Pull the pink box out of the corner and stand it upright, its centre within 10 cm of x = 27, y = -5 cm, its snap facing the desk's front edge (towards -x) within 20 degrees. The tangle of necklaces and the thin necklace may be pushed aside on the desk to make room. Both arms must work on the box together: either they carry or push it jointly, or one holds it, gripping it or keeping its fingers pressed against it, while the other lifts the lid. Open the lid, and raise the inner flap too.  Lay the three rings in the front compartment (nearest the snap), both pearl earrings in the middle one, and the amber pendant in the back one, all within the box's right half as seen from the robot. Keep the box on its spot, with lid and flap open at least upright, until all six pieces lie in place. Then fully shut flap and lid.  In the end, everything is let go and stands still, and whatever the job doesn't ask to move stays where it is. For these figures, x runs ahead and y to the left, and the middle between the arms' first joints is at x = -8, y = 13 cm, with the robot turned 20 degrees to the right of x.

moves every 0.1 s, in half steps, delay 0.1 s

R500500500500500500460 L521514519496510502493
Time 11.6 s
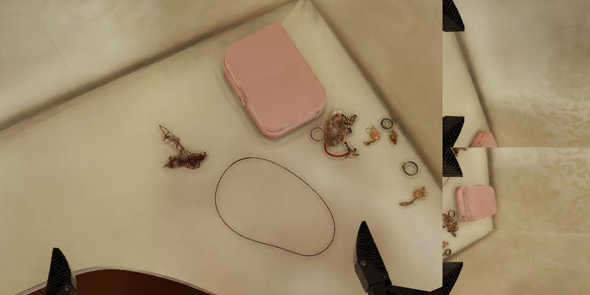C571 R553656286475527593596499526106e580602150 L441653276504524597600500496105e439605137

R500500500500500500460 L540526537494520504493
R500500500500500500460e547492513 L549522547496524504494e421554543
R500500500500500500460e563490518 L549526549494524506489e421554551
R492502498500496500473 L551530547494524506491
R500502498500500500483 L549526547496522504494
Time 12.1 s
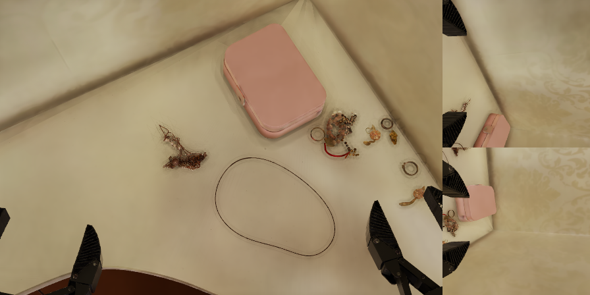C571 R553656286475527593596498527054e586601151 L451660285519530593598503479095e427616145

R502500500500502500493e557490522 L549528547494524504490
Re569488526 L551526549494524504492
R494502498 L549524549494524504493
L549526547494524504489
L547528549496522506492
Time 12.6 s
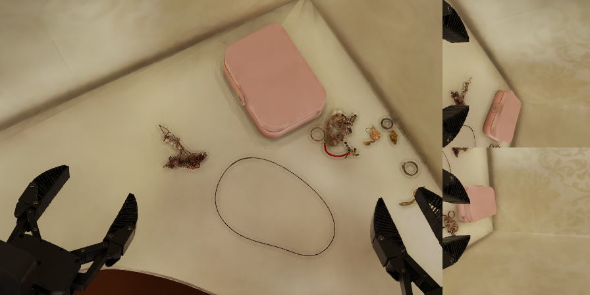C571 R553656286475527593596498527043e593600154 L464668297537538585591504459083e418630161

Re541492519 L549528549494522506494
Re539494518 L549528547494524504490
L549526549494524504491
L547530547494524506493
L549526549494524506490
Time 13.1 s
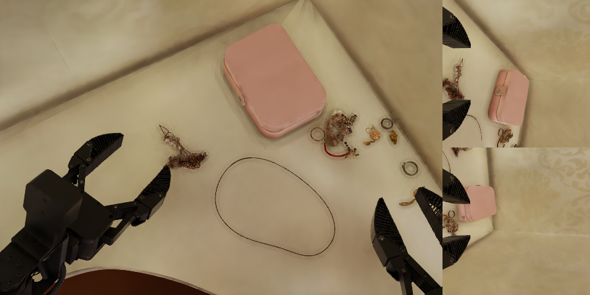C571 R553656286475527593596498527043e597600155 L476676308552545573580504440069e414640183

L547530549494522506492
L547528549494522504494
L547530547494524504490
L545528549494524506491
Re512498507 L543526545494520506494
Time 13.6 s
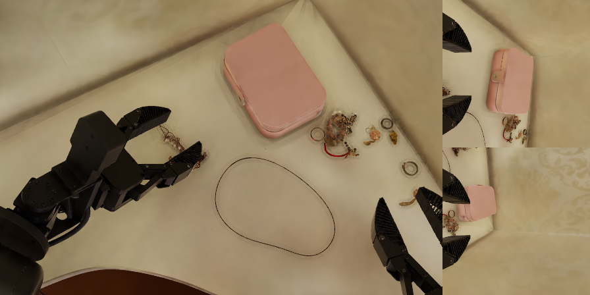C571 R553656286475527593596499526043e597599156 L488685319564551557565502424057e414644205

Re512498507 L528514532498512504500
L523514523498510502491
L525516522496512502492
L525512522498512502494
L519508519498508502500
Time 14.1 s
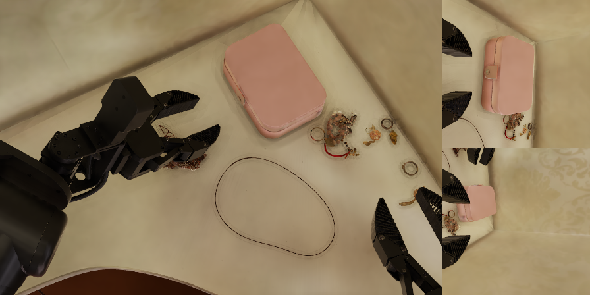C571 R553656286475527593596499526043e599599156 L496689326569555547555501417047e417645219

L515510515498506502500
L513508513498506502500
L511506511
L509504511500506502500
L511506509500506502500
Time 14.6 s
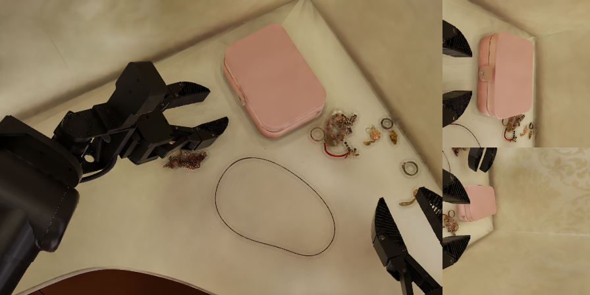C571 R553656286475527593596499526043e599599157 L499691329571557542551500414046e420644226

L509506511500504502500
L508502504
hold
hold
hold
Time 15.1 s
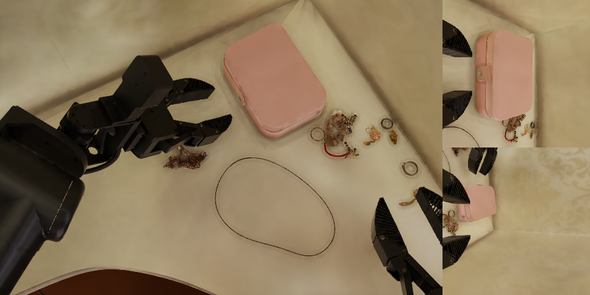C571 R553656286475527593596499526043e599599157 L500692331571557540549500413046e421644229

hold
L521508509
L539516520
L539514518
L525510516
L513506511
L510502507
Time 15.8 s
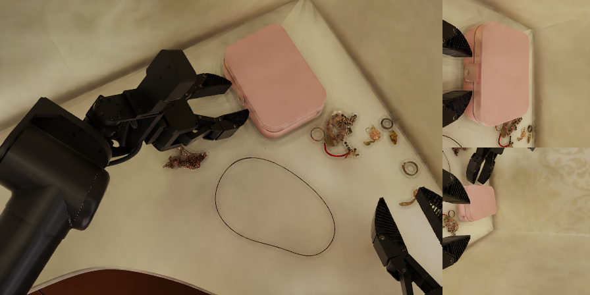C571 R553656286475527593596499526043e599599157 L507695334571557540549500413046e426644233

L504500504500502500470
L502500502500502500470
L500498502500500500478
L502500498500500500492
L502500498500500500492
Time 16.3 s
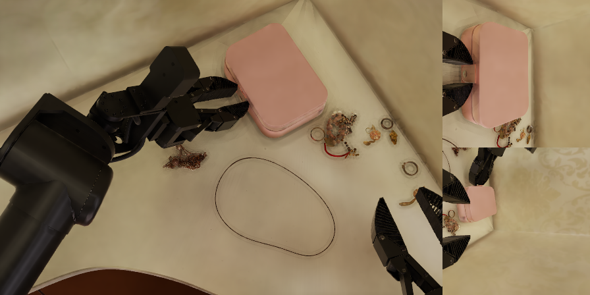C571 R553656286475527593596499526043e599599157 L508695335572558540548500412025e427644233

L502500498500500500492
L494500494500496500490
L489500489500492500490
L481500481500486500490
L477500477500480500490e483510455
L480500469500472498490e492514441
L482500467500466500490
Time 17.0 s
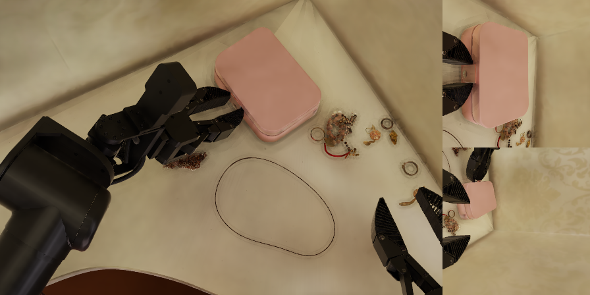C571 R553656286475527593596499526043e599599157 L505695332567557547557500418025e426646227

L488500461498466498490
L490500461498466498490
L490500465498466498490
L494500466500466498490
L496502466500464500490
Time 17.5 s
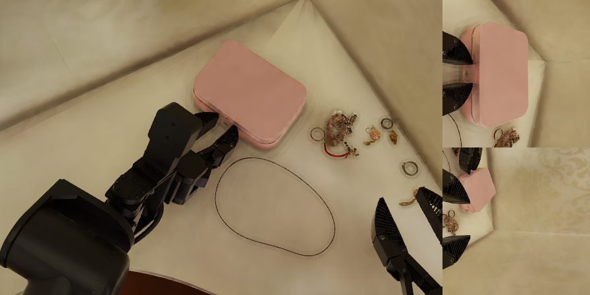C571 R553656286475527593596499526043e599599157 L501695323547557567581501442025e433651208

L498502464498464500490e535504448
L500500468498466498490e531500456
L504502468498468498490
L508502468500466498490
L510502471500466500490e542496467
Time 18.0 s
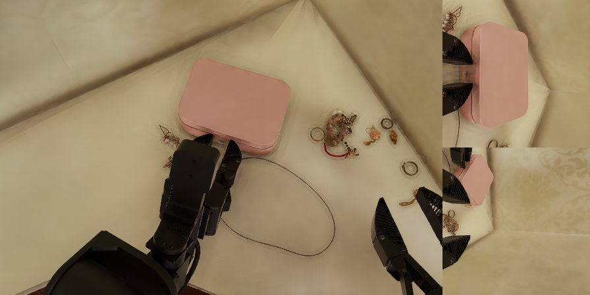C571 R553656286475527593596499526043e599599157 L500695316526557578595500468025e443652196

L512504471498466500490e535496478
L514502475498468498490
L518504475498468498490
L518504475500466500490
L521504477500466498490
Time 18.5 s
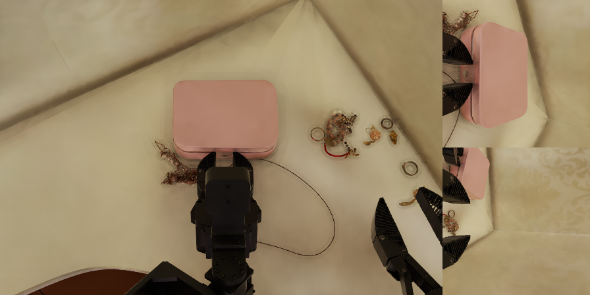C571 R553656286475527593596499526043e599599157 L502695310499557582600501500025e456651189

L523502483500468500490e495510554
L521500491500478500490e493510554
L518500497502488500490
L508502500500494500516
L504502500500500500516e495502512
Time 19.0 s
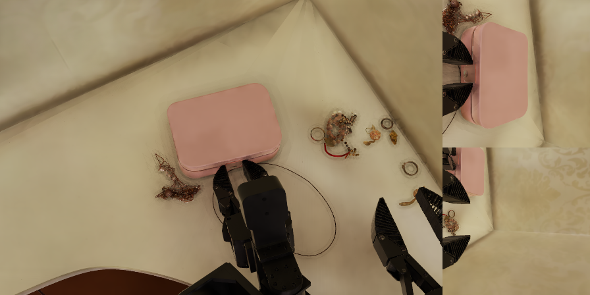C571 R553656286475527593596499526043e599599157 L506695306479557579596500526026e457652198

L500500502500500500513
L498502500500500502506
hold
hold
hold
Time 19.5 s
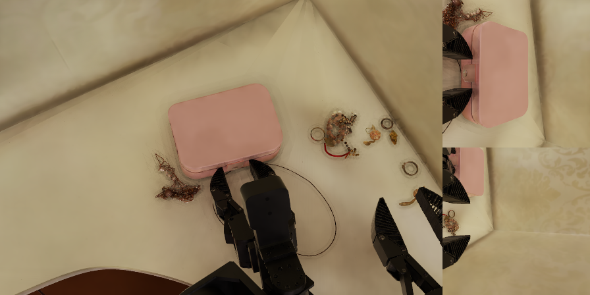C571 R553656286475527593596499526043e599599157 L506695306478557579596500526040e456652199

hold
L505496480
L510490463
L494492464496516498491e438502494
L476494474494530498491e393502507
Re510498505 L459488487498536502483
Re510498505 L467484488496536500487
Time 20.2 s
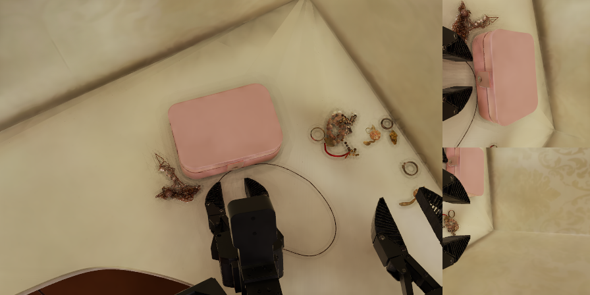C571 R553656286475527593597499526043e599599157 L504694299490560579599500512032e443652198

L461488488494536502482
L459486489496534500488
R478518507494500500500 L460488494498530500487
R455538513490500497500 L464492498498528502491
R449530517492500500500 L472494500498522502495
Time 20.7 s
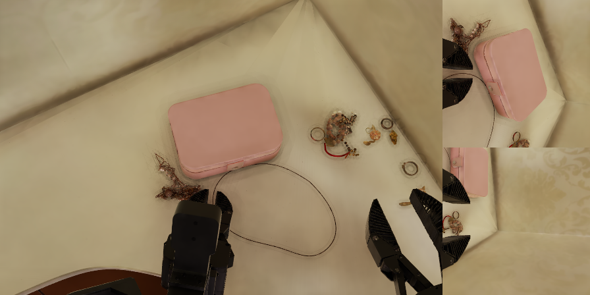C571 R551659287476530592597498526043e599602158 L496693295515564575598500480009e419646200

R449530517492500500500 L470494506498522502494
R445534519492500498500 L470494506498526500500
R451530517494500500500 L465494512500522502500
R451532517492500500500 L467496514500522502500
R447538517490500497500 L467498516498526502500
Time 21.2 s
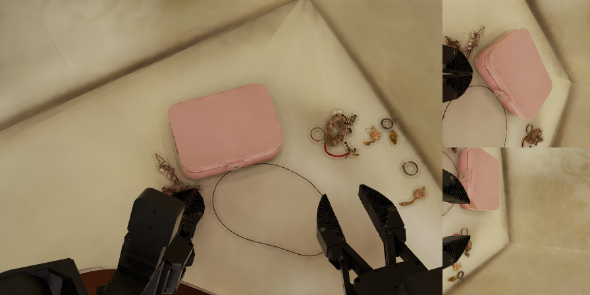C571 R538669290476539589597499526043e595616163 L490693295531566568591500459000e404638204

R451530517492500500500 L465498518500522502500
R451532517492500500500 L467500522500522502500
R447538519490500497500 L469504522500526502500
R451534517492500498500e485550543 L466502526502522504500
R451532517492500498500e487546547 L472504524500520504500
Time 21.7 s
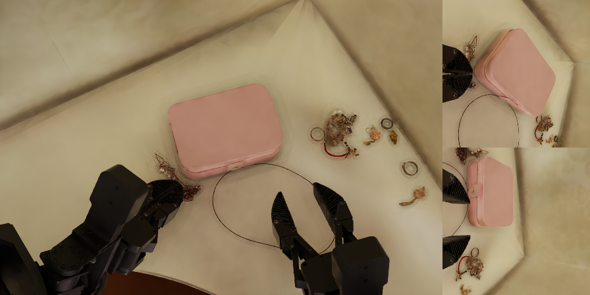C571 R525679293477547585597500526043e586629169 L483693299546568558579499439000e393629210

R449536515492498498500 L480504525498522502500
R453530517492498500500 L480504527500522504500
R475518510 L487502519500512502500
R479512511498502498500e504520532 L493500516500508502500
R480518507496502498500e506522536 L497502514500512502500
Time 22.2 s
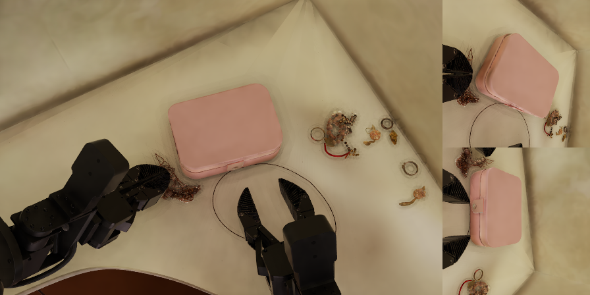C571 R516686296478553582597500526043e581637178 L479695304553569549568500426000e390624216

R475516509 L495502518500510502500
R484514507498498498500 L497502514500508500500
R488512505496500498500 L499500510500508500500
R490508505e506512526 L499502510
R490508505e514512531 L499500510500504500500
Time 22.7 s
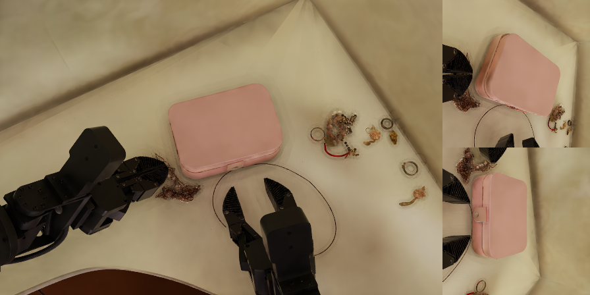C571 R511690297478556580597500526043e580641183 L478695307556570544561500421000e390623219

R492508507498498498500 L500500506498506500500
R490508505 L499500510500506500500
R494504506 L500500508
R500504502e509504515
Re513502513
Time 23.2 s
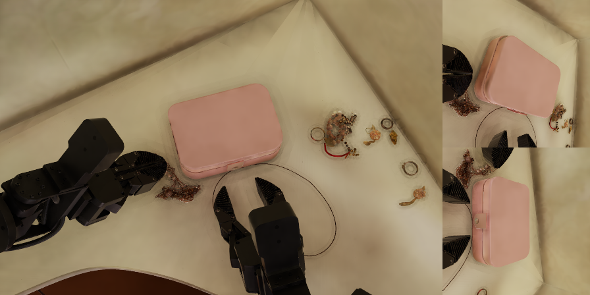C571 R508692298478557579596501526043e581643187 L478696308558571541558500419000e391623221

R504500502
hold
hold
hold
hold
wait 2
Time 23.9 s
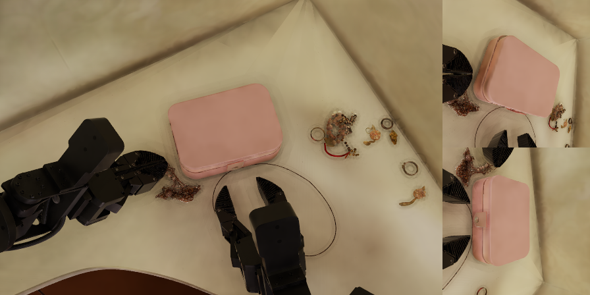C571 R509692298478557579596500526043e582643189 L478696308558570541558500419000e391623221

hold
R495512518 L510504503
R492524538 L518506505
R492518540 L518506505
R496508534e500514538 L512506505
R497504522e510508533 L508504502
R499500516 L504504500
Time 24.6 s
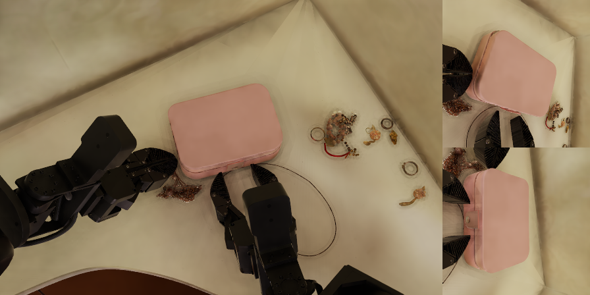C571 R507696305478557579597500526043e580646195 L482696310558570541558500419000e393625223

R498500506500500500478 L504504500
R498500500500500500478 L506504500
R500496498500500500484e513500513 L504504498
R498490496500500500494e517500515 L504502498
R496474500 L504502498
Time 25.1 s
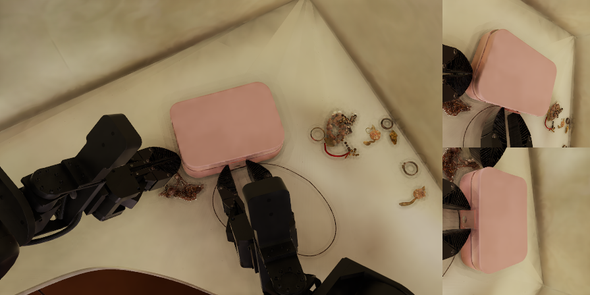C571 R507696306479557579597500525025e582647198 L483697310558570541558500419000e394626224

R494462504 L504502498
R494456508 L504502498
R493452514500500502506 L506502498
R493454518 L506502498
R493458518e500506526 L506500496
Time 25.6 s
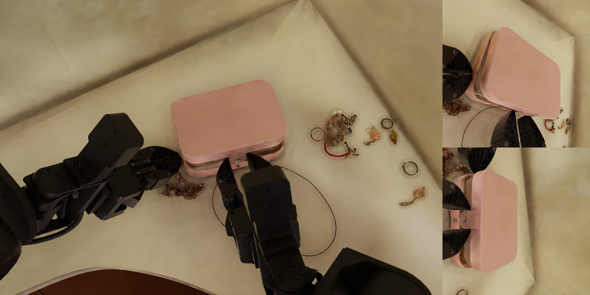C571 R507688307480558579597499526025e582647201 L483697310557570542558500419000e394626224

R493470514e509504525 L504486492
R493480510 L503474488
R494490502 L500476494
R496494502 L502482500
R498494502 L508486500
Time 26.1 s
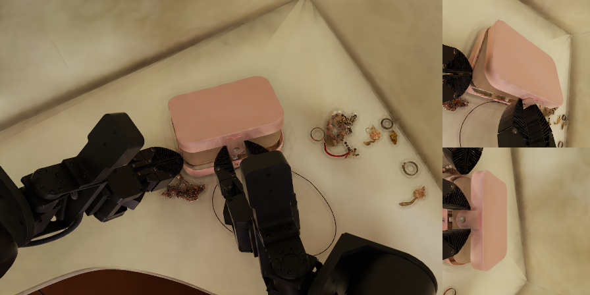C571 R506683310479558579597500526025e582648204 L484694309558570541558500418000e394626224

R498494502e509498511 L510484501
R498494502e511498513 L512484499
R498496504 L508488500
R498496502 L510488503
R500496502 L510490503
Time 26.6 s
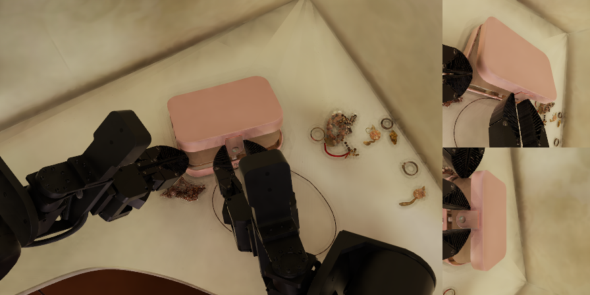C571 R506683310479558579597500526025e583648206 L486691309558571541558500419000e394626225

R500494502 L512490503
R500496502 L506494502
L502496500
hold
hold
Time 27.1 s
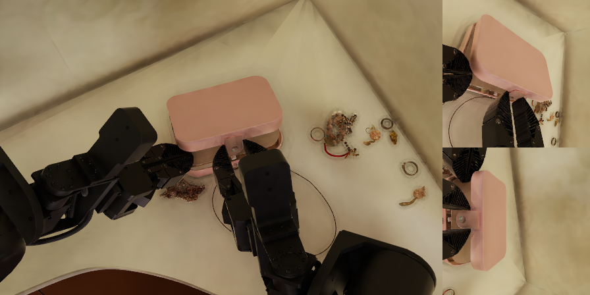C571 R506682310479558579597500526025e583648206 L488690309558570541558500419000e395627226

R500498502500500500514 L500496506
R500498502500500500511 L501496510
R502510492510500503508 L501496510
R503522482520500505500 L500498504
R497546478508496502493 L497498510
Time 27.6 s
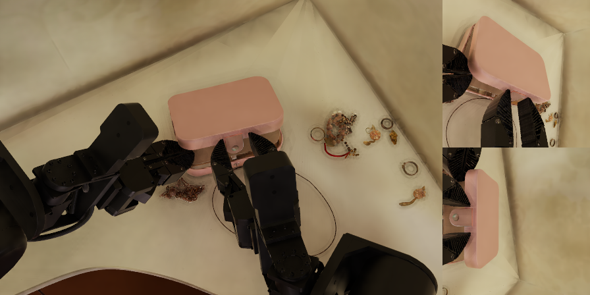C571 R506681311479551583597500525035e585647206 L488689310558570541558500419000e396627227

R493546490498496500493 L497498514
R498528506500500498495 L497496516
R496516504 L497498510
R494512502498500500489 L498496508
R496512504500500500489 L498496504
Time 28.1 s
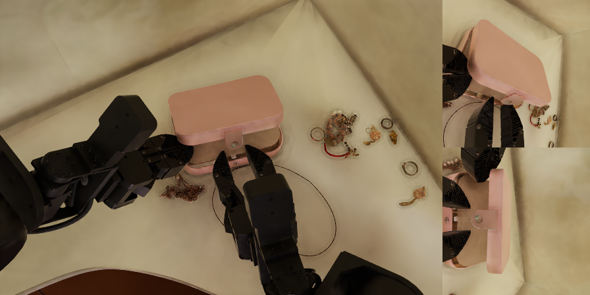C571 R506688310478550584597499526029e587646204 L488689312558570541558500419000e396627228

R496514506500500500492 L498496504
R496514504 L500496504
R494512504 L500496502
R496514504
R496510502
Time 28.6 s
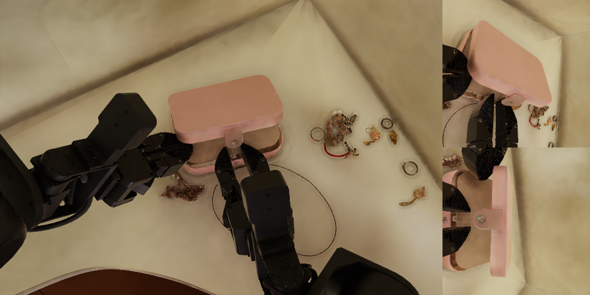C571 R505691312478549584597500525019e586647205 L488688313558571541558500419000e396627228

R498510498498498500487
R498510496498498500487
R500508496498500498491
R500508494
R500508494
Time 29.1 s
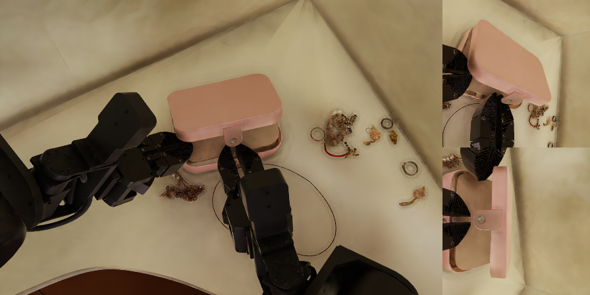C571 R505691313477549584597500526007e585647205 L488688313558570541558500419000e396627228

R500508494
R500508494
R500508494
R500508496
R500508496
R500508496
R500508496
R500508496
R500508496
R500508496 L498488506
R500508496 L495478512
R500508496 L492466526
R500508496 L492462532
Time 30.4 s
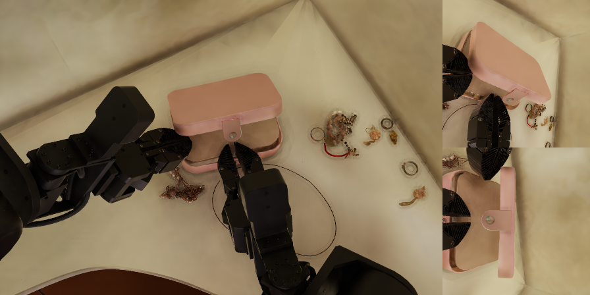C571 R505691313478549584597500526007e585647205 L487685314558571541558499419000e396626230

R500508496 L489462541
R500508496 L489466545
R500508496 L487474545
R500508496 L490482539
R500508496 L490490531
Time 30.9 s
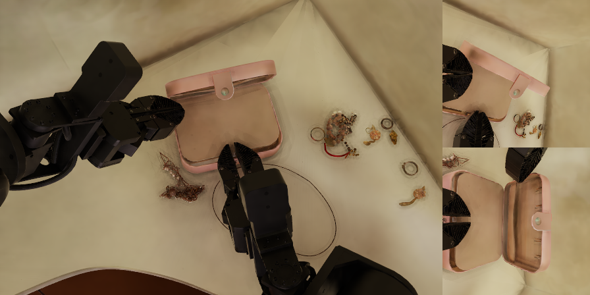C571 R505691313478549584597500526007e585647205 L485677323558570541558500418000e397623235

R500508496 L492494526
R500508496 L493498522
R500508496 L495500518
R500508496 L495502518
R500508496 L497502512
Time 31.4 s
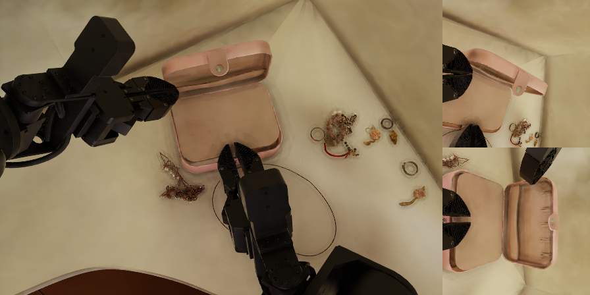C571 R505691313478549584597500526007e585647205 L483676329558570541558500419000e398622239

R500508496 L497502512
R500508496 L497502512
R500508496 L497502514
R500508496 L497502510
R500508496 L500502504
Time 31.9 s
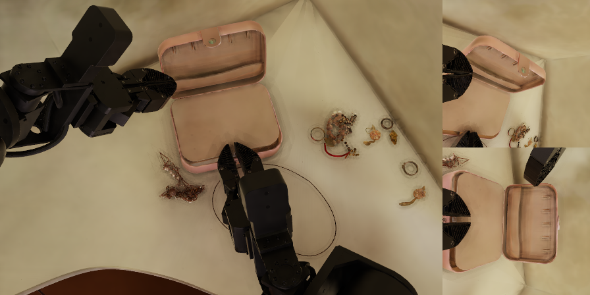C571 R505691313478549584597500526007e585647205 L483676332558570541558500419000e398622240

R500508496
R500508496
R500508496
R500508496
R500508496
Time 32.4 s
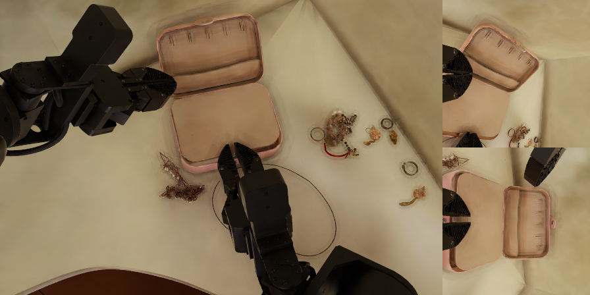C571 R505691313478549584597500526007e585647205 L482676332558570541558500419000e398622240

R500508496
R500508496 L495516476500502500500
R500508496 L491534451500504500500
R500508496 L489534453
R500500498496498500500 L491532453
R500494500 L491534447500502500500
R500492502496500500500 L491532455
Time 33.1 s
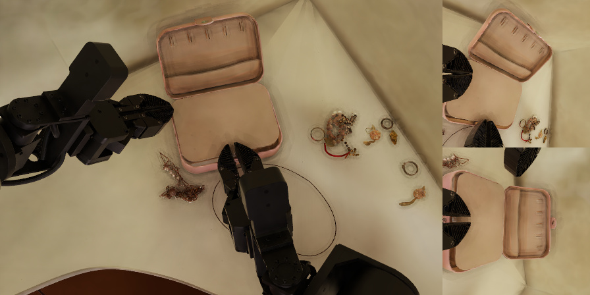C571 R505691312477550584597500526007e585647206 L481682323559570541557500418000e394622233

R500486504494500498500 L493532453498502502500
R498480506490500497500 L489534447500504500500
R498478508 L491532453
R497472512496502502500 L500530466
R497466514492502502500 L514528473
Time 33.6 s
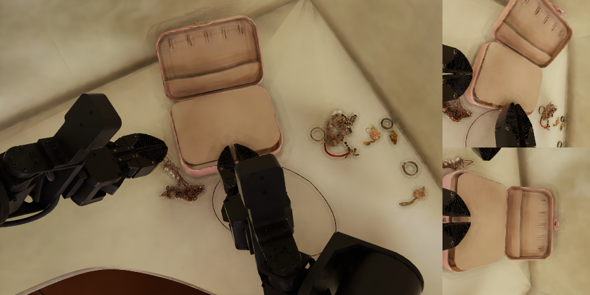C571 R505690312478557579596499527007e584648208 L479690312559570539555500416000e391622226

R497464516492502500500e488508533 L515526479
R499464518494502500500e490506535 L516512493
R499472518 L514504503
R499476516 L514502505
R499480516 L518498503
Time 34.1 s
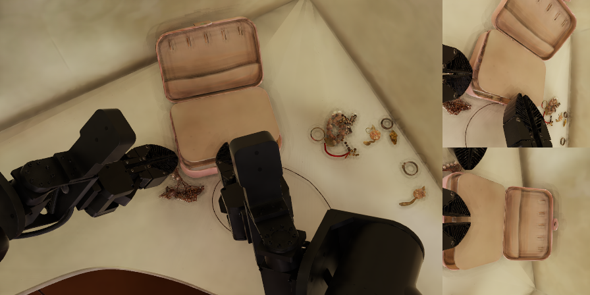C571 R505687312480564574596499527007e581650213 L483693310560570538555500416000e392624225

R499480516 L518494505
R499480516e509498517 L514494503
R499480516e511498519 L510494501e508510498
R499484514504500502514 L508492500e506508496
R499484514504502502514 L508490500
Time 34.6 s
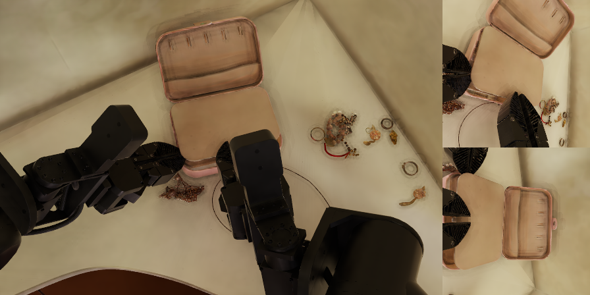C571 R505687312480564574596499527008e582649214 L485693310559571538555500416000e395626226

R502484502504502504521 L512482501
R507486488504502502514 L514478503
R510488467502500502525 L513466519
R509484452502500502519 L506460532
R506486470502500502513 L501450542
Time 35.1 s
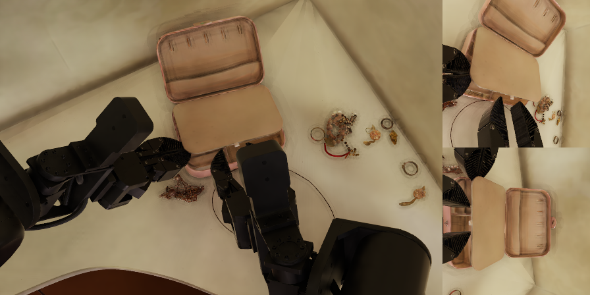C571 R506685308480563575596500526037e585648211 L487689312559571538554499416000e396626229

R499492490500500502505 L495448544
R498492504 L491452550
R498490506 L489458555
R500490506 L487470553
R500490506 L487478551
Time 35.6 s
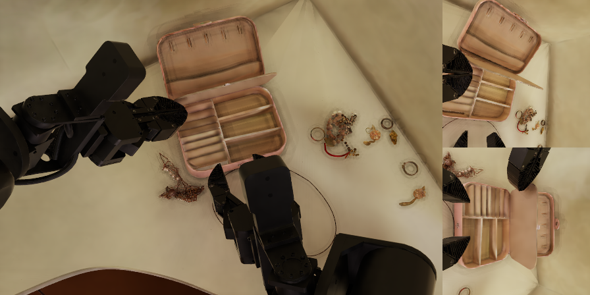C571 R507685305479564574596500527046e586647209 L486678323560571538554499416000e397624236

R500492506 L487488543
R500494504 L490496533
R500496502 L495498520
L495500514
L490500495
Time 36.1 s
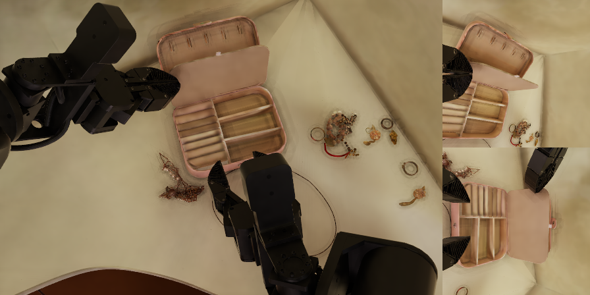C571 R507684305479563575596500526046e586647209 L484676332560570538555500416000e399622241

L483500479
L485502481
L485498487
L483496489
L481496489
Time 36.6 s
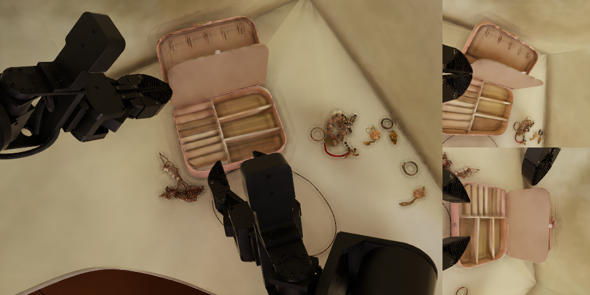C571 R507683305479563575596500526046e586647209 L480676329559571538555500416000e396621238

L485496491
L485496491
L487496491e495502486
L487496491e495504486
L486498493
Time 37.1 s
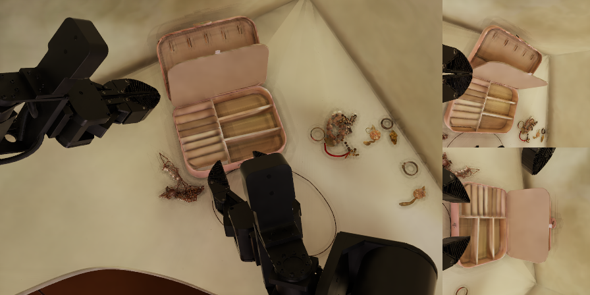C571 R507683305479563575596500526046e586647209 L477675327560571538554500416000e394620235

L490500495
L496500498
hold
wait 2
R508504500500504502500e500498492
R528512504500510508500e502494468
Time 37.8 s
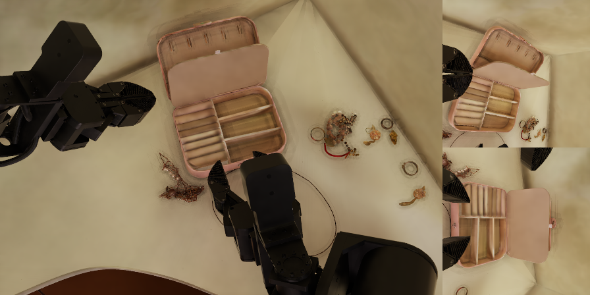C571 R507683305479563575597501526046e586647207 L475675326560571538555499416000e393620234

R560528506497518512500e506486440
R598542504495526514500e507476416
R634548496499532512500e508462396
R667548482502532506500e511448384
R685546463504528498500e511434384
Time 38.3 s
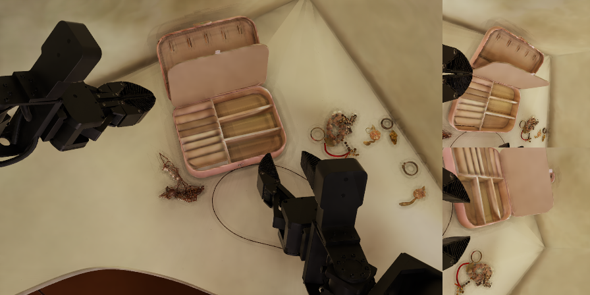C571 R528689307487559579599513507046e588641190 L475675326560571538555500416000e393620234

R693532452507524488500e511424392
R678520437507516484500e510420404
R652506437505508482500e509424422
R616502443501502482500e506436442
R570498462501500488500e502460466
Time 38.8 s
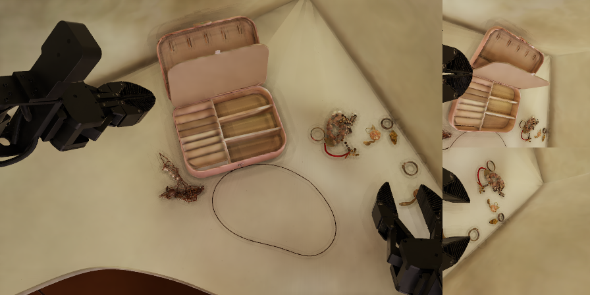C571 R570693296503553584600504494046e590625167 L475675326560571538555500416000e393620234

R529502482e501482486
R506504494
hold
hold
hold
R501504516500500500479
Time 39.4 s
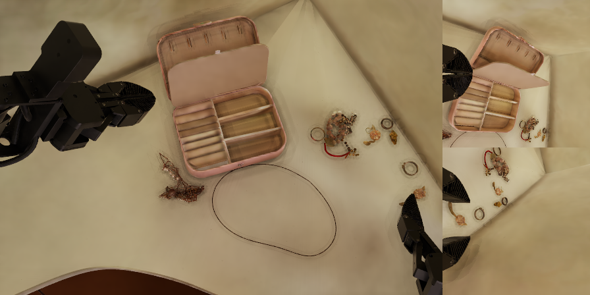C571 R576692293505553585600500493046e590620163 L475675326560571538555500416000e393620234

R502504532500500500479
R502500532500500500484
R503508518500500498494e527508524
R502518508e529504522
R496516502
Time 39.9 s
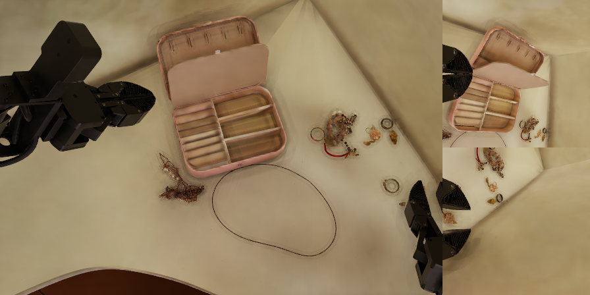C571 R577694298506553585600499493026e593624168 L475675326560571538555500416000e393620234

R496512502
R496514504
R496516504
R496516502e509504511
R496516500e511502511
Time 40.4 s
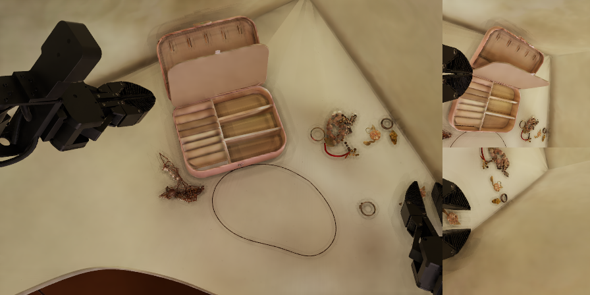C571 R577697299506553585600499493025e594625170 L475675326560571538555500416000e393620234

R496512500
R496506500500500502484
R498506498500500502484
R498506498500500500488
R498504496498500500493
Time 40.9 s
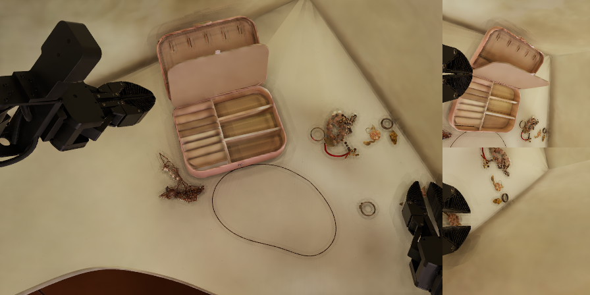C571 R577698299506552585600500493017e595625171 L475675326560571538555500416000e393620234

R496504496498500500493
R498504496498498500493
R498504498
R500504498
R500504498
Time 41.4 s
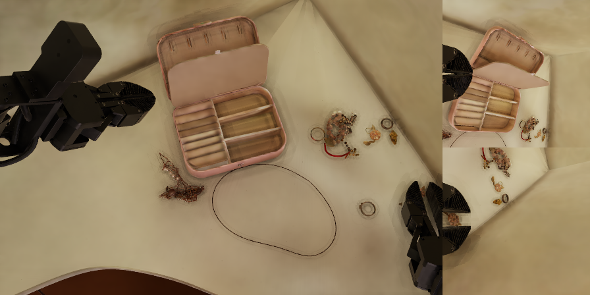C571 R576698299506553585600500493017e595625171 L475675326560571538555500416000e393620234

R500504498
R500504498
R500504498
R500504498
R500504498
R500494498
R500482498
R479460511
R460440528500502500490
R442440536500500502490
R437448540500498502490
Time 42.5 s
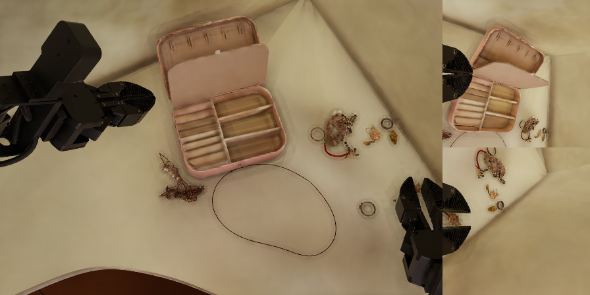C571 R571693300507556583600499493017e595626172 L475675326560571538555500416000e393620234

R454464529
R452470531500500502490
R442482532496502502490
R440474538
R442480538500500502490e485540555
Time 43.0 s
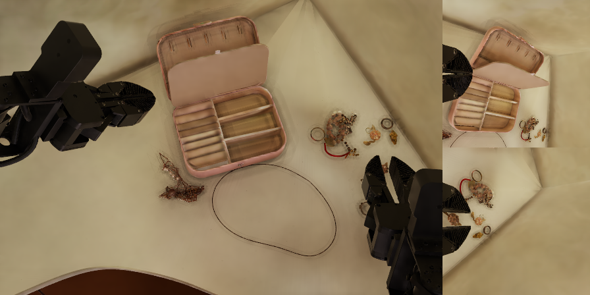C571 R558688307506559580600499493017e591635181 L475675326560571538555500416000e393620234

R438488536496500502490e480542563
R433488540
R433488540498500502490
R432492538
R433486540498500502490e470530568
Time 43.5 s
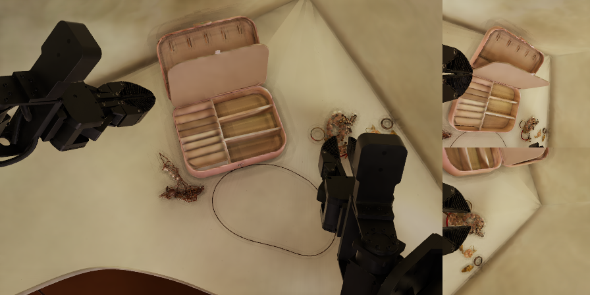C571 R543687314507563578600499492017e583645194 L475675326560571538555500416000e393620234

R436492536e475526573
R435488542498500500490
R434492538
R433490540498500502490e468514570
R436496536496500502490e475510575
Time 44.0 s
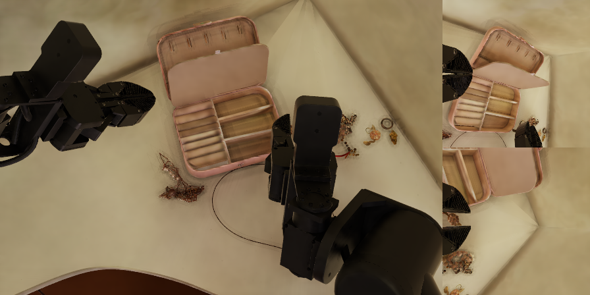C571 R527687322506567574600500492017e572651209 L475675326560571538555500416000e393620234

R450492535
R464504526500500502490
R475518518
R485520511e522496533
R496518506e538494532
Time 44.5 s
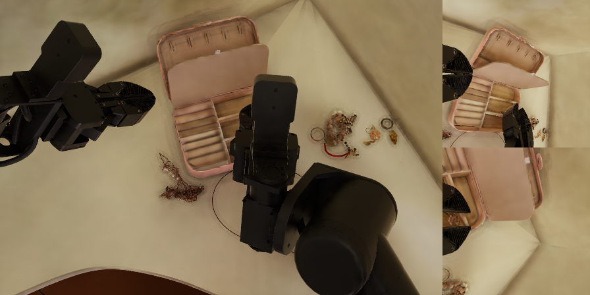C571 R516690327506569573600501492017e567652219 L475675326560571538555500416000e393620234

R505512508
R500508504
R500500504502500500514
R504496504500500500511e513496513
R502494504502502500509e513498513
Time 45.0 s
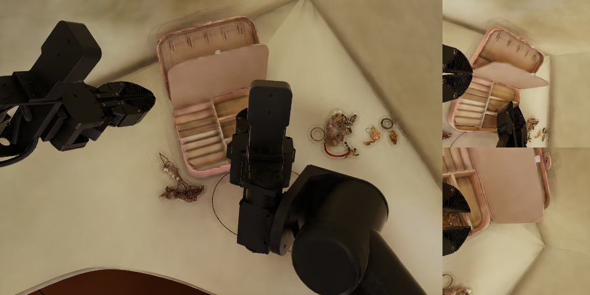C571 R516694327505569572600500492021e572651223 L475675326560571538555500416000e393620234

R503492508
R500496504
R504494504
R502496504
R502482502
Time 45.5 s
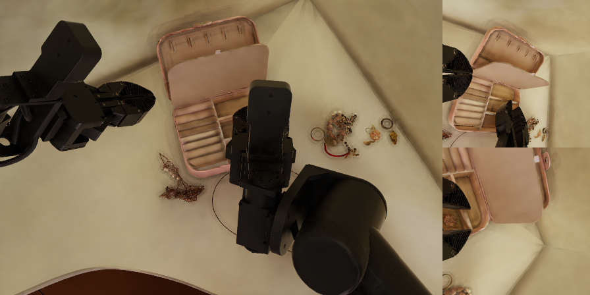C571 R516693328506568573600500492027e573651224 L475675326560571538555500416000e393620234

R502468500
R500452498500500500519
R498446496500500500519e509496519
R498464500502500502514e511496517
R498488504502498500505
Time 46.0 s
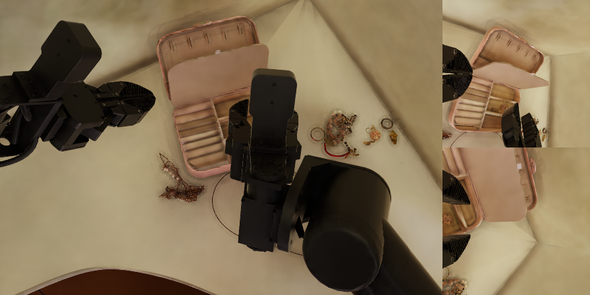C571 R516684327507568573600500491043e574651226 L475675326560571538555500416000e393620234

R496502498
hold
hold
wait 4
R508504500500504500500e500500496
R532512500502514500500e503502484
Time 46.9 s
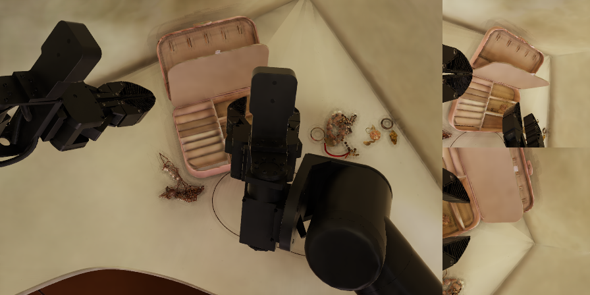C571 R516684327506568573600500492045e575651226 L475675326560571538555500416000e393620234

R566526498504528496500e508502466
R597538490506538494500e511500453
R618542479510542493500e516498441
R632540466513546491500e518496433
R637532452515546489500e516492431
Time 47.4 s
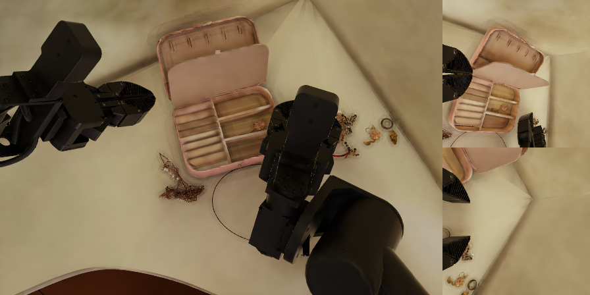C571 R537690326530561573593498463045e577651217 L475675326560571538555500416000e393620234

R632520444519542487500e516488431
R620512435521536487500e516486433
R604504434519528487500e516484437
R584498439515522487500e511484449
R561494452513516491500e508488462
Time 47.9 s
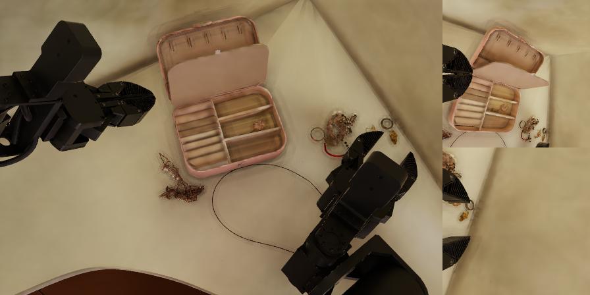C571 R567692312559543569576499435045e580648201 L475675326560571538555500416000e393620234

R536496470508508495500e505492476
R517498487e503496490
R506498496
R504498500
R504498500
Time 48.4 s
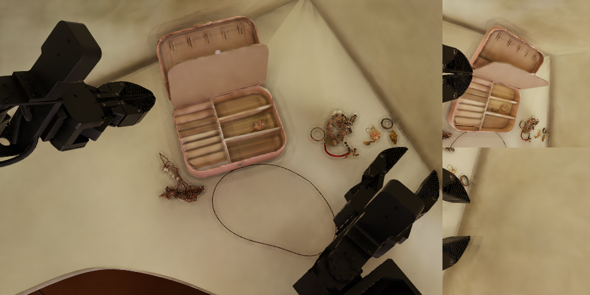C571 R573691307564537567573500431045e582646196 L475675326560571539555500416000e393620234

R504498500
R504498500
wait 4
R489496481492496507500
R478492461481490515500
R477488452481488517500
R482488461485490515500e509478454
R486494467485492511500e497482458
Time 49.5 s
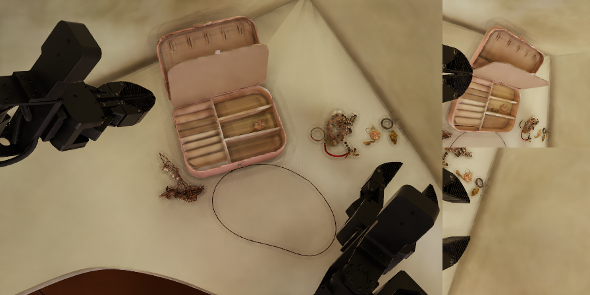C571 R570690300555550566577500436045e587643191 L475675326560571538555500416000e393620234

R493496480492498507500
R495496486494498506500
R491498483494496506500
R493496484494496506500
R493498486494496506500e491492479
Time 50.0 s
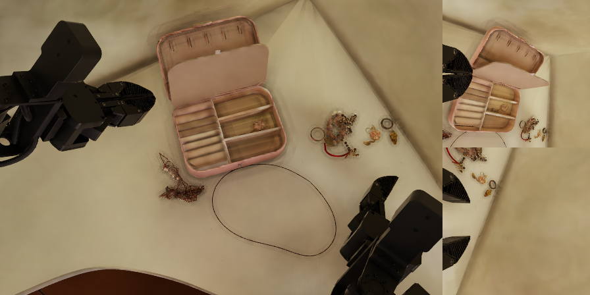C571 R567689295549559564579500439045e587640185 L475675326560571539555500416000e393620234

R495496488494498504500e487494479
R495498484494498504500
R493498486494496506500
R497498492
hold
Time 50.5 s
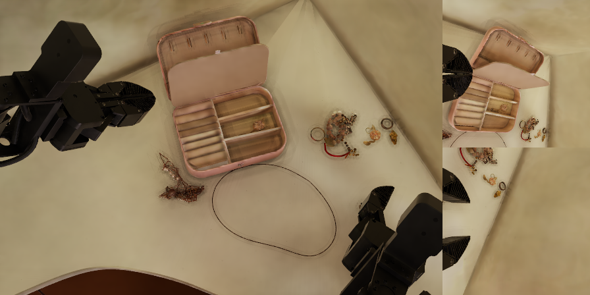C571 R566688291545564562581500442045e587638182 L475675326560571539555500416000e393620234

hold
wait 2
R490504501500486500500
R484508501500472500500
R484510499498466500500
R484510499496464500500
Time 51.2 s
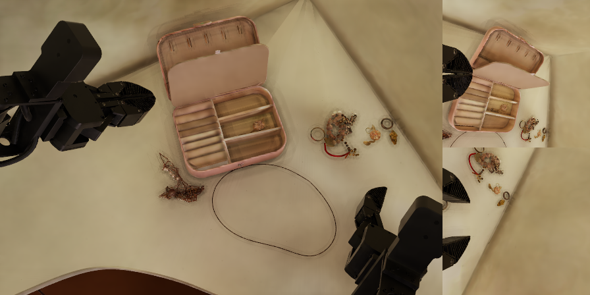C571 R564689292538564567587501450045e592635182 L475675326560571539555500416000e393620234

R484508501498464498500
R486506503498466498500e552468509
R492506500498480500500
R494502502500484500500
R486506501500478500500
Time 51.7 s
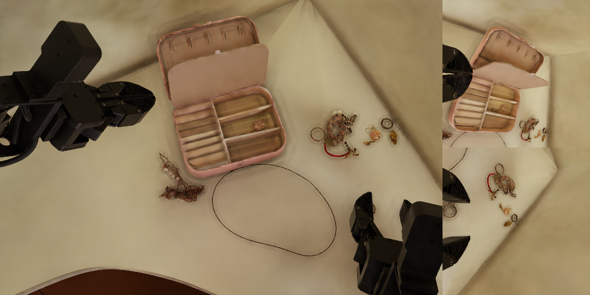C571 R559691292516566573598500478045e606627184 L475675326560571539555500416000e393620234

R492504502500478500500
R492506500498478500500
R490506501498476500500
R490506501498478500500
R498504500500488498500
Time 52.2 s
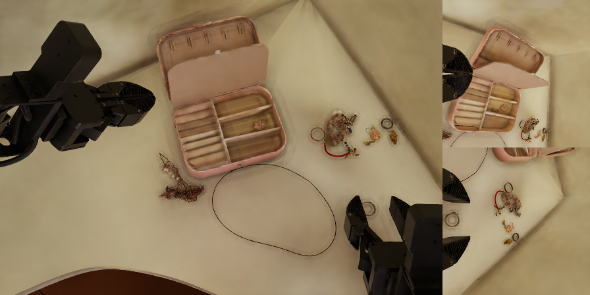C571 R556693293500567574600501499045e614622188 L475675326560571539555500416000e393620234

hold
hold
hold
hold
R496498502e498502500
R492494507502496502500e494504496
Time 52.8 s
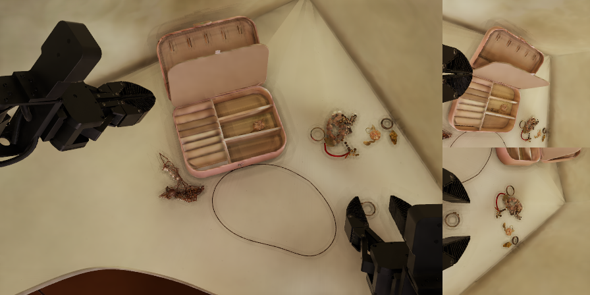C571 R556693293498567574600500502045e615621189 L475675326560571539555500416000e393620234

R485488517506492504500e491506491
R484482525510490505500e487508489
R480480529512486503500e485510485
R480480531512482503500e481510483
R482480529512480503500e477510481
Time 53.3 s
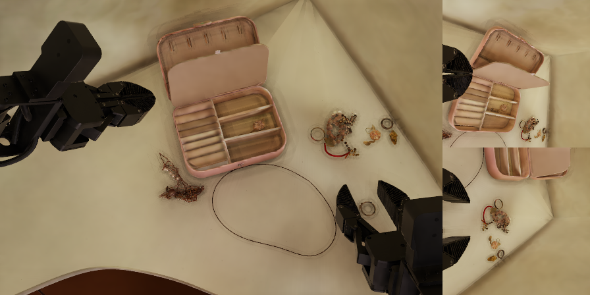C571 R551690297489562578599502512045e613622187 L475675326560571539555500416000e393620234

R488480527512480501500e475510478
R491484521510480499500e471512476
R497488516508480498500e469512476
R502494508504478496500e469510476
R510502503500478494500e467510476
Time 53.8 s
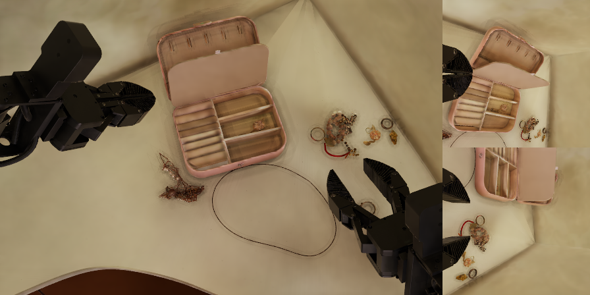C571 R546685303470554579594501535045e606625181 L475675326560571539555500416000e393620234

R514506497498482494500e467510478
R521510489496484494500e467508478
R525516482492484494500e467506478
R531520480490488493500e469506480
R531520478490490493500e471506482
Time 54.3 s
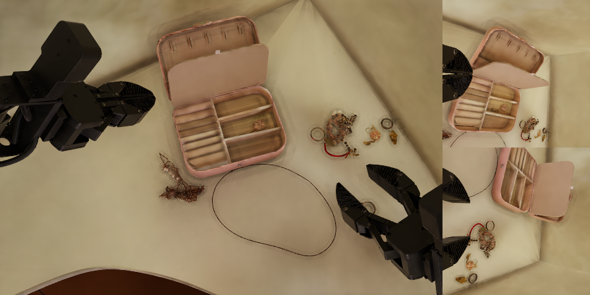C571 R549688299459559570585498552045e598627176 L475675326560571539555500416000e393620234

R530520474490492495500e473504484
R530518474490494495500e477502487
R525516478490496497500e481502489
R519510483492498498500e486502493
R515506491e492502496
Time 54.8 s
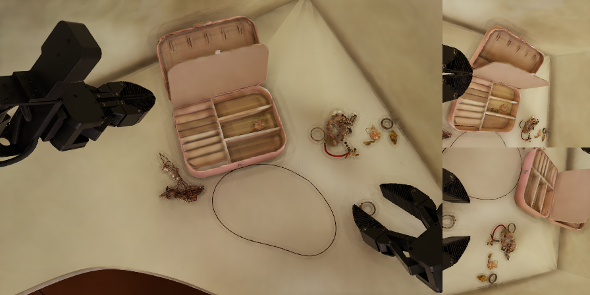C571 R555692293456566561581500559045e592628172 L475675326560571539555500416000e393620234

R506502496e496500498
hold
hold
hold
hold
R500510506500500500485
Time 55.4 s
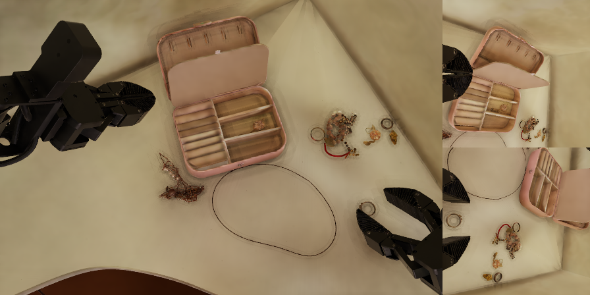C571 R556693292456567560581500559045e591628172 L475675326560571539555500416000e393620234

R496518508500500500485
R494514508500500500489
R494512504e521498511
R494512504e525496512
R494516500
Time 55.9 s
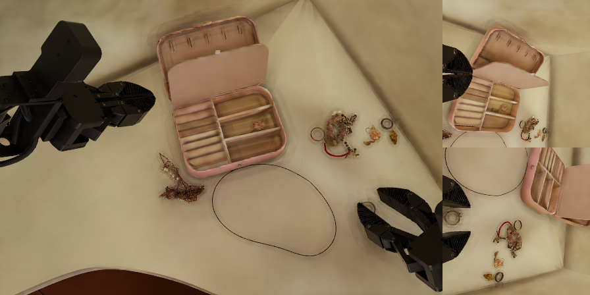C571 R556696293457567561581499558031e593629174 L475675326560571539555500416000e393620234

R494516500
R496514502
R496510500
R496506500500498500482
R498506498498500500482e512496505
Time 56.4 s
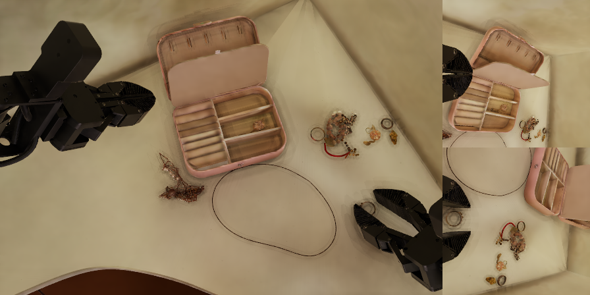C571 R555699294456567561581499559029e594629175 L475675326560571539555500416000e393620234

R500506498498500500487e512496505
R500506496498500500493
R500506496498500500493
R500506496498500500493
R500504496
R500504496
R500504496
R500504496
R500504496
R500504496
R500504496
R500504496
R500494496
R500482496
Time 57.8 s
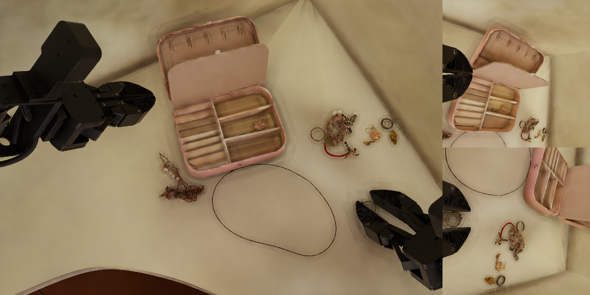C571 R555699294456567560581500559021e595629176 L475675326560571539555500416000e393620234

R479460513498502500490
R458442531500504500490
R439440542502504500490
R435452542500506500490
R448464533
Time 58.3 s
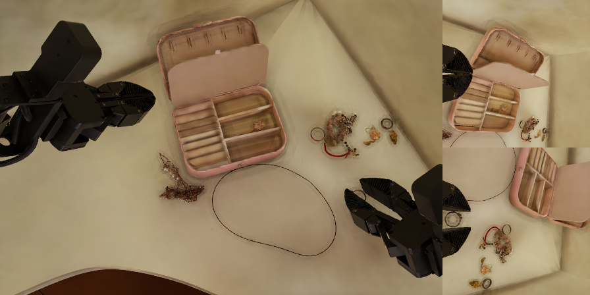C571 R548691298460570559583500555021e593634181 L475675326560571539555500416000e393620234

R444470535502504500490
R442482538498508498490
R434476538e472540566
R435482540502504500490e470536566
R435490540498506498490
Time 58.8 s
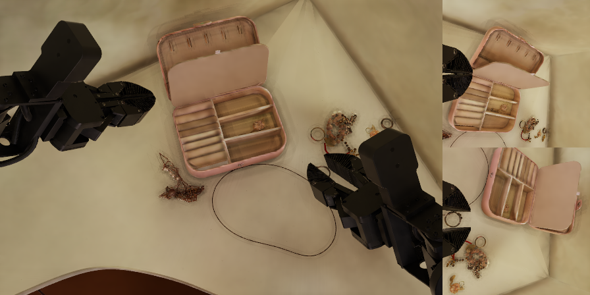C571 R536687306465572560586500550021e585644194 L475675326560571539555500416000e393620234

R425490539498506502490
R429490544500506500490
R429496540498506500490
R440494534498506500490
R456506525
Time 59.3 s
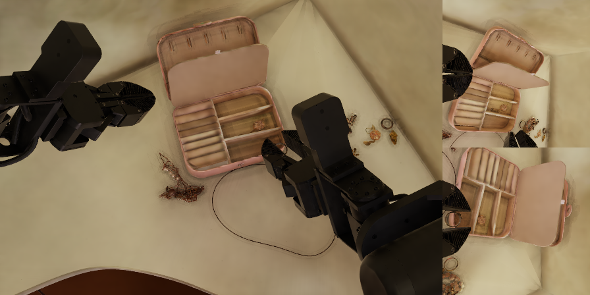C571 R520687315470574560590500544021e571651209 L475675326560571539555500416000e393620234

R469520518500502500490e493502520
R485526509e513500511
R498524506
R502518504
R500514500
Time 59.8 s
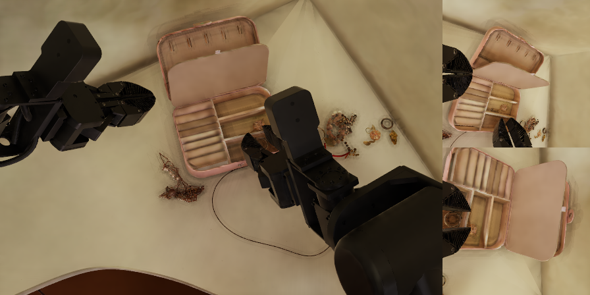C571 R515693318471575560590500543021e568652213 L475675326560571539555500416000e393620234

R500504502502500500514
R500500500502500500511e516498503
R500498500500500500508e514498505
R502498502
R502496502
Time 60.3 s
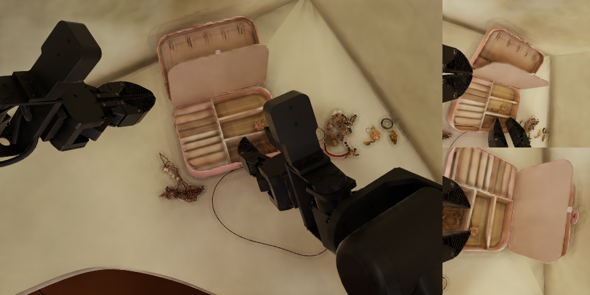C571 R515694318471575560590500543030e570652213 L475675326560571539555500416000e393620234

R502496502
hold
R500480502
R502462500
R500448500502500500516
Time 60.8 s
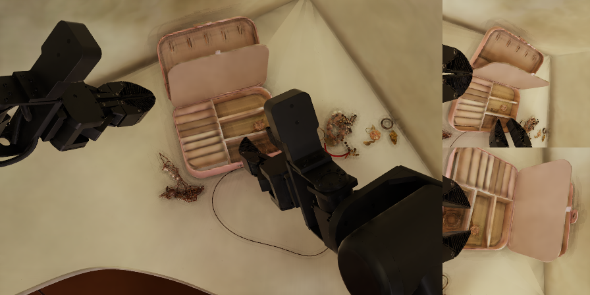C571 R515692317472575560590500543030e570652214 L475675326560571539555500416000e393620234

R502444498502500500516
R500464500502500502512e503500514
R500484504e510500507
R508498504
hold
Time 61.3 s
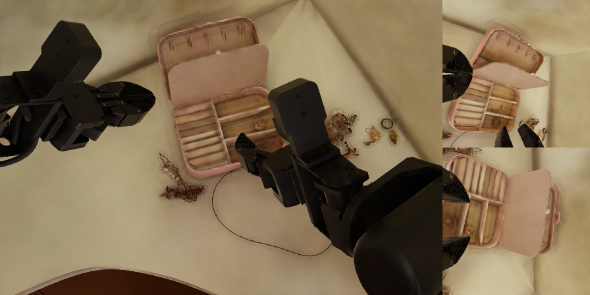C571 R515684317471574560590500543046e569652216 L475675326560571539555500416000e393620234

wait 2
R502502502e502500498
R506504506502504502500e505500490
R513508513506508504500e511498479
R523516513508510504500e516496467
R533522514508514504500e519494459
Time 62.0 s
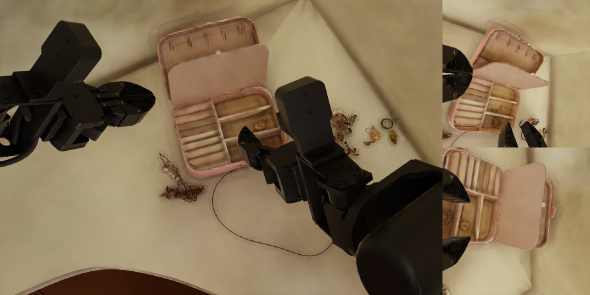C571 R517684319472571564592501539046e570652213 L475675326560571539555500416000e393620234

R539524512510516507500e521492455
R551526513512518507500e525488449
R562528510512520507500e527486446
R570524506514520505500e528482444
R576522501516520503500e528478442
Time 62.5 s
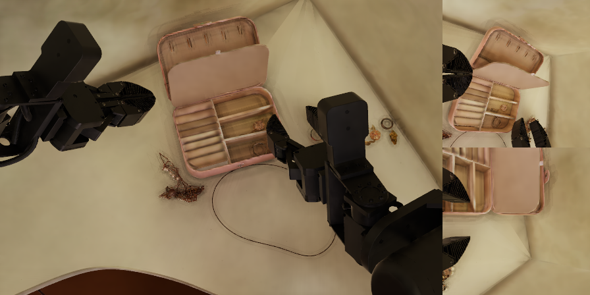C571 R529688324478561576597503525046e576649202 L475675326560571539555500416000e393620234

R581518493516518501500e530476444
R583514487516518501500e529474446
R581508485516516499500e527472450
R575506479514514499500e523472453
R569500478514512499500e521472459
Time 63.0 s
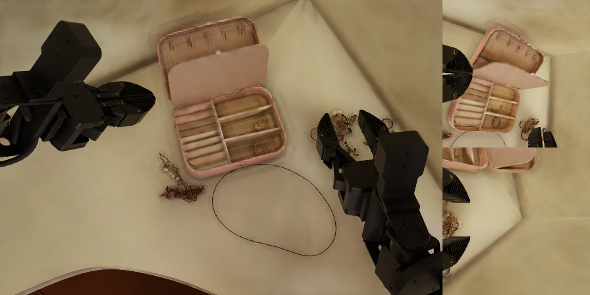C571 R548689324490547588599502510046e583643189 L475675326560571539555500416000e393620234

R561496478512510497500e520474465
R551496479510508497500e516478473
R537496482508506498500e511484479
R523502487e507490486
R508502495e502496494
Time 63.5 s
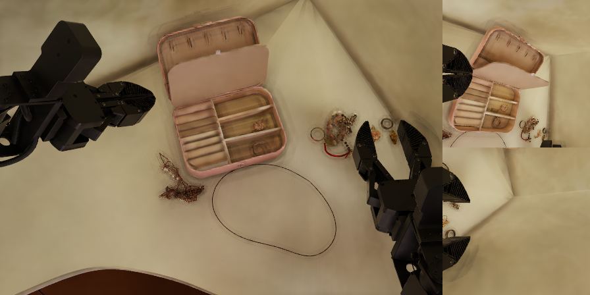C571 R561687320497538593600500503046e587638182 L475675326560571539555500416000e393620234

hold
hold
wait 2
R500518502500506500479
R502534506500512500479
R496538508500512502484e499514524
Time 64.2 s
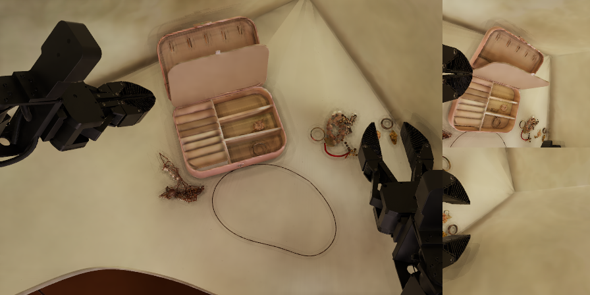C571 R562689320501537593600500499036e586638182 L475675326560571539555500416000e393620234

R494528508500508500494e514510527
R492522505500504498500
R492518503
R496518504e515502517
R498516504e523500519
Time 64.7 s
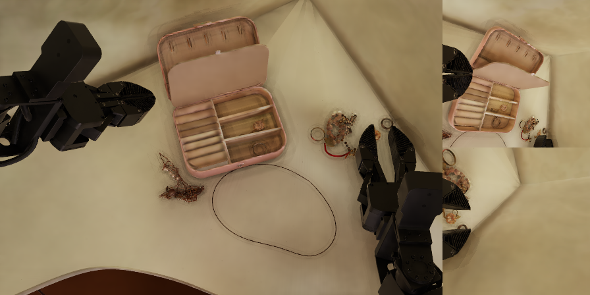C571 R562695321507537593600500493026e586641186 L475675326560571539555500416000e393620234

R496516504
R494516500
R496512500
R496506500500498502484e510498507
R496504500500498502484e512498507
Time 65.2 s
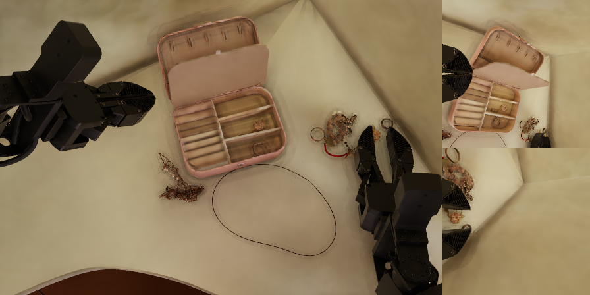C571 R562698322506537593600500493024e588641189 L475675326560571539555500416000e393620234

R498504498498500500488
R496504498498500500494
R496504498500500500495
R496504498500500500495
R498504498
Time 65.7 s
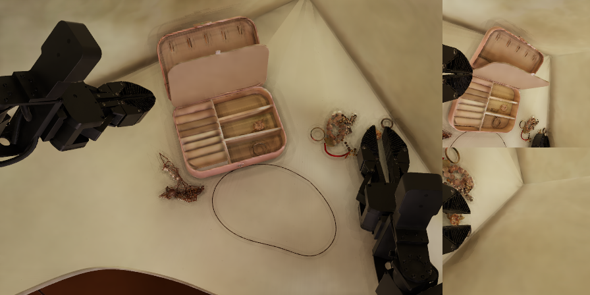C571 R562698322506537593600500493015e589641189 L475675326560571539555500416000e393620234

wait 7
R498492498
R498480498
R476458503494498500490
R455440509488498499490
R439436516488498501504
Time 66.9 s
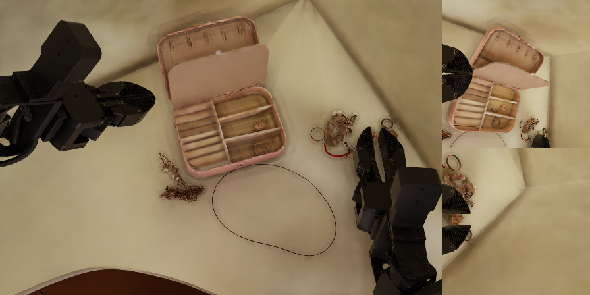C571 R560697321506541591600499494015e590640189 L475675326560571539555500416000e393620234

R433446518488496501500
R449460515494498502500e496516536
R449468517492498503500e489518541
R437482512486496501500
R437474518490498501500
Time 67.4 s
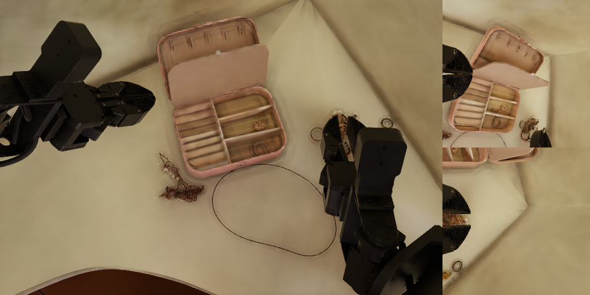C571 R544688322504555584600499496015e587645198 L475675326560571539555500416000e393620234

R435482516488498501500
R431486516486498503500e458524568
R427486518486498503500e459520574
R431490520486496499500
R427494518484496501500
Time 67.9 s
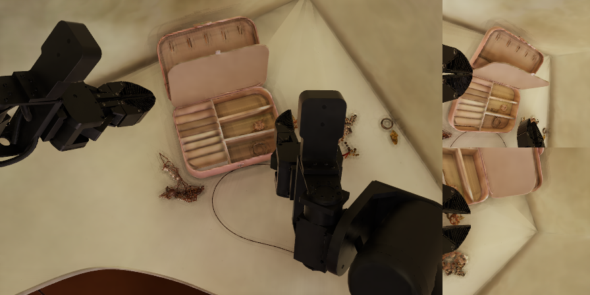C571 R527687324502567574600499499015e576651212 L475675326560571539555500416000e393620234

R441494516488500503500
R461504516492500503500e489500549
R473520510494500502500e515498545
R493522512
R496514506
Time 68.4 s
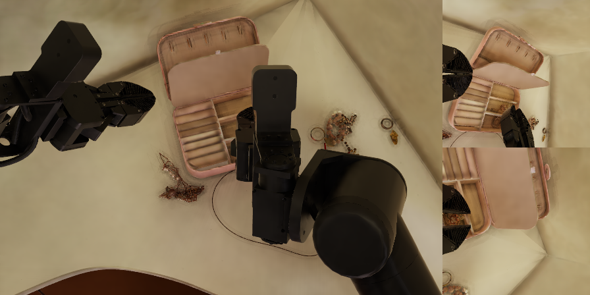C571 R514690326499574567600500501015e568652223 L475675326560571539555500416000e393620234

R504510504
R504508504e535494524
R504506504500502500514e533494524
R507500508502500496511
R502494506502502500509
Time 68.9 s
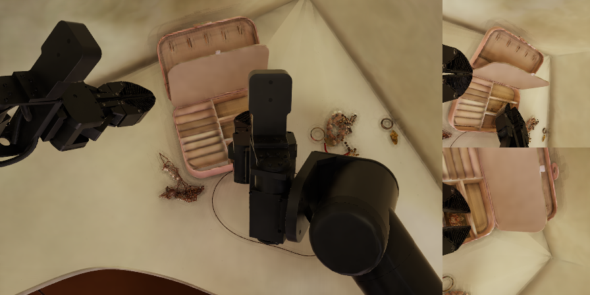C571 R514693326499575566600500501017e572651226 L475675326560571539555500416000e393620234

R504496504
R504496504
R504496504
R504496504
R502484502
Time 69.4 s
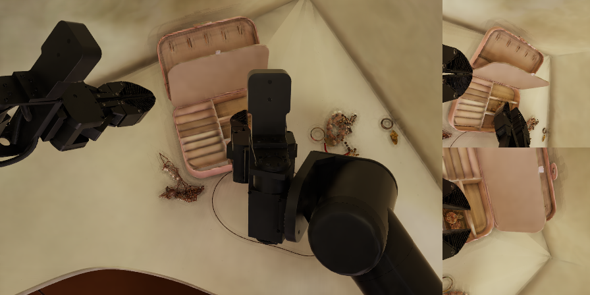C571 R514693326499574567600500501025e572651226 L475675326560571539555500416000e393620234

R502472500
R498458498500500500521e511496519
R500448498500500500521e513496523
R500464502502498500515
R500488502502498500505
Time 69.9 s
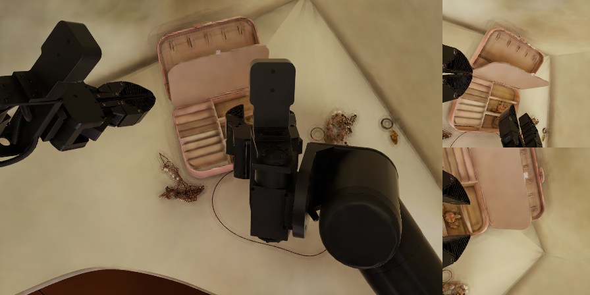C571 R514685325500575566600500500043e573651229 L475675326560571539555500416000e393620234

hold
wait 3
Re500500498
R500500504502498502500e500500496
R499500510504498504500e502500494
R503500516506498504500e504500494
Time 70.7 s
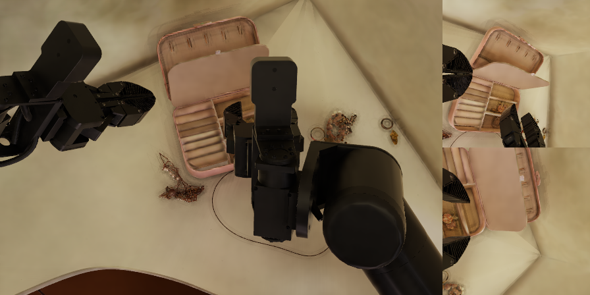C571 R514684326498574568600501502045e574651229 L475675326560571539555500416000e393620234

R505500520508496504500e505500490
R507500522508496506500e507500488
R507500522508494506500e507500486
R510498525510492507500e507500484
R512498525512490505500e509500481
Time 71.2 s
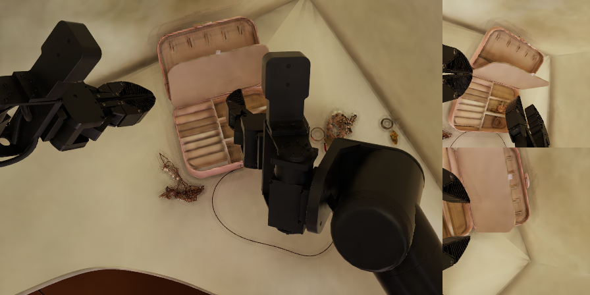C571 R514684332490568573599506508045e575651226 L475675326560571539555500416000e393620234

R514500525512490505500e511500481
R515500521510488505500e511500481
R521500519510486503500e511498479
R523502515510484501500e511498477
R525504510510484501500e512498475
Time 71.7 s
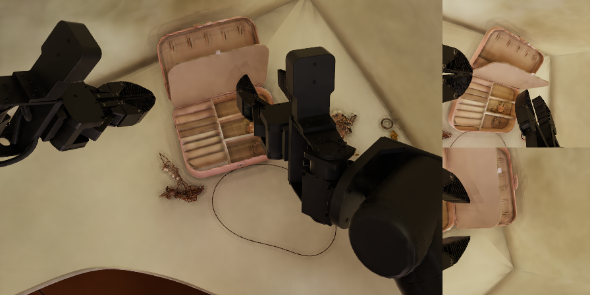C571 R517683338478559577597509522045e577650221 L475675326560571539555500416000e393620234

R526504506508484498500e512498475
R528506500506482496500e511498477
R530508494504480496500e511496477
R533514488502480496500e513496477
R535516484500482494500e511496479
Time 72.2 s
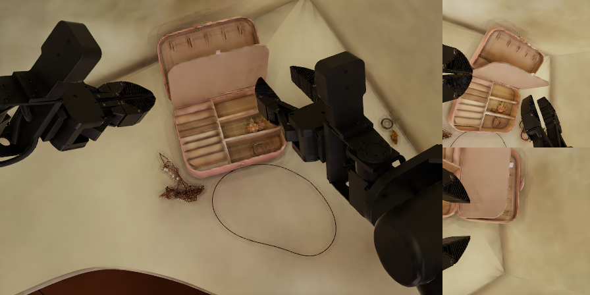C571 R522684338464555575592505540045e580650215 L475675326560571539555500416000e393620234

R535516480498482492500e511496479
R536516476497482492500e509496481
R536518472495484492500e509496481
R536518470494484494500e509494481
R534518470494484494500e509494483
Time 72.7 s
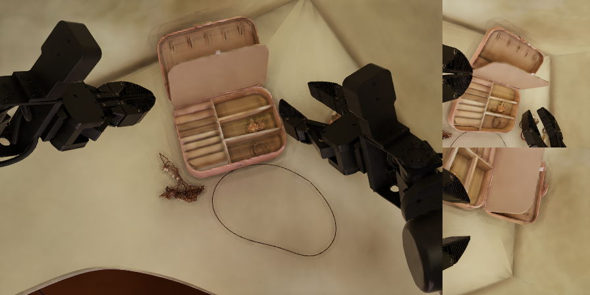C571 R530688331455560567583501556045e583649210 L475675326560571539555500416000e393620234

R534516472494488494500e509496485
R530514472494490494500e507496486
R526512476494492494500e507496488
R521508479494494496500e504498492
R517506485496494498500e502498494
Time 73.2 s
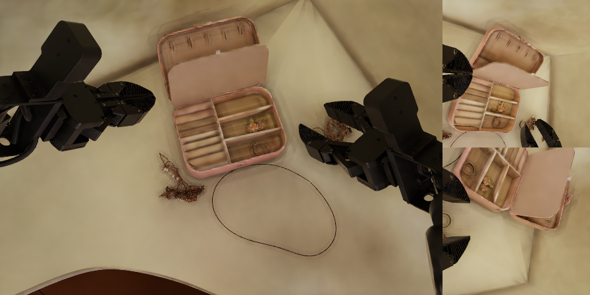C571 R536692324452565559577500564045e585648207 L475675326560571539555500416000e393620234

R512504493e502498496
R506502498e502500500
hold
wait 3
R500504500498498498500e500502508
R494512498492494494500e497504522
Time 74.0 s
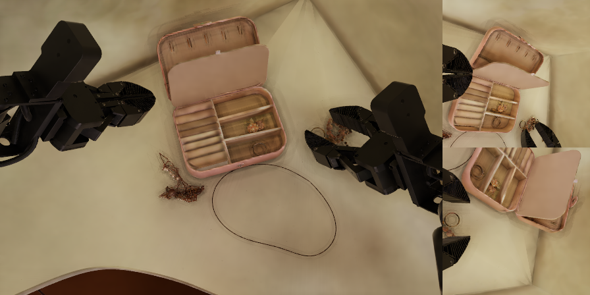C571 R539693322451567556575500566045e585648207 L475675326560571539555500416000e393620234

R486518497487488487500e491508542
R480518499485486485500e489510555
R482512503483486483500e486508565
R488504505483488483500e484506569
R489492511485492485500e484502569
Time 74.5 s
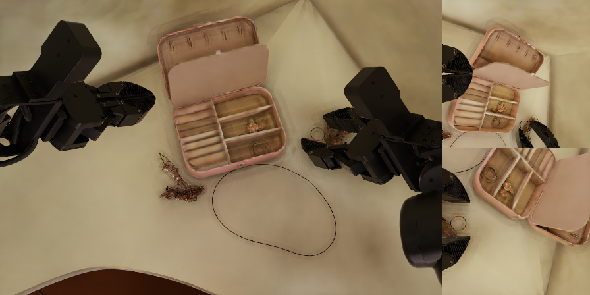C571 R538697321455578543569500572045e583649216 L475675326560571539555500416000e393620234

R491486511487496487500e486500563
R491482513493498490500e489498549
R493488510496500494500e494498530
R494494504e497498514
hold
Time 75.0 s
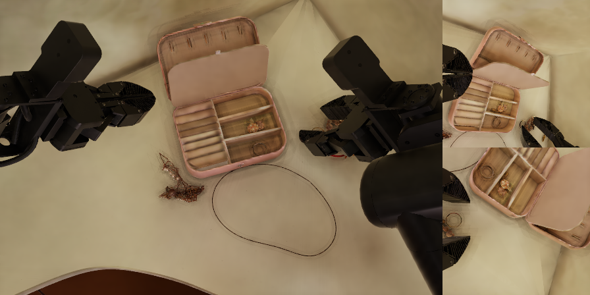C571 R537695323463586534567500574045e580649229 L475675326560571539555500416000e393620234

hold
hold
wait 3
R502508498500500500482
R504514494500500500482
R502518496500500502486
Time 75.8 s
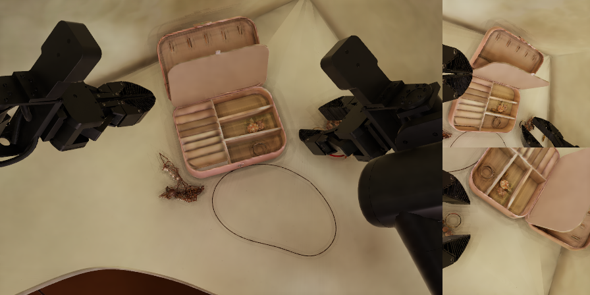C571 R537695323463587534567500574037e580649229 L475675326560571539555500416000e393620234

R498516500500500502495
R498516502
R498514502
R500516500
R502512500
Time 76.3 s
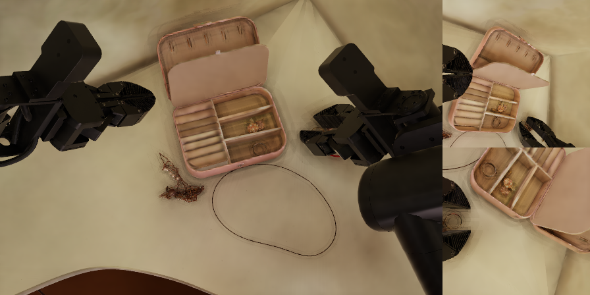C571 R537699323463587533567500575028e579650227 L475675326560571539555500416000e393620234

R500506500500500500485e508498502
R502506498498500500485e508498502
R504506496498500498489
R504506496500502498493
R502506496500502498493
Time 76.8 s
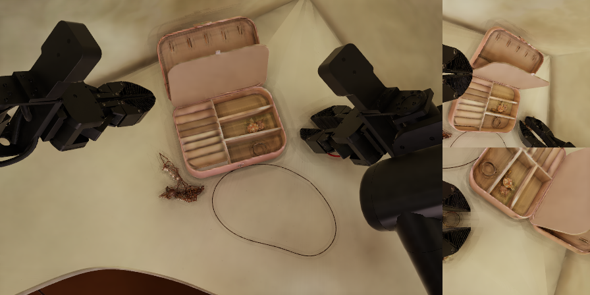C571 R536700324462586534566500575021e579650227 L475675326560571539555500416000e393620234

R502506496498502500493
R502506496
R502506496
R502506496
R502506496
R502506496
R502506496
R502506496
R502506496
R502494496
R502484496
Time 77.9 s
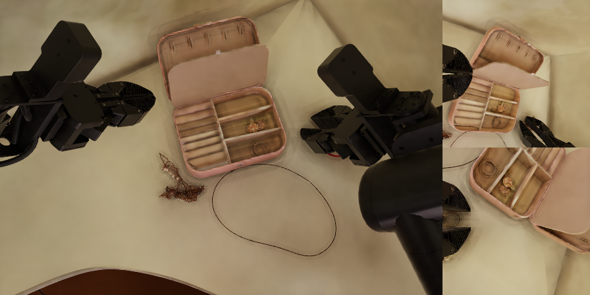C571 R537700323463586534567500574021e579650227 L475675326560571539555500416000e393620234

R496458500508502506490
R490436503517506515490
R490430501517510519490
R490432499517510517490
R496458502511506511490
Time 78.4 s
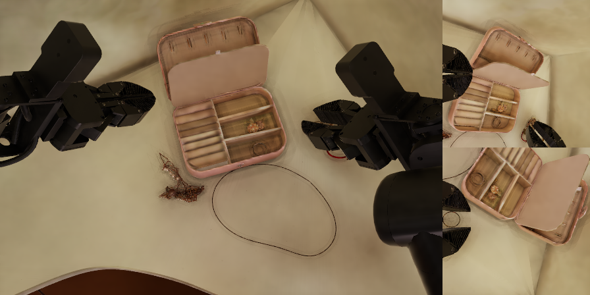C571 R535688323457579543570500571021e578650222 L475675326560571539555500416000e393620234

R498486498
R502496502e508498502
R500496502e510498505
R502496502
R498496502
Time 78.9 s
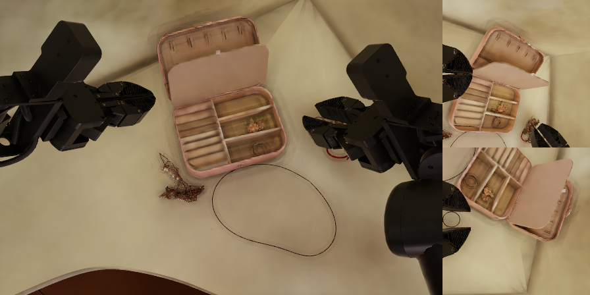C571 R535685323455577546572500570021e577651219 L475675326560571539555500416000e393620234

R498496502
hold
hold
hold
hold
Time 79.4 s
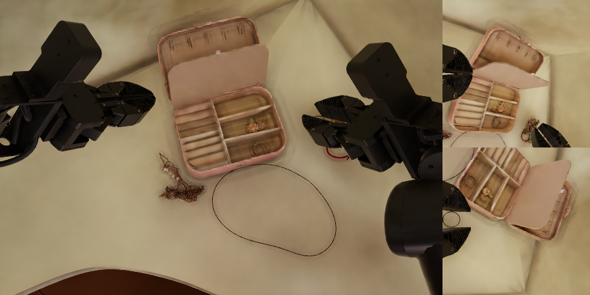C571 R535684323455576546572500570021e577651219 L475675326560571539555500416000e393620234

R498500500e500500500
R496502502e500500500
R492502505502502500490e500500500
R487504509506502500490e500500498
R483504509506502500490e502500496
R479504509506502500490e502500498
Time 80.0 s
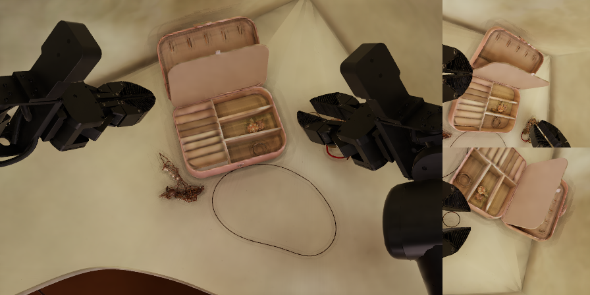C571 R533684325455575549573498569021e578651219 L475675326560571539555500416000e393620234

R475502510508504500490e500500498
R473500514510504503490e500500496
R469502512508504502490e500500496
R469504510508506502490e500500496
R465502508508508504490e502500494
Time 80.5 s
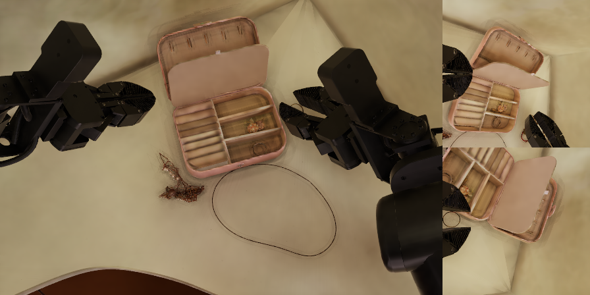C571 R526685328457570557576494565021e578651219 L475675326560571539555500416000e393620234

R468500506508510504490e502500494
R468498504508510504490e502500494
R468498500506510504490e502500494
R470500496506512504490e502500494
R472498494504514504490e502500492
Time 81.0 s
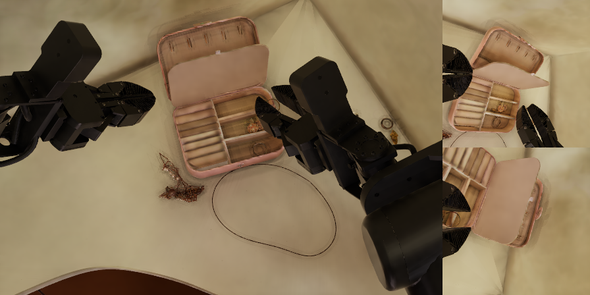C571 R518684330460564566582493556021e578650218 L475675326560571539555500416000e393620234

R475502488502514504490e500500494
R479500487502514504490e500500494
R483502483500514504490e502500494
R485504481498514504490e502500496
R489504479496514504490e500500496
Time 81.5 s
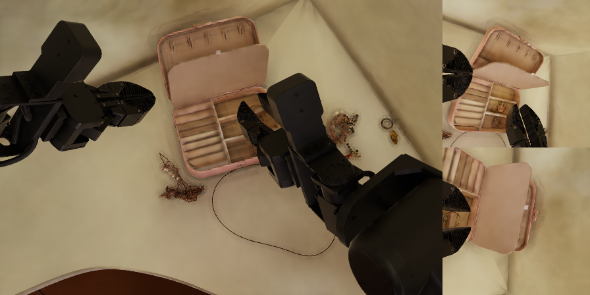C571 R513684328467562571589496546021e578650217 L475675326560571539555500416000e393620234

R491506475494514502490e500500496
R495504476494514502490e500500496
R495504478494512502490e500500496
R499506478494512500490e500500496
R499506478496510500490e502500496
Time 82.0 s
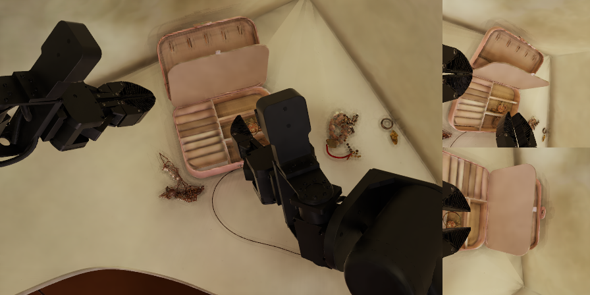C571 R511685321476565572595499532021e579650216 L475675326560571539555500416000e393620234

R499508480496508500490e502500494
R499508482494506500490e500500496
R501504486496504500490e500500498
R500502494e500500498
R498502496e500500500
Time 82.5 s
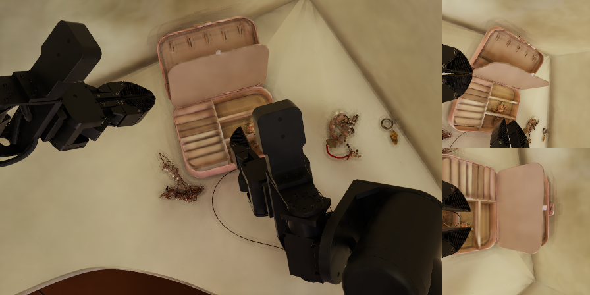C571 R511686317480568571596500527021e579650215 L475675326560571539555500416000e393620234

hold
hold
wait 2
R502516500
R502532500
R500536498
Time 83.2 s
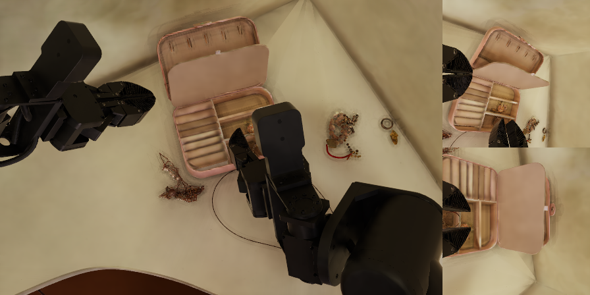C571 R511688317480568571596500527021e580650215 L475675326560571539555500416000e393620234

R498532496
R500524498e515496509
R502518498e517496511
R502508502500500498514
R498502502500500500511
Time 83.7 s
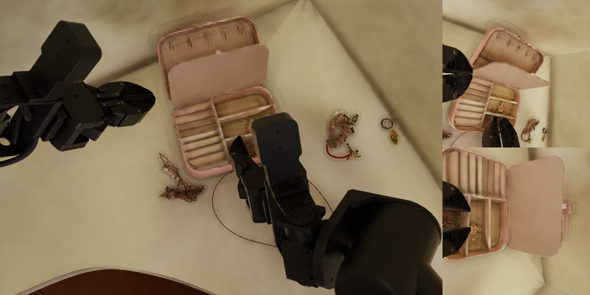C571 R511694317481568571596500527022e583649215 L475675326560571539555500416000e393620234

R498498502500500500508
hold
hold
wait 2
R500478498
R500458498
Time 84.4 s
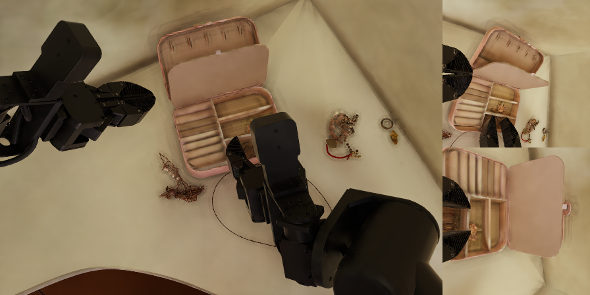C571 R511694317481568570596500527030e582649216 L475675326560571539555500416000e393620234

R502446502502502502516
R504446500502502502516
R504466500500500500512e505498510
R504488502500500500505e509498511
R506500504
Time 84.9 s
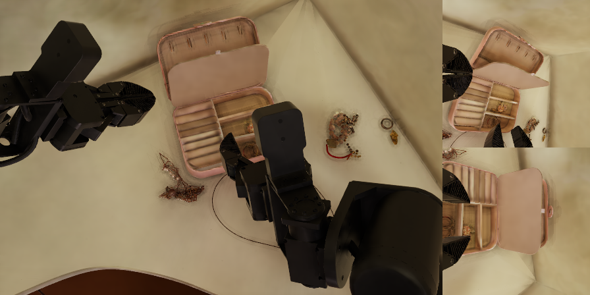C571 R511684316480568570596501527045e581650217 L475675326560571539555500416000e393620234

hold
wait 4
R504502502502502500500e500500496
R513506509502508502500e501500490
R527514512502516502500e501500482
R547518521506524502500e502498472
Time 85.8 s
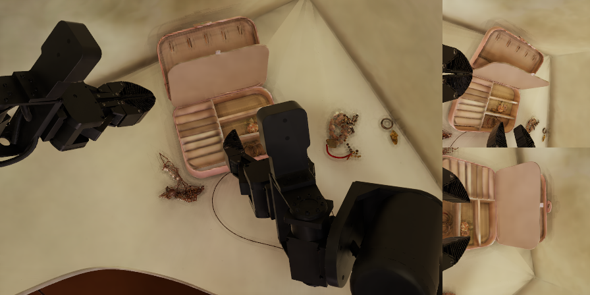C571 R513685317483567572597501523046e582649215 L475675326560571539555500416000e393620234

R561522522508528504500e502496462
R573526521510532505500e503494456
R587526517512534503500e503492452
R594524510514532501500e503490448
R600518502518532499500e503488444
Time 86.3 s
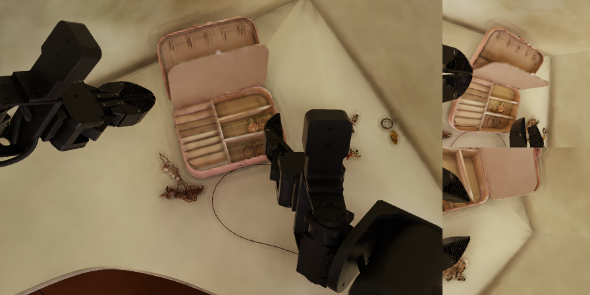C571 R528688323499560580600503499046e583648207 L475675326560571539555500416000e393620234

R601512492520530497500e503486444
R597508482520526493500e503484446
R592500478521522491500e503482448
R580494473518518493500e503482452
R568488470518514493500e503480456
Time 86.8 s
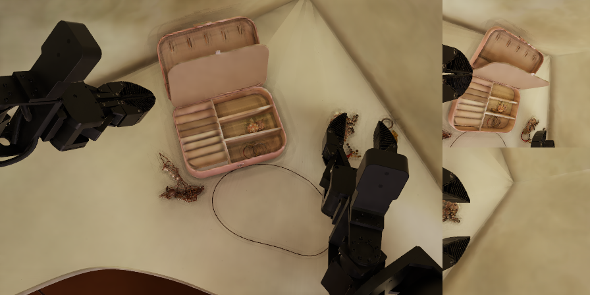C571 R555688322523540589597502474046e584644193 L475675326560571539555500416000e393620234

R556486469517510491500e502482462
R542490471512506493500e502484468
R529490478510504495500e501488476
R519494485506502496500e501492486
R508500495e498498494
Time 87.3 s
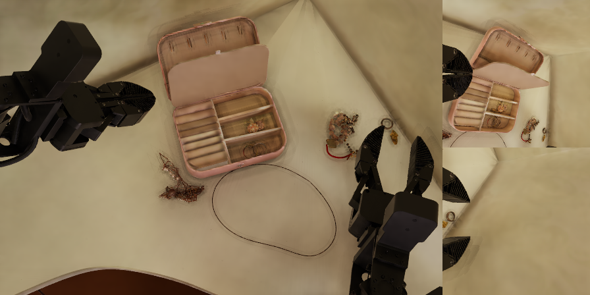C571 R565684315530526592595500469046e585641185 L475675326560571539555500416000e393620234

R506500500
R504498500
R504498500
R504498500
R504498502
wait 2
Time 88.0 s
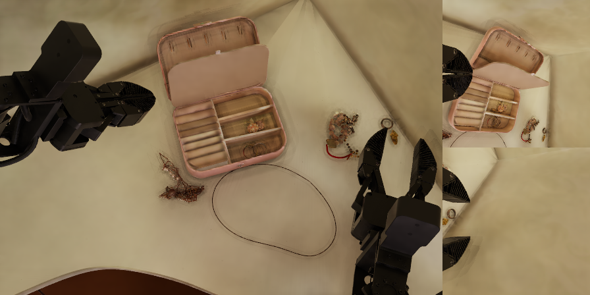C571 R566685315531526592595500468046e585640185 L475675326560571539555500416000e393620234

hold
R505514512502502500487
R511530523502500500487
R512540527502500500476e512516541
R512534525502502498482e517514543
R503526520500498498488
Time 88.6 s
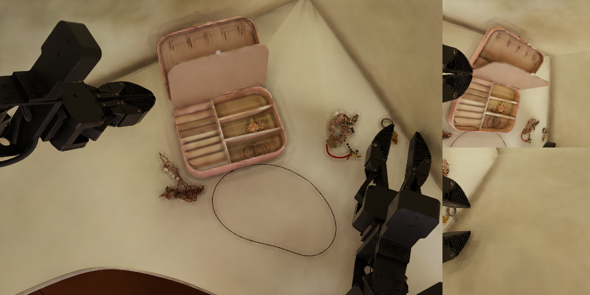C571 R569690319532524592594501467027e584642189 L475675326560571539555500416000e393620234

R499522510
R500522504
R498516502
R498514502e513502519
R500514502e515502521
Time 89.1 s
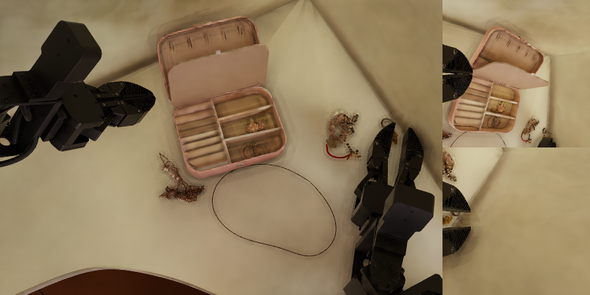C571 R569694321531524592595500468019e585644193 L475675326560571539555500416000e393620234

R500518502
R500512500
R500512500
R500514500
R502514500e507502514
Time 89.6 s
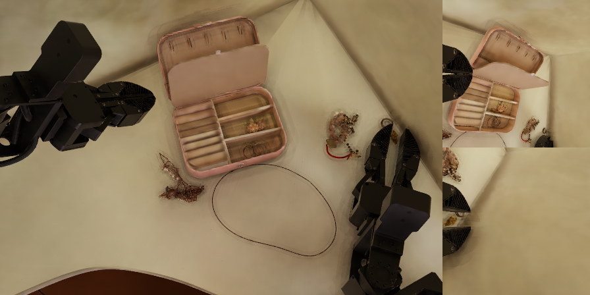C571 R569697322531524592595500468019e586644196 L475675326560571539555500416000e393620234

R502508500500500498488e511500513
R500504500500500498488
R500504498500500500492
R498504498
R496504498
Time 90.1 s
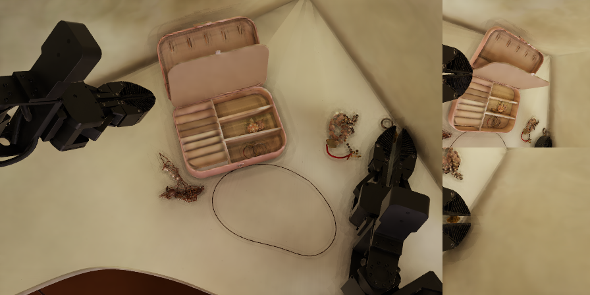C571 R569698322531523592595500468009e587645197 L475675326560571539555500416000e393620234

R496504498
R498502498
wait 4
R498492498
R496480498
R474458506496494500500
R455442515494486500500
R441440520496482502500
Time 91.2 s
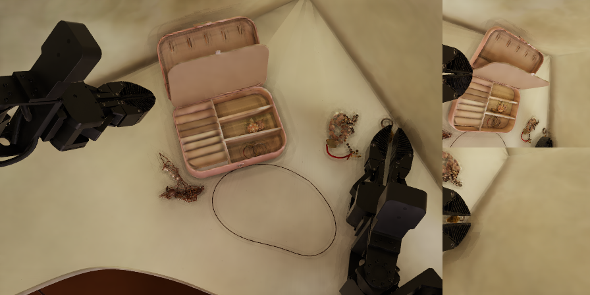C571 R566694322528527592596499471009e590644197 L475675326560571539555500416000e393620234

R437454520494482502500
R449468517496486502500
R447472519498484502500
R435484518494482500500
R437482520494482500500
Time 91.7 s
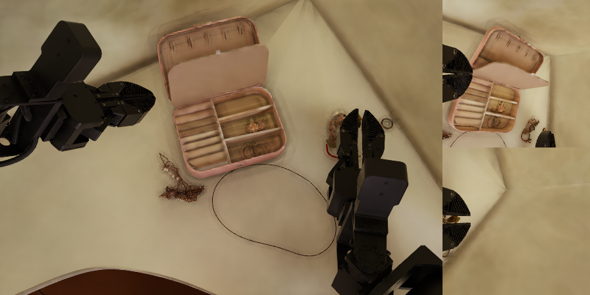C571 R551687325514534593599498486009e593643200 L475675326560571539555500416000e393620234

R435484522494482502500
R433486522494480502500
R427488522494480502500
R429488522494480502500
R426488524494480502500
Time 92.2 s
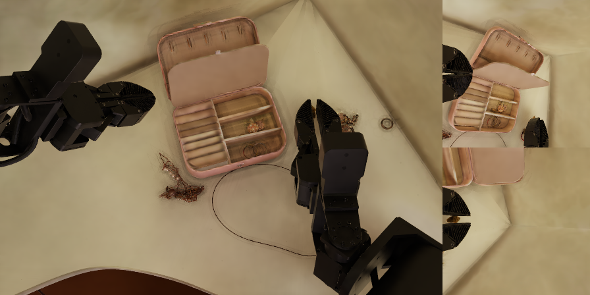C571 R533687329498542591600498504009e592645208 L475675326560571539555500416000e393620234

R426486526494480502500
R426490524494480502500
R428492524494482502500
R439494520494484502500
R455502517498488502500
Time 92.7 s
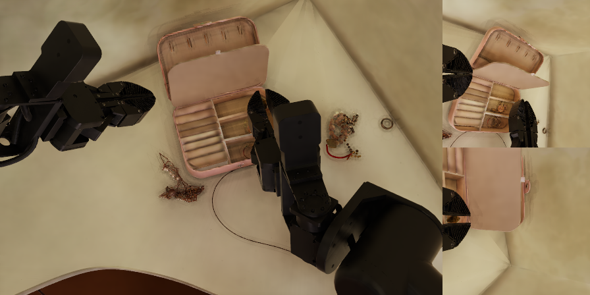C571 R515687332482549585598499521009e588647219 L475675326560571539555500416000e393620234

R469516516498492500500
R483524509
R496516508
R500512504
R500508504
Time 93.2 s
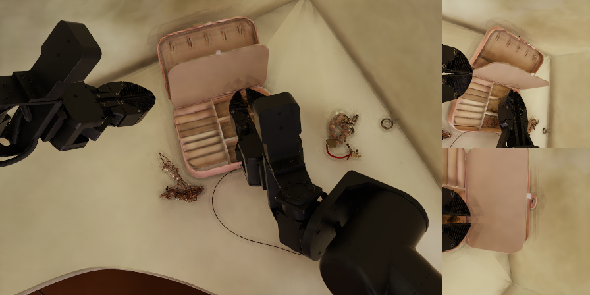C571 R509692334477551583596500527009e585648223 L475675326560571539555500416000e393620234

R500502504502500500511
R500498504502500500511
R498496504502500502509
R500494504
R502496504
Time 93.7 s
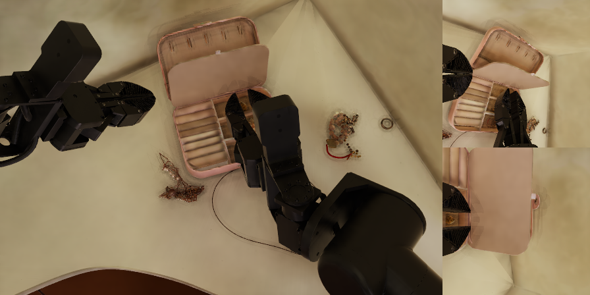C571 R509693334477551583596500527018e585648223 L475675326560571539555500416000e393620234

R502494504
R502494504
R502480502
R502466502
R502454498500500500527
R504448496500500500527
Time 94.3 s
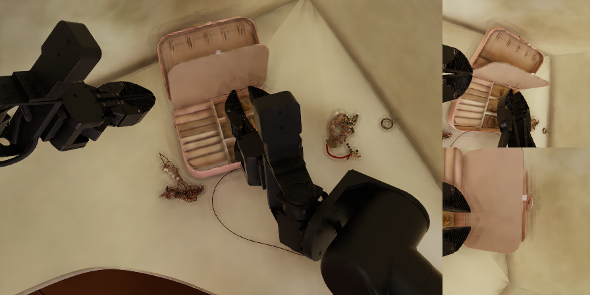C571 R509689334477551583596500527022e586648223 L475675326560571539555500416000e393620234

R504464500502500500520
R502488502502502500507
hold
hold
hold
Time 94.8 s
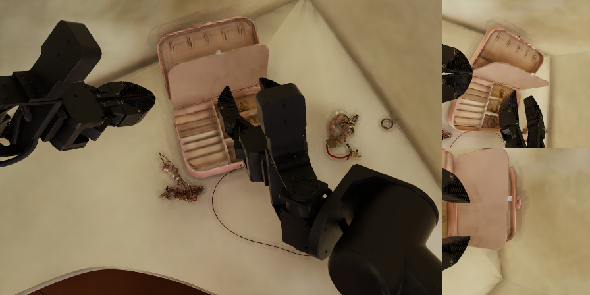C571 R510683334477550584597500526045e586648223 L475675326560571539555500416000e393620234

hold
R508502504502504500500e500500500
R531504520506516498500e494502498
R562510534508532497500e484506497
R586514537512546497500e476508495
R608516531514558495500e470510494
R620522509514564495500e466510492
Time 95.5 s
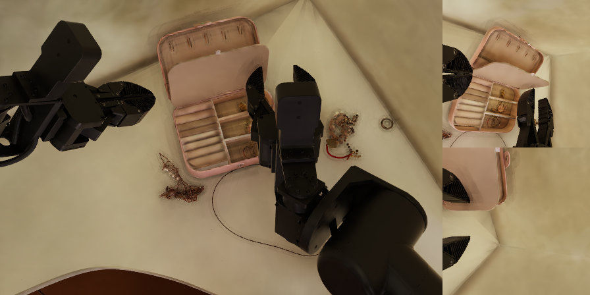C571 R525684341504542591600497498045e583649222 L475675326560571539555500416000e393620234

R621524487514566495500e464510492
R616528463512564495500e465508490
R602526444512560497500e465508490
R584526433512554499500e469506490
R562524432508544498500e472504492
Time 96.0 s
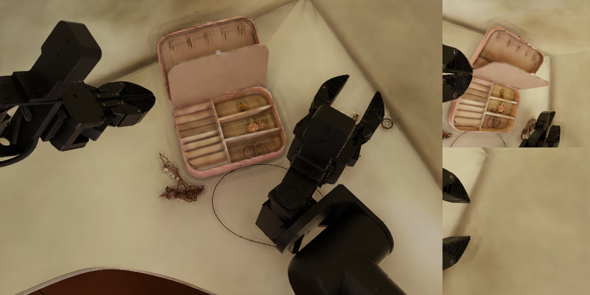C571 R556688334557529577581498441045e574651220 L475675326560571539555500416000e393620234

R542520444506532500500e480502495
R522512465504518500500e486502497
R507506486500508500500e494500500
R500502496
hold
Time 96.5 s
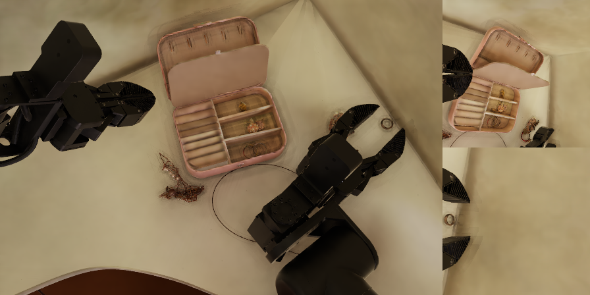C571 R564691324572526565567500426045e570652219 L475675326560571539555500416000e393620234

hold
hold
R507510508500500500480
R515518515500500500480
R519518515500500500484
R515510511500500500494
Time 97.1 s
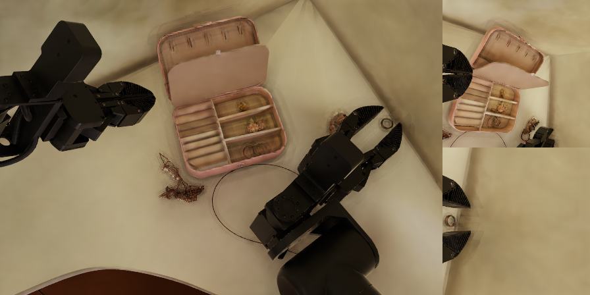C571 R565694325571526565567500426029e570652220 L475675326560571539555500416000e393620234

R510510507e488502497
R508512504e486502497
R508518498
R508516500
R504514502
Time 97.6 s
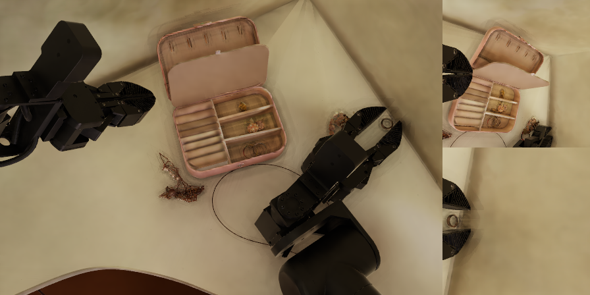C571 R567697327571526565568500426026e568652220 L475675326560571539555500416000e393620234

R502508502
R504504500500500500485
R504504498500500500485
R504504498500502500489
R504504498498502500493
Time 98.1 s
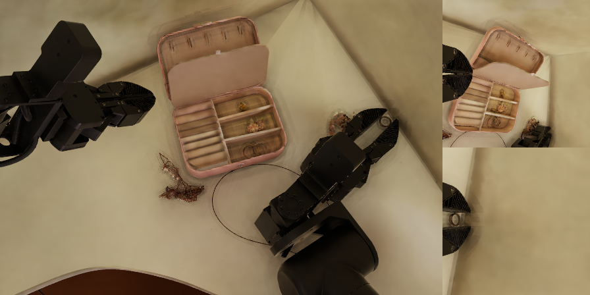C571 R567698327571526565568501426018e567652221 L475675326560571539555500416000e393620234

R504504498498500500493
R504504498500500500493
R504504498
R502504496
R502504498
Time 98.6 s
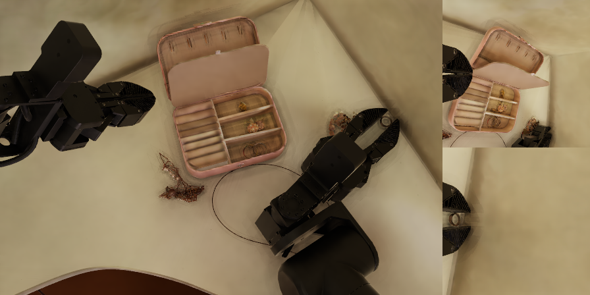C571 R567698327571526566568501426018e567652221 L475675326560571539555500416000e393620234

R502504498
R502504498
R502504498
R502504498
R502504498
R500492496
R498482496
R478460497494488502490
R458444497488476503490
R446444495488470505490
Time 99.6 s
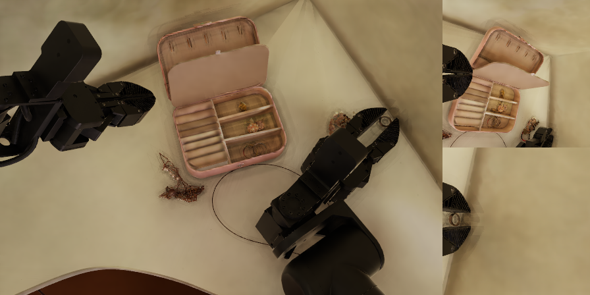C571 R565694326568529567571497430018e571652218 L475675326560571539555500416000e393620234

R442452494488468505490
R442466492486468505490
R442474492486468507490e524492475
R440484492486466507490e517494477
R446490491484468507490
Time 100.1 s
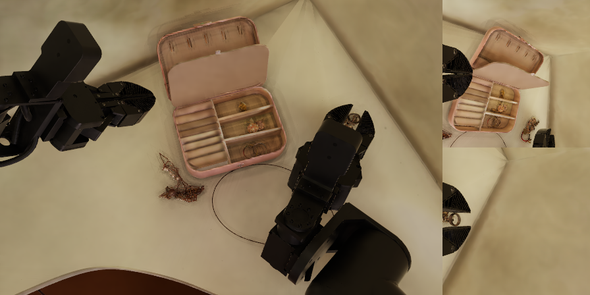C571 R550687324544543579589492454018e582649214 L475675326560571539555500416000e393620234

R448490493486468505490
R446488495488468505490
R446490495486468505490
R446490497486470503490e509498517
R448488499486470503490e507498520
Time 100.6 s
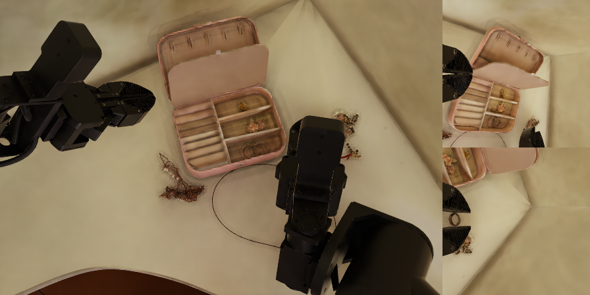C571 R535687321518559579598492484018e588647215 L475675326560571539555500416000e393620234

R444490497486468507490
R448486501488468505490
R450488499488470505490
R452490501488472505490
R456494501488472503490
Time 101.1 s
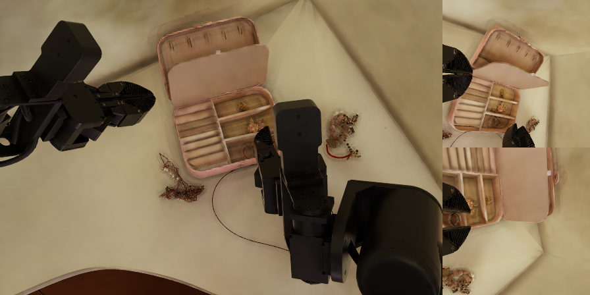C571 R520687317492571570599497514018e589647222 L475675326560571539555500416000e393620234

R472508504494482502490
R485518509498490502490
R492530502
R500530504
R500524500
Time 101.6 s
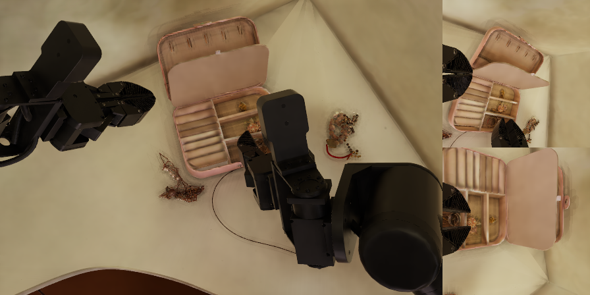C571 R514692318482574564596500527018e590646227 L475675326560571539555500416000e393620234

R500516498
R498506500500500500514
R500500500500500500511
R498498502502500500509
hold
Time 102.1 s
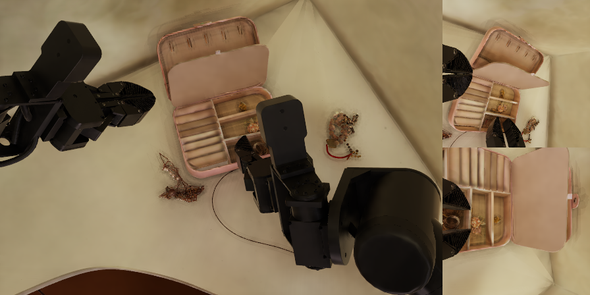C571 R514695317482575564596500527026e590646227 L475675326560571539555500416000e393620234

hold
hold
hold
R500478500
R500458498
R502444502502502500518
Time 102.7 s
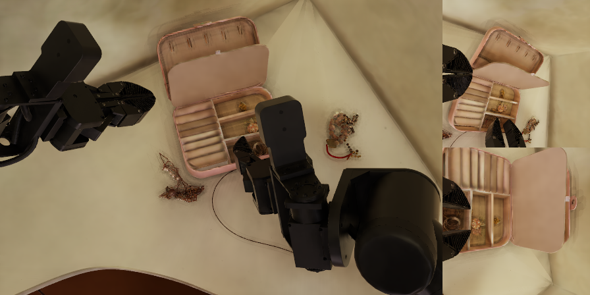C571 R514692317482575564596500527028e590646227 L475675326560571539555500416000e393620234

R502442502502502500518
R502464502502500500514
R502486506502500500505
hold
hold
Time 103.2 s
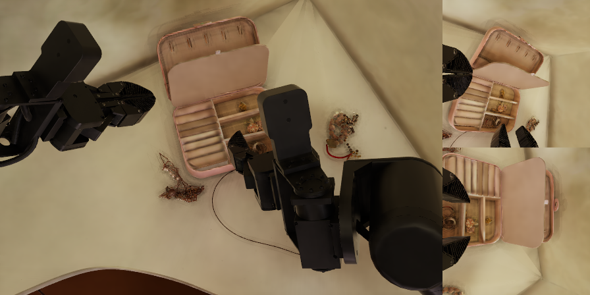C571 R514684316482574565596500527045e589646227 L475675326560571539555500416000e394620234

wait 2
R503490490506500502500 L498502530500496500500
R501480478512500505500 L496504560500494500500
R500480466514500505500 L495506574500492500500
R498490474508498502500 L497504548
R496486466510498503500 L510504529
R500472460520500505500 L520508525
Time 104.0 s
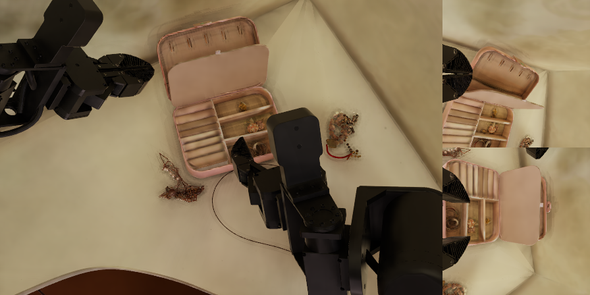C571 R515679313481567572597500526045e594645221 L475676338558571541559500419000e398622241

R494486462510498505500 L529504518
R493504476 L529500510
R498500496 L525492486
L518484465
L519484447
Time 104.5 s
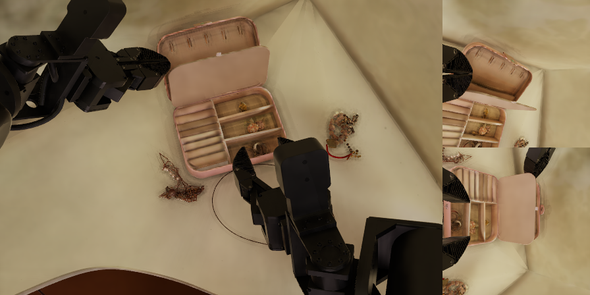C571 R515677308480562576597500526045e598643216 L481676339557571541559500419000e402623243

L520488441
L522500435
L520506433
L518518435e497524456
L518526439e501524456
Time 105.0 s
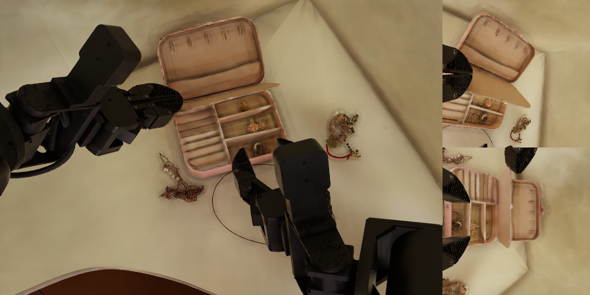C571 R515677308479562576597500526045e598643216 L485675324558571541559500419000e399626236

L515534447
L513538453
L496530466
L484520473
L467502490
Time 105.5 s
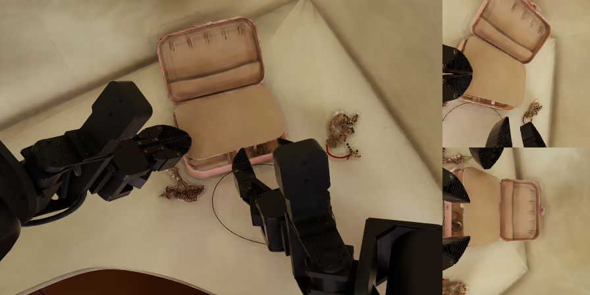C571 R515677308479562576597500526045e598643216 L487682313558571541558499419000e397629227

L462490498
L464484504
L478488503
L486490505502500500530
L488488507500500500530
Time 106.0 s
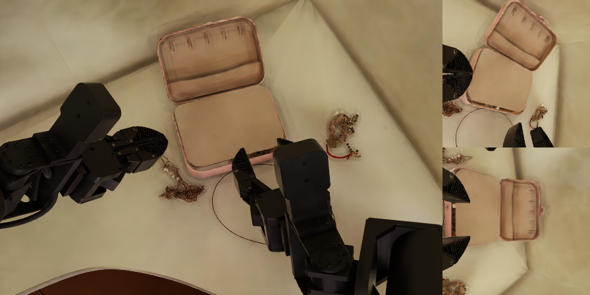C571 R515677308479562576597500526045e598643216 L479681312557571541558500419002e393625223

L488490507500500500524
L487490509500500500509
L487492509
L485490511
L485492509
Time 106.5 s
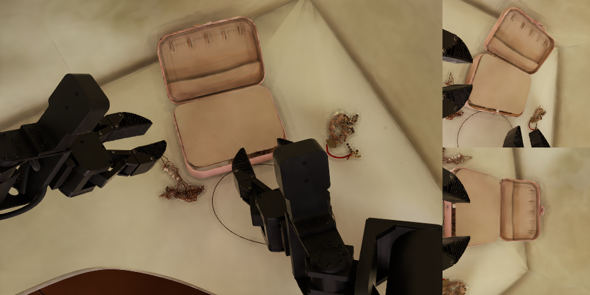C571 R515677308479562576597500526045e598643216 L477679314558571541558499419029e391623224

L492494505
L498496504
hold
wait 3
R497500516502500500500e492504505
R488500557508502500500e465518518
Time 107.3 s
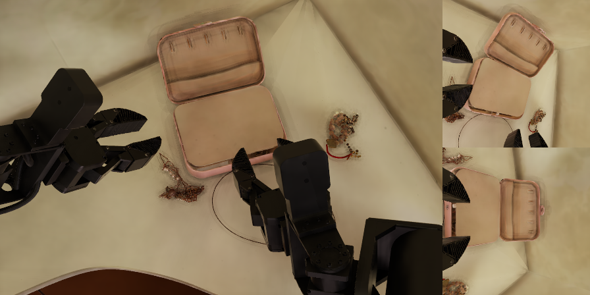C571 R514677308479562576596500526045e596643217 L475678315558571541558500419029e391622224

R479498607512504499500e430532538
R469494638510504499500e400538560
R459488650508504500500e381532573
R449484641e375518578
R441486615498500504500e381504575
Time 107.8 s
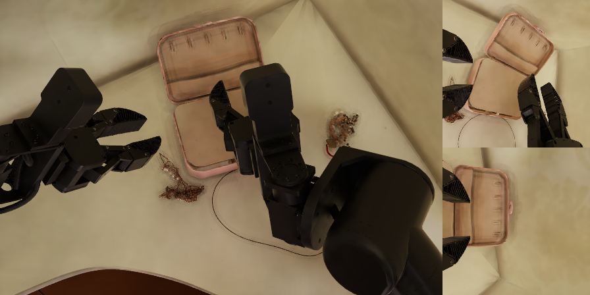C571 R506676336481556581597497525045e577650227 L475678315558571541558500419029e391622224

R443486585494498504500e404494562
R465490552e439492540
R487494521e477496517
R500502506
R504502502
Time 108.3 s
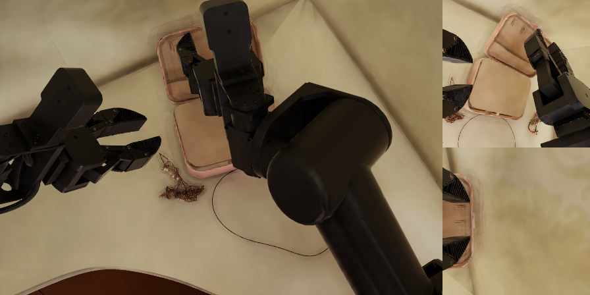C571 R496674351479557579597499526045e559650238 L475678315558571541558500419029e391622224

hold
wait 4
R497510518
R494520534500498502500
R492522532e520488535
R494520526e524488536
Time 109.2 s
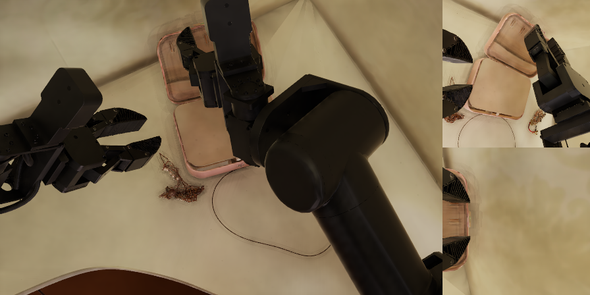C571 R496676354478557579597501526045e559649240 L475678315558571541558500419029e391622224

R497514518
R495508510
R496504504500500500477
R498502502500500500477e513494513
R496500500500500500482e513496511
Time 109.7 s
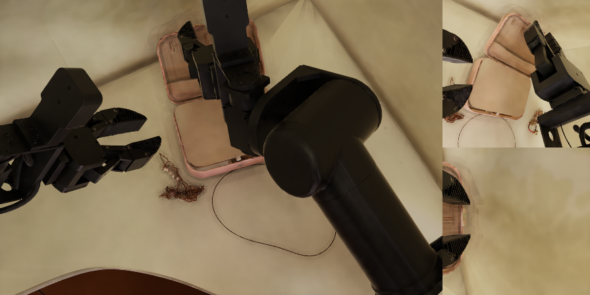C571 R495679358478558579597501526035e562647245 L475678315558571541558500419029e391622224

R500500502502500498493
hold
hold
hold
R500490494500500500507
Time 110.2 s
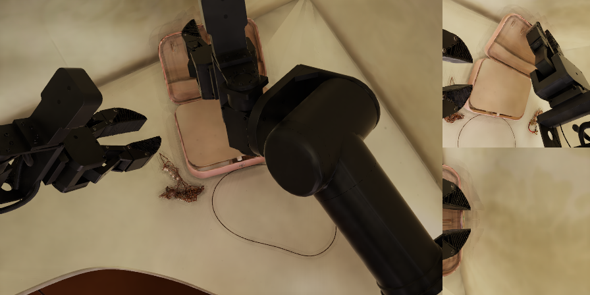C571 R495679358479557579597500526025e564647247 L475678315558571541558500419029e391622224

R503480488
R508462474
R510452465e534496504
R513450453e542498499
R517452447
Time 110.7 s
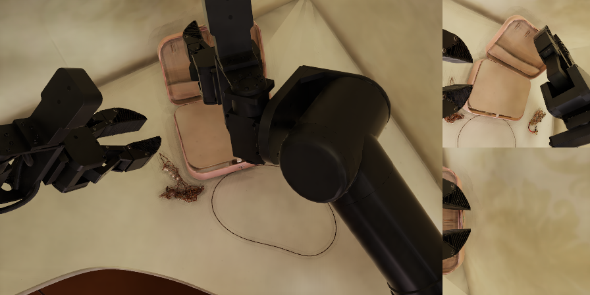C571 R496671352479557579597501525025e567647246 L475678315558571541558500419029e391622224

R516462439
R518470435
R513486457e531500488
R513494455e541498486
R518494441
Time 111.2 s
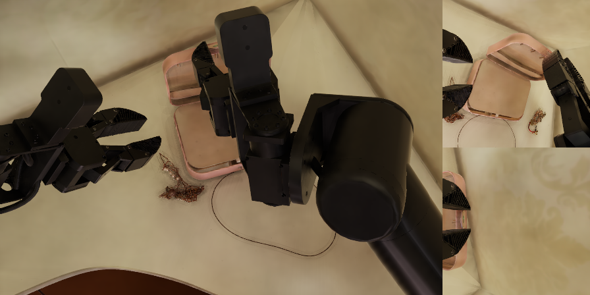C571 R500663339479557579597501525025e573648240 L475678315558571541558500419029e391622224

R511498455
R511508453
R516514437e543498459
R513514449e538496470
R511526453
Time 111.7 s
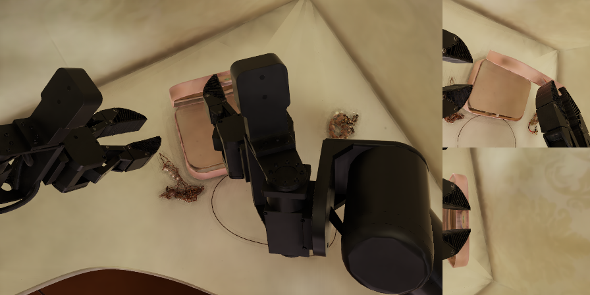C571 R503662326479556580597501525025e581648232 L475678315558571541558500419029e391622224

R516534443
R513536445
R513544449
R513552447
R511550453
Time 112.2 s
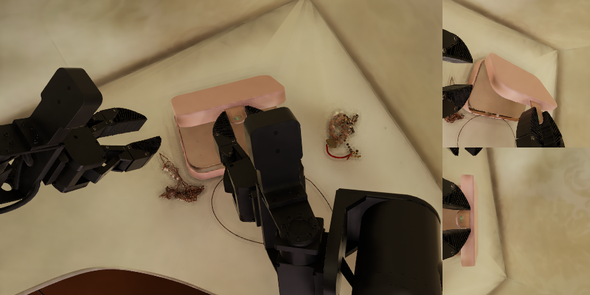C571 R506669315479556580597501525025e589647222 L475678315558571541558500419029e391622224

R511554459
R508562460
R508560462
R506560470
R505562476
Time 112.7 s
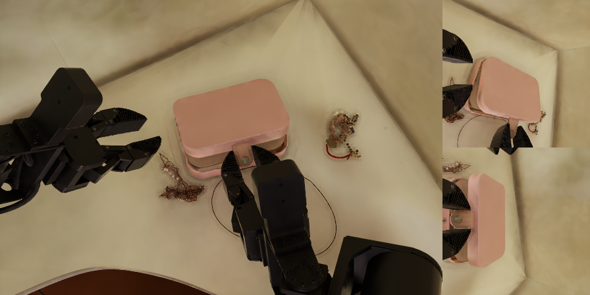C571 R509681307479556580597500526025e595644213 L475678315558571541558500419029e391622224

R505564478
R505554484
R503538490
R502530492
R500516496498500498517
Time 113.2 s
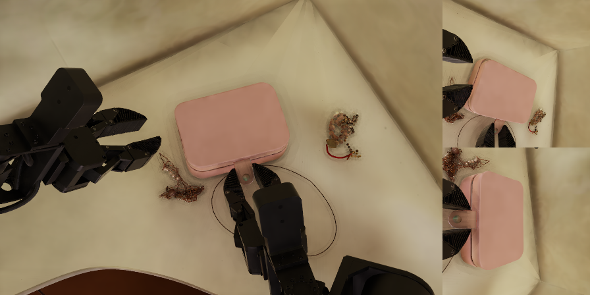C571 R509693304479557580597500526025e596643210 L475678315558571541558500419029e391622224

R500510496498500498517
R498502498500500500513
R498502498500500500505
hold
hold
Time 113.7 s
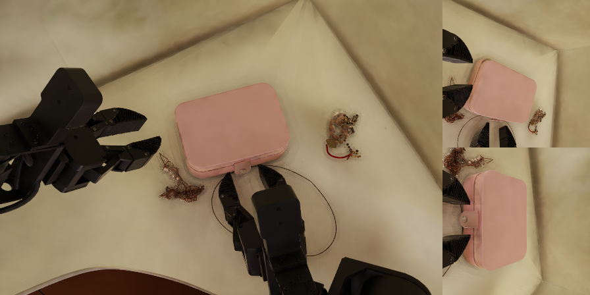C571 R510694304479557580597500526041e596643210 L475678315558571541558500419029e391622224

hold
R503498484
R508494474
R505494478
R508482472
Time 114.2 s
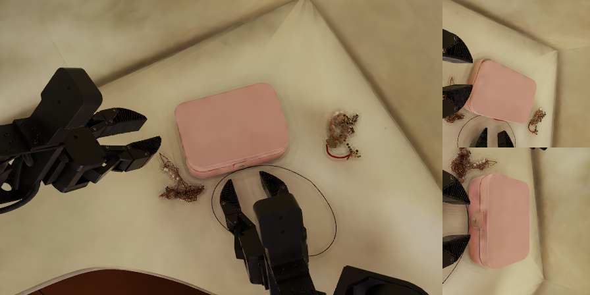C571 R510694301479557579597500526041e597642208 L475678315558571541558500419029e391622224

R510470461
R506480470
R501494488
hold
hold
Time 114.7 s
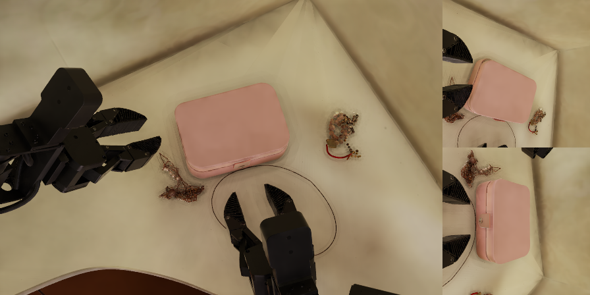C571 R511690295479557579597500526041e600640206 L475678315558571541558500419029e391622224

hold
hold
hold
hold
hold
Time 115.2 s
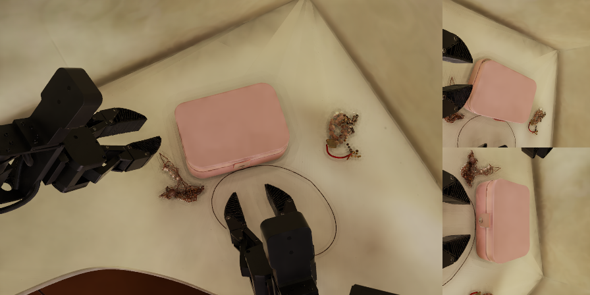C571 R512690295479557579597500526041e600640206 L475678315558571541558500419029e391622224

hold
hold
hold
hold
hold
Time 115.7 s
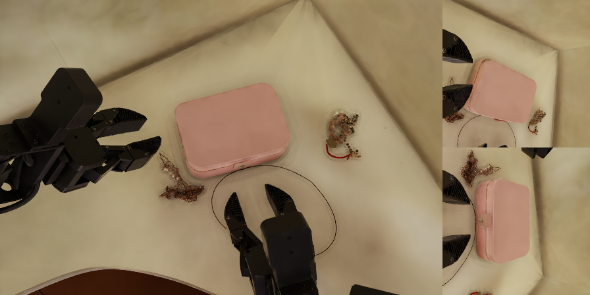C571 R512690295479557579597500526041e600640206 L475678315558571541558500419029e391622224

done
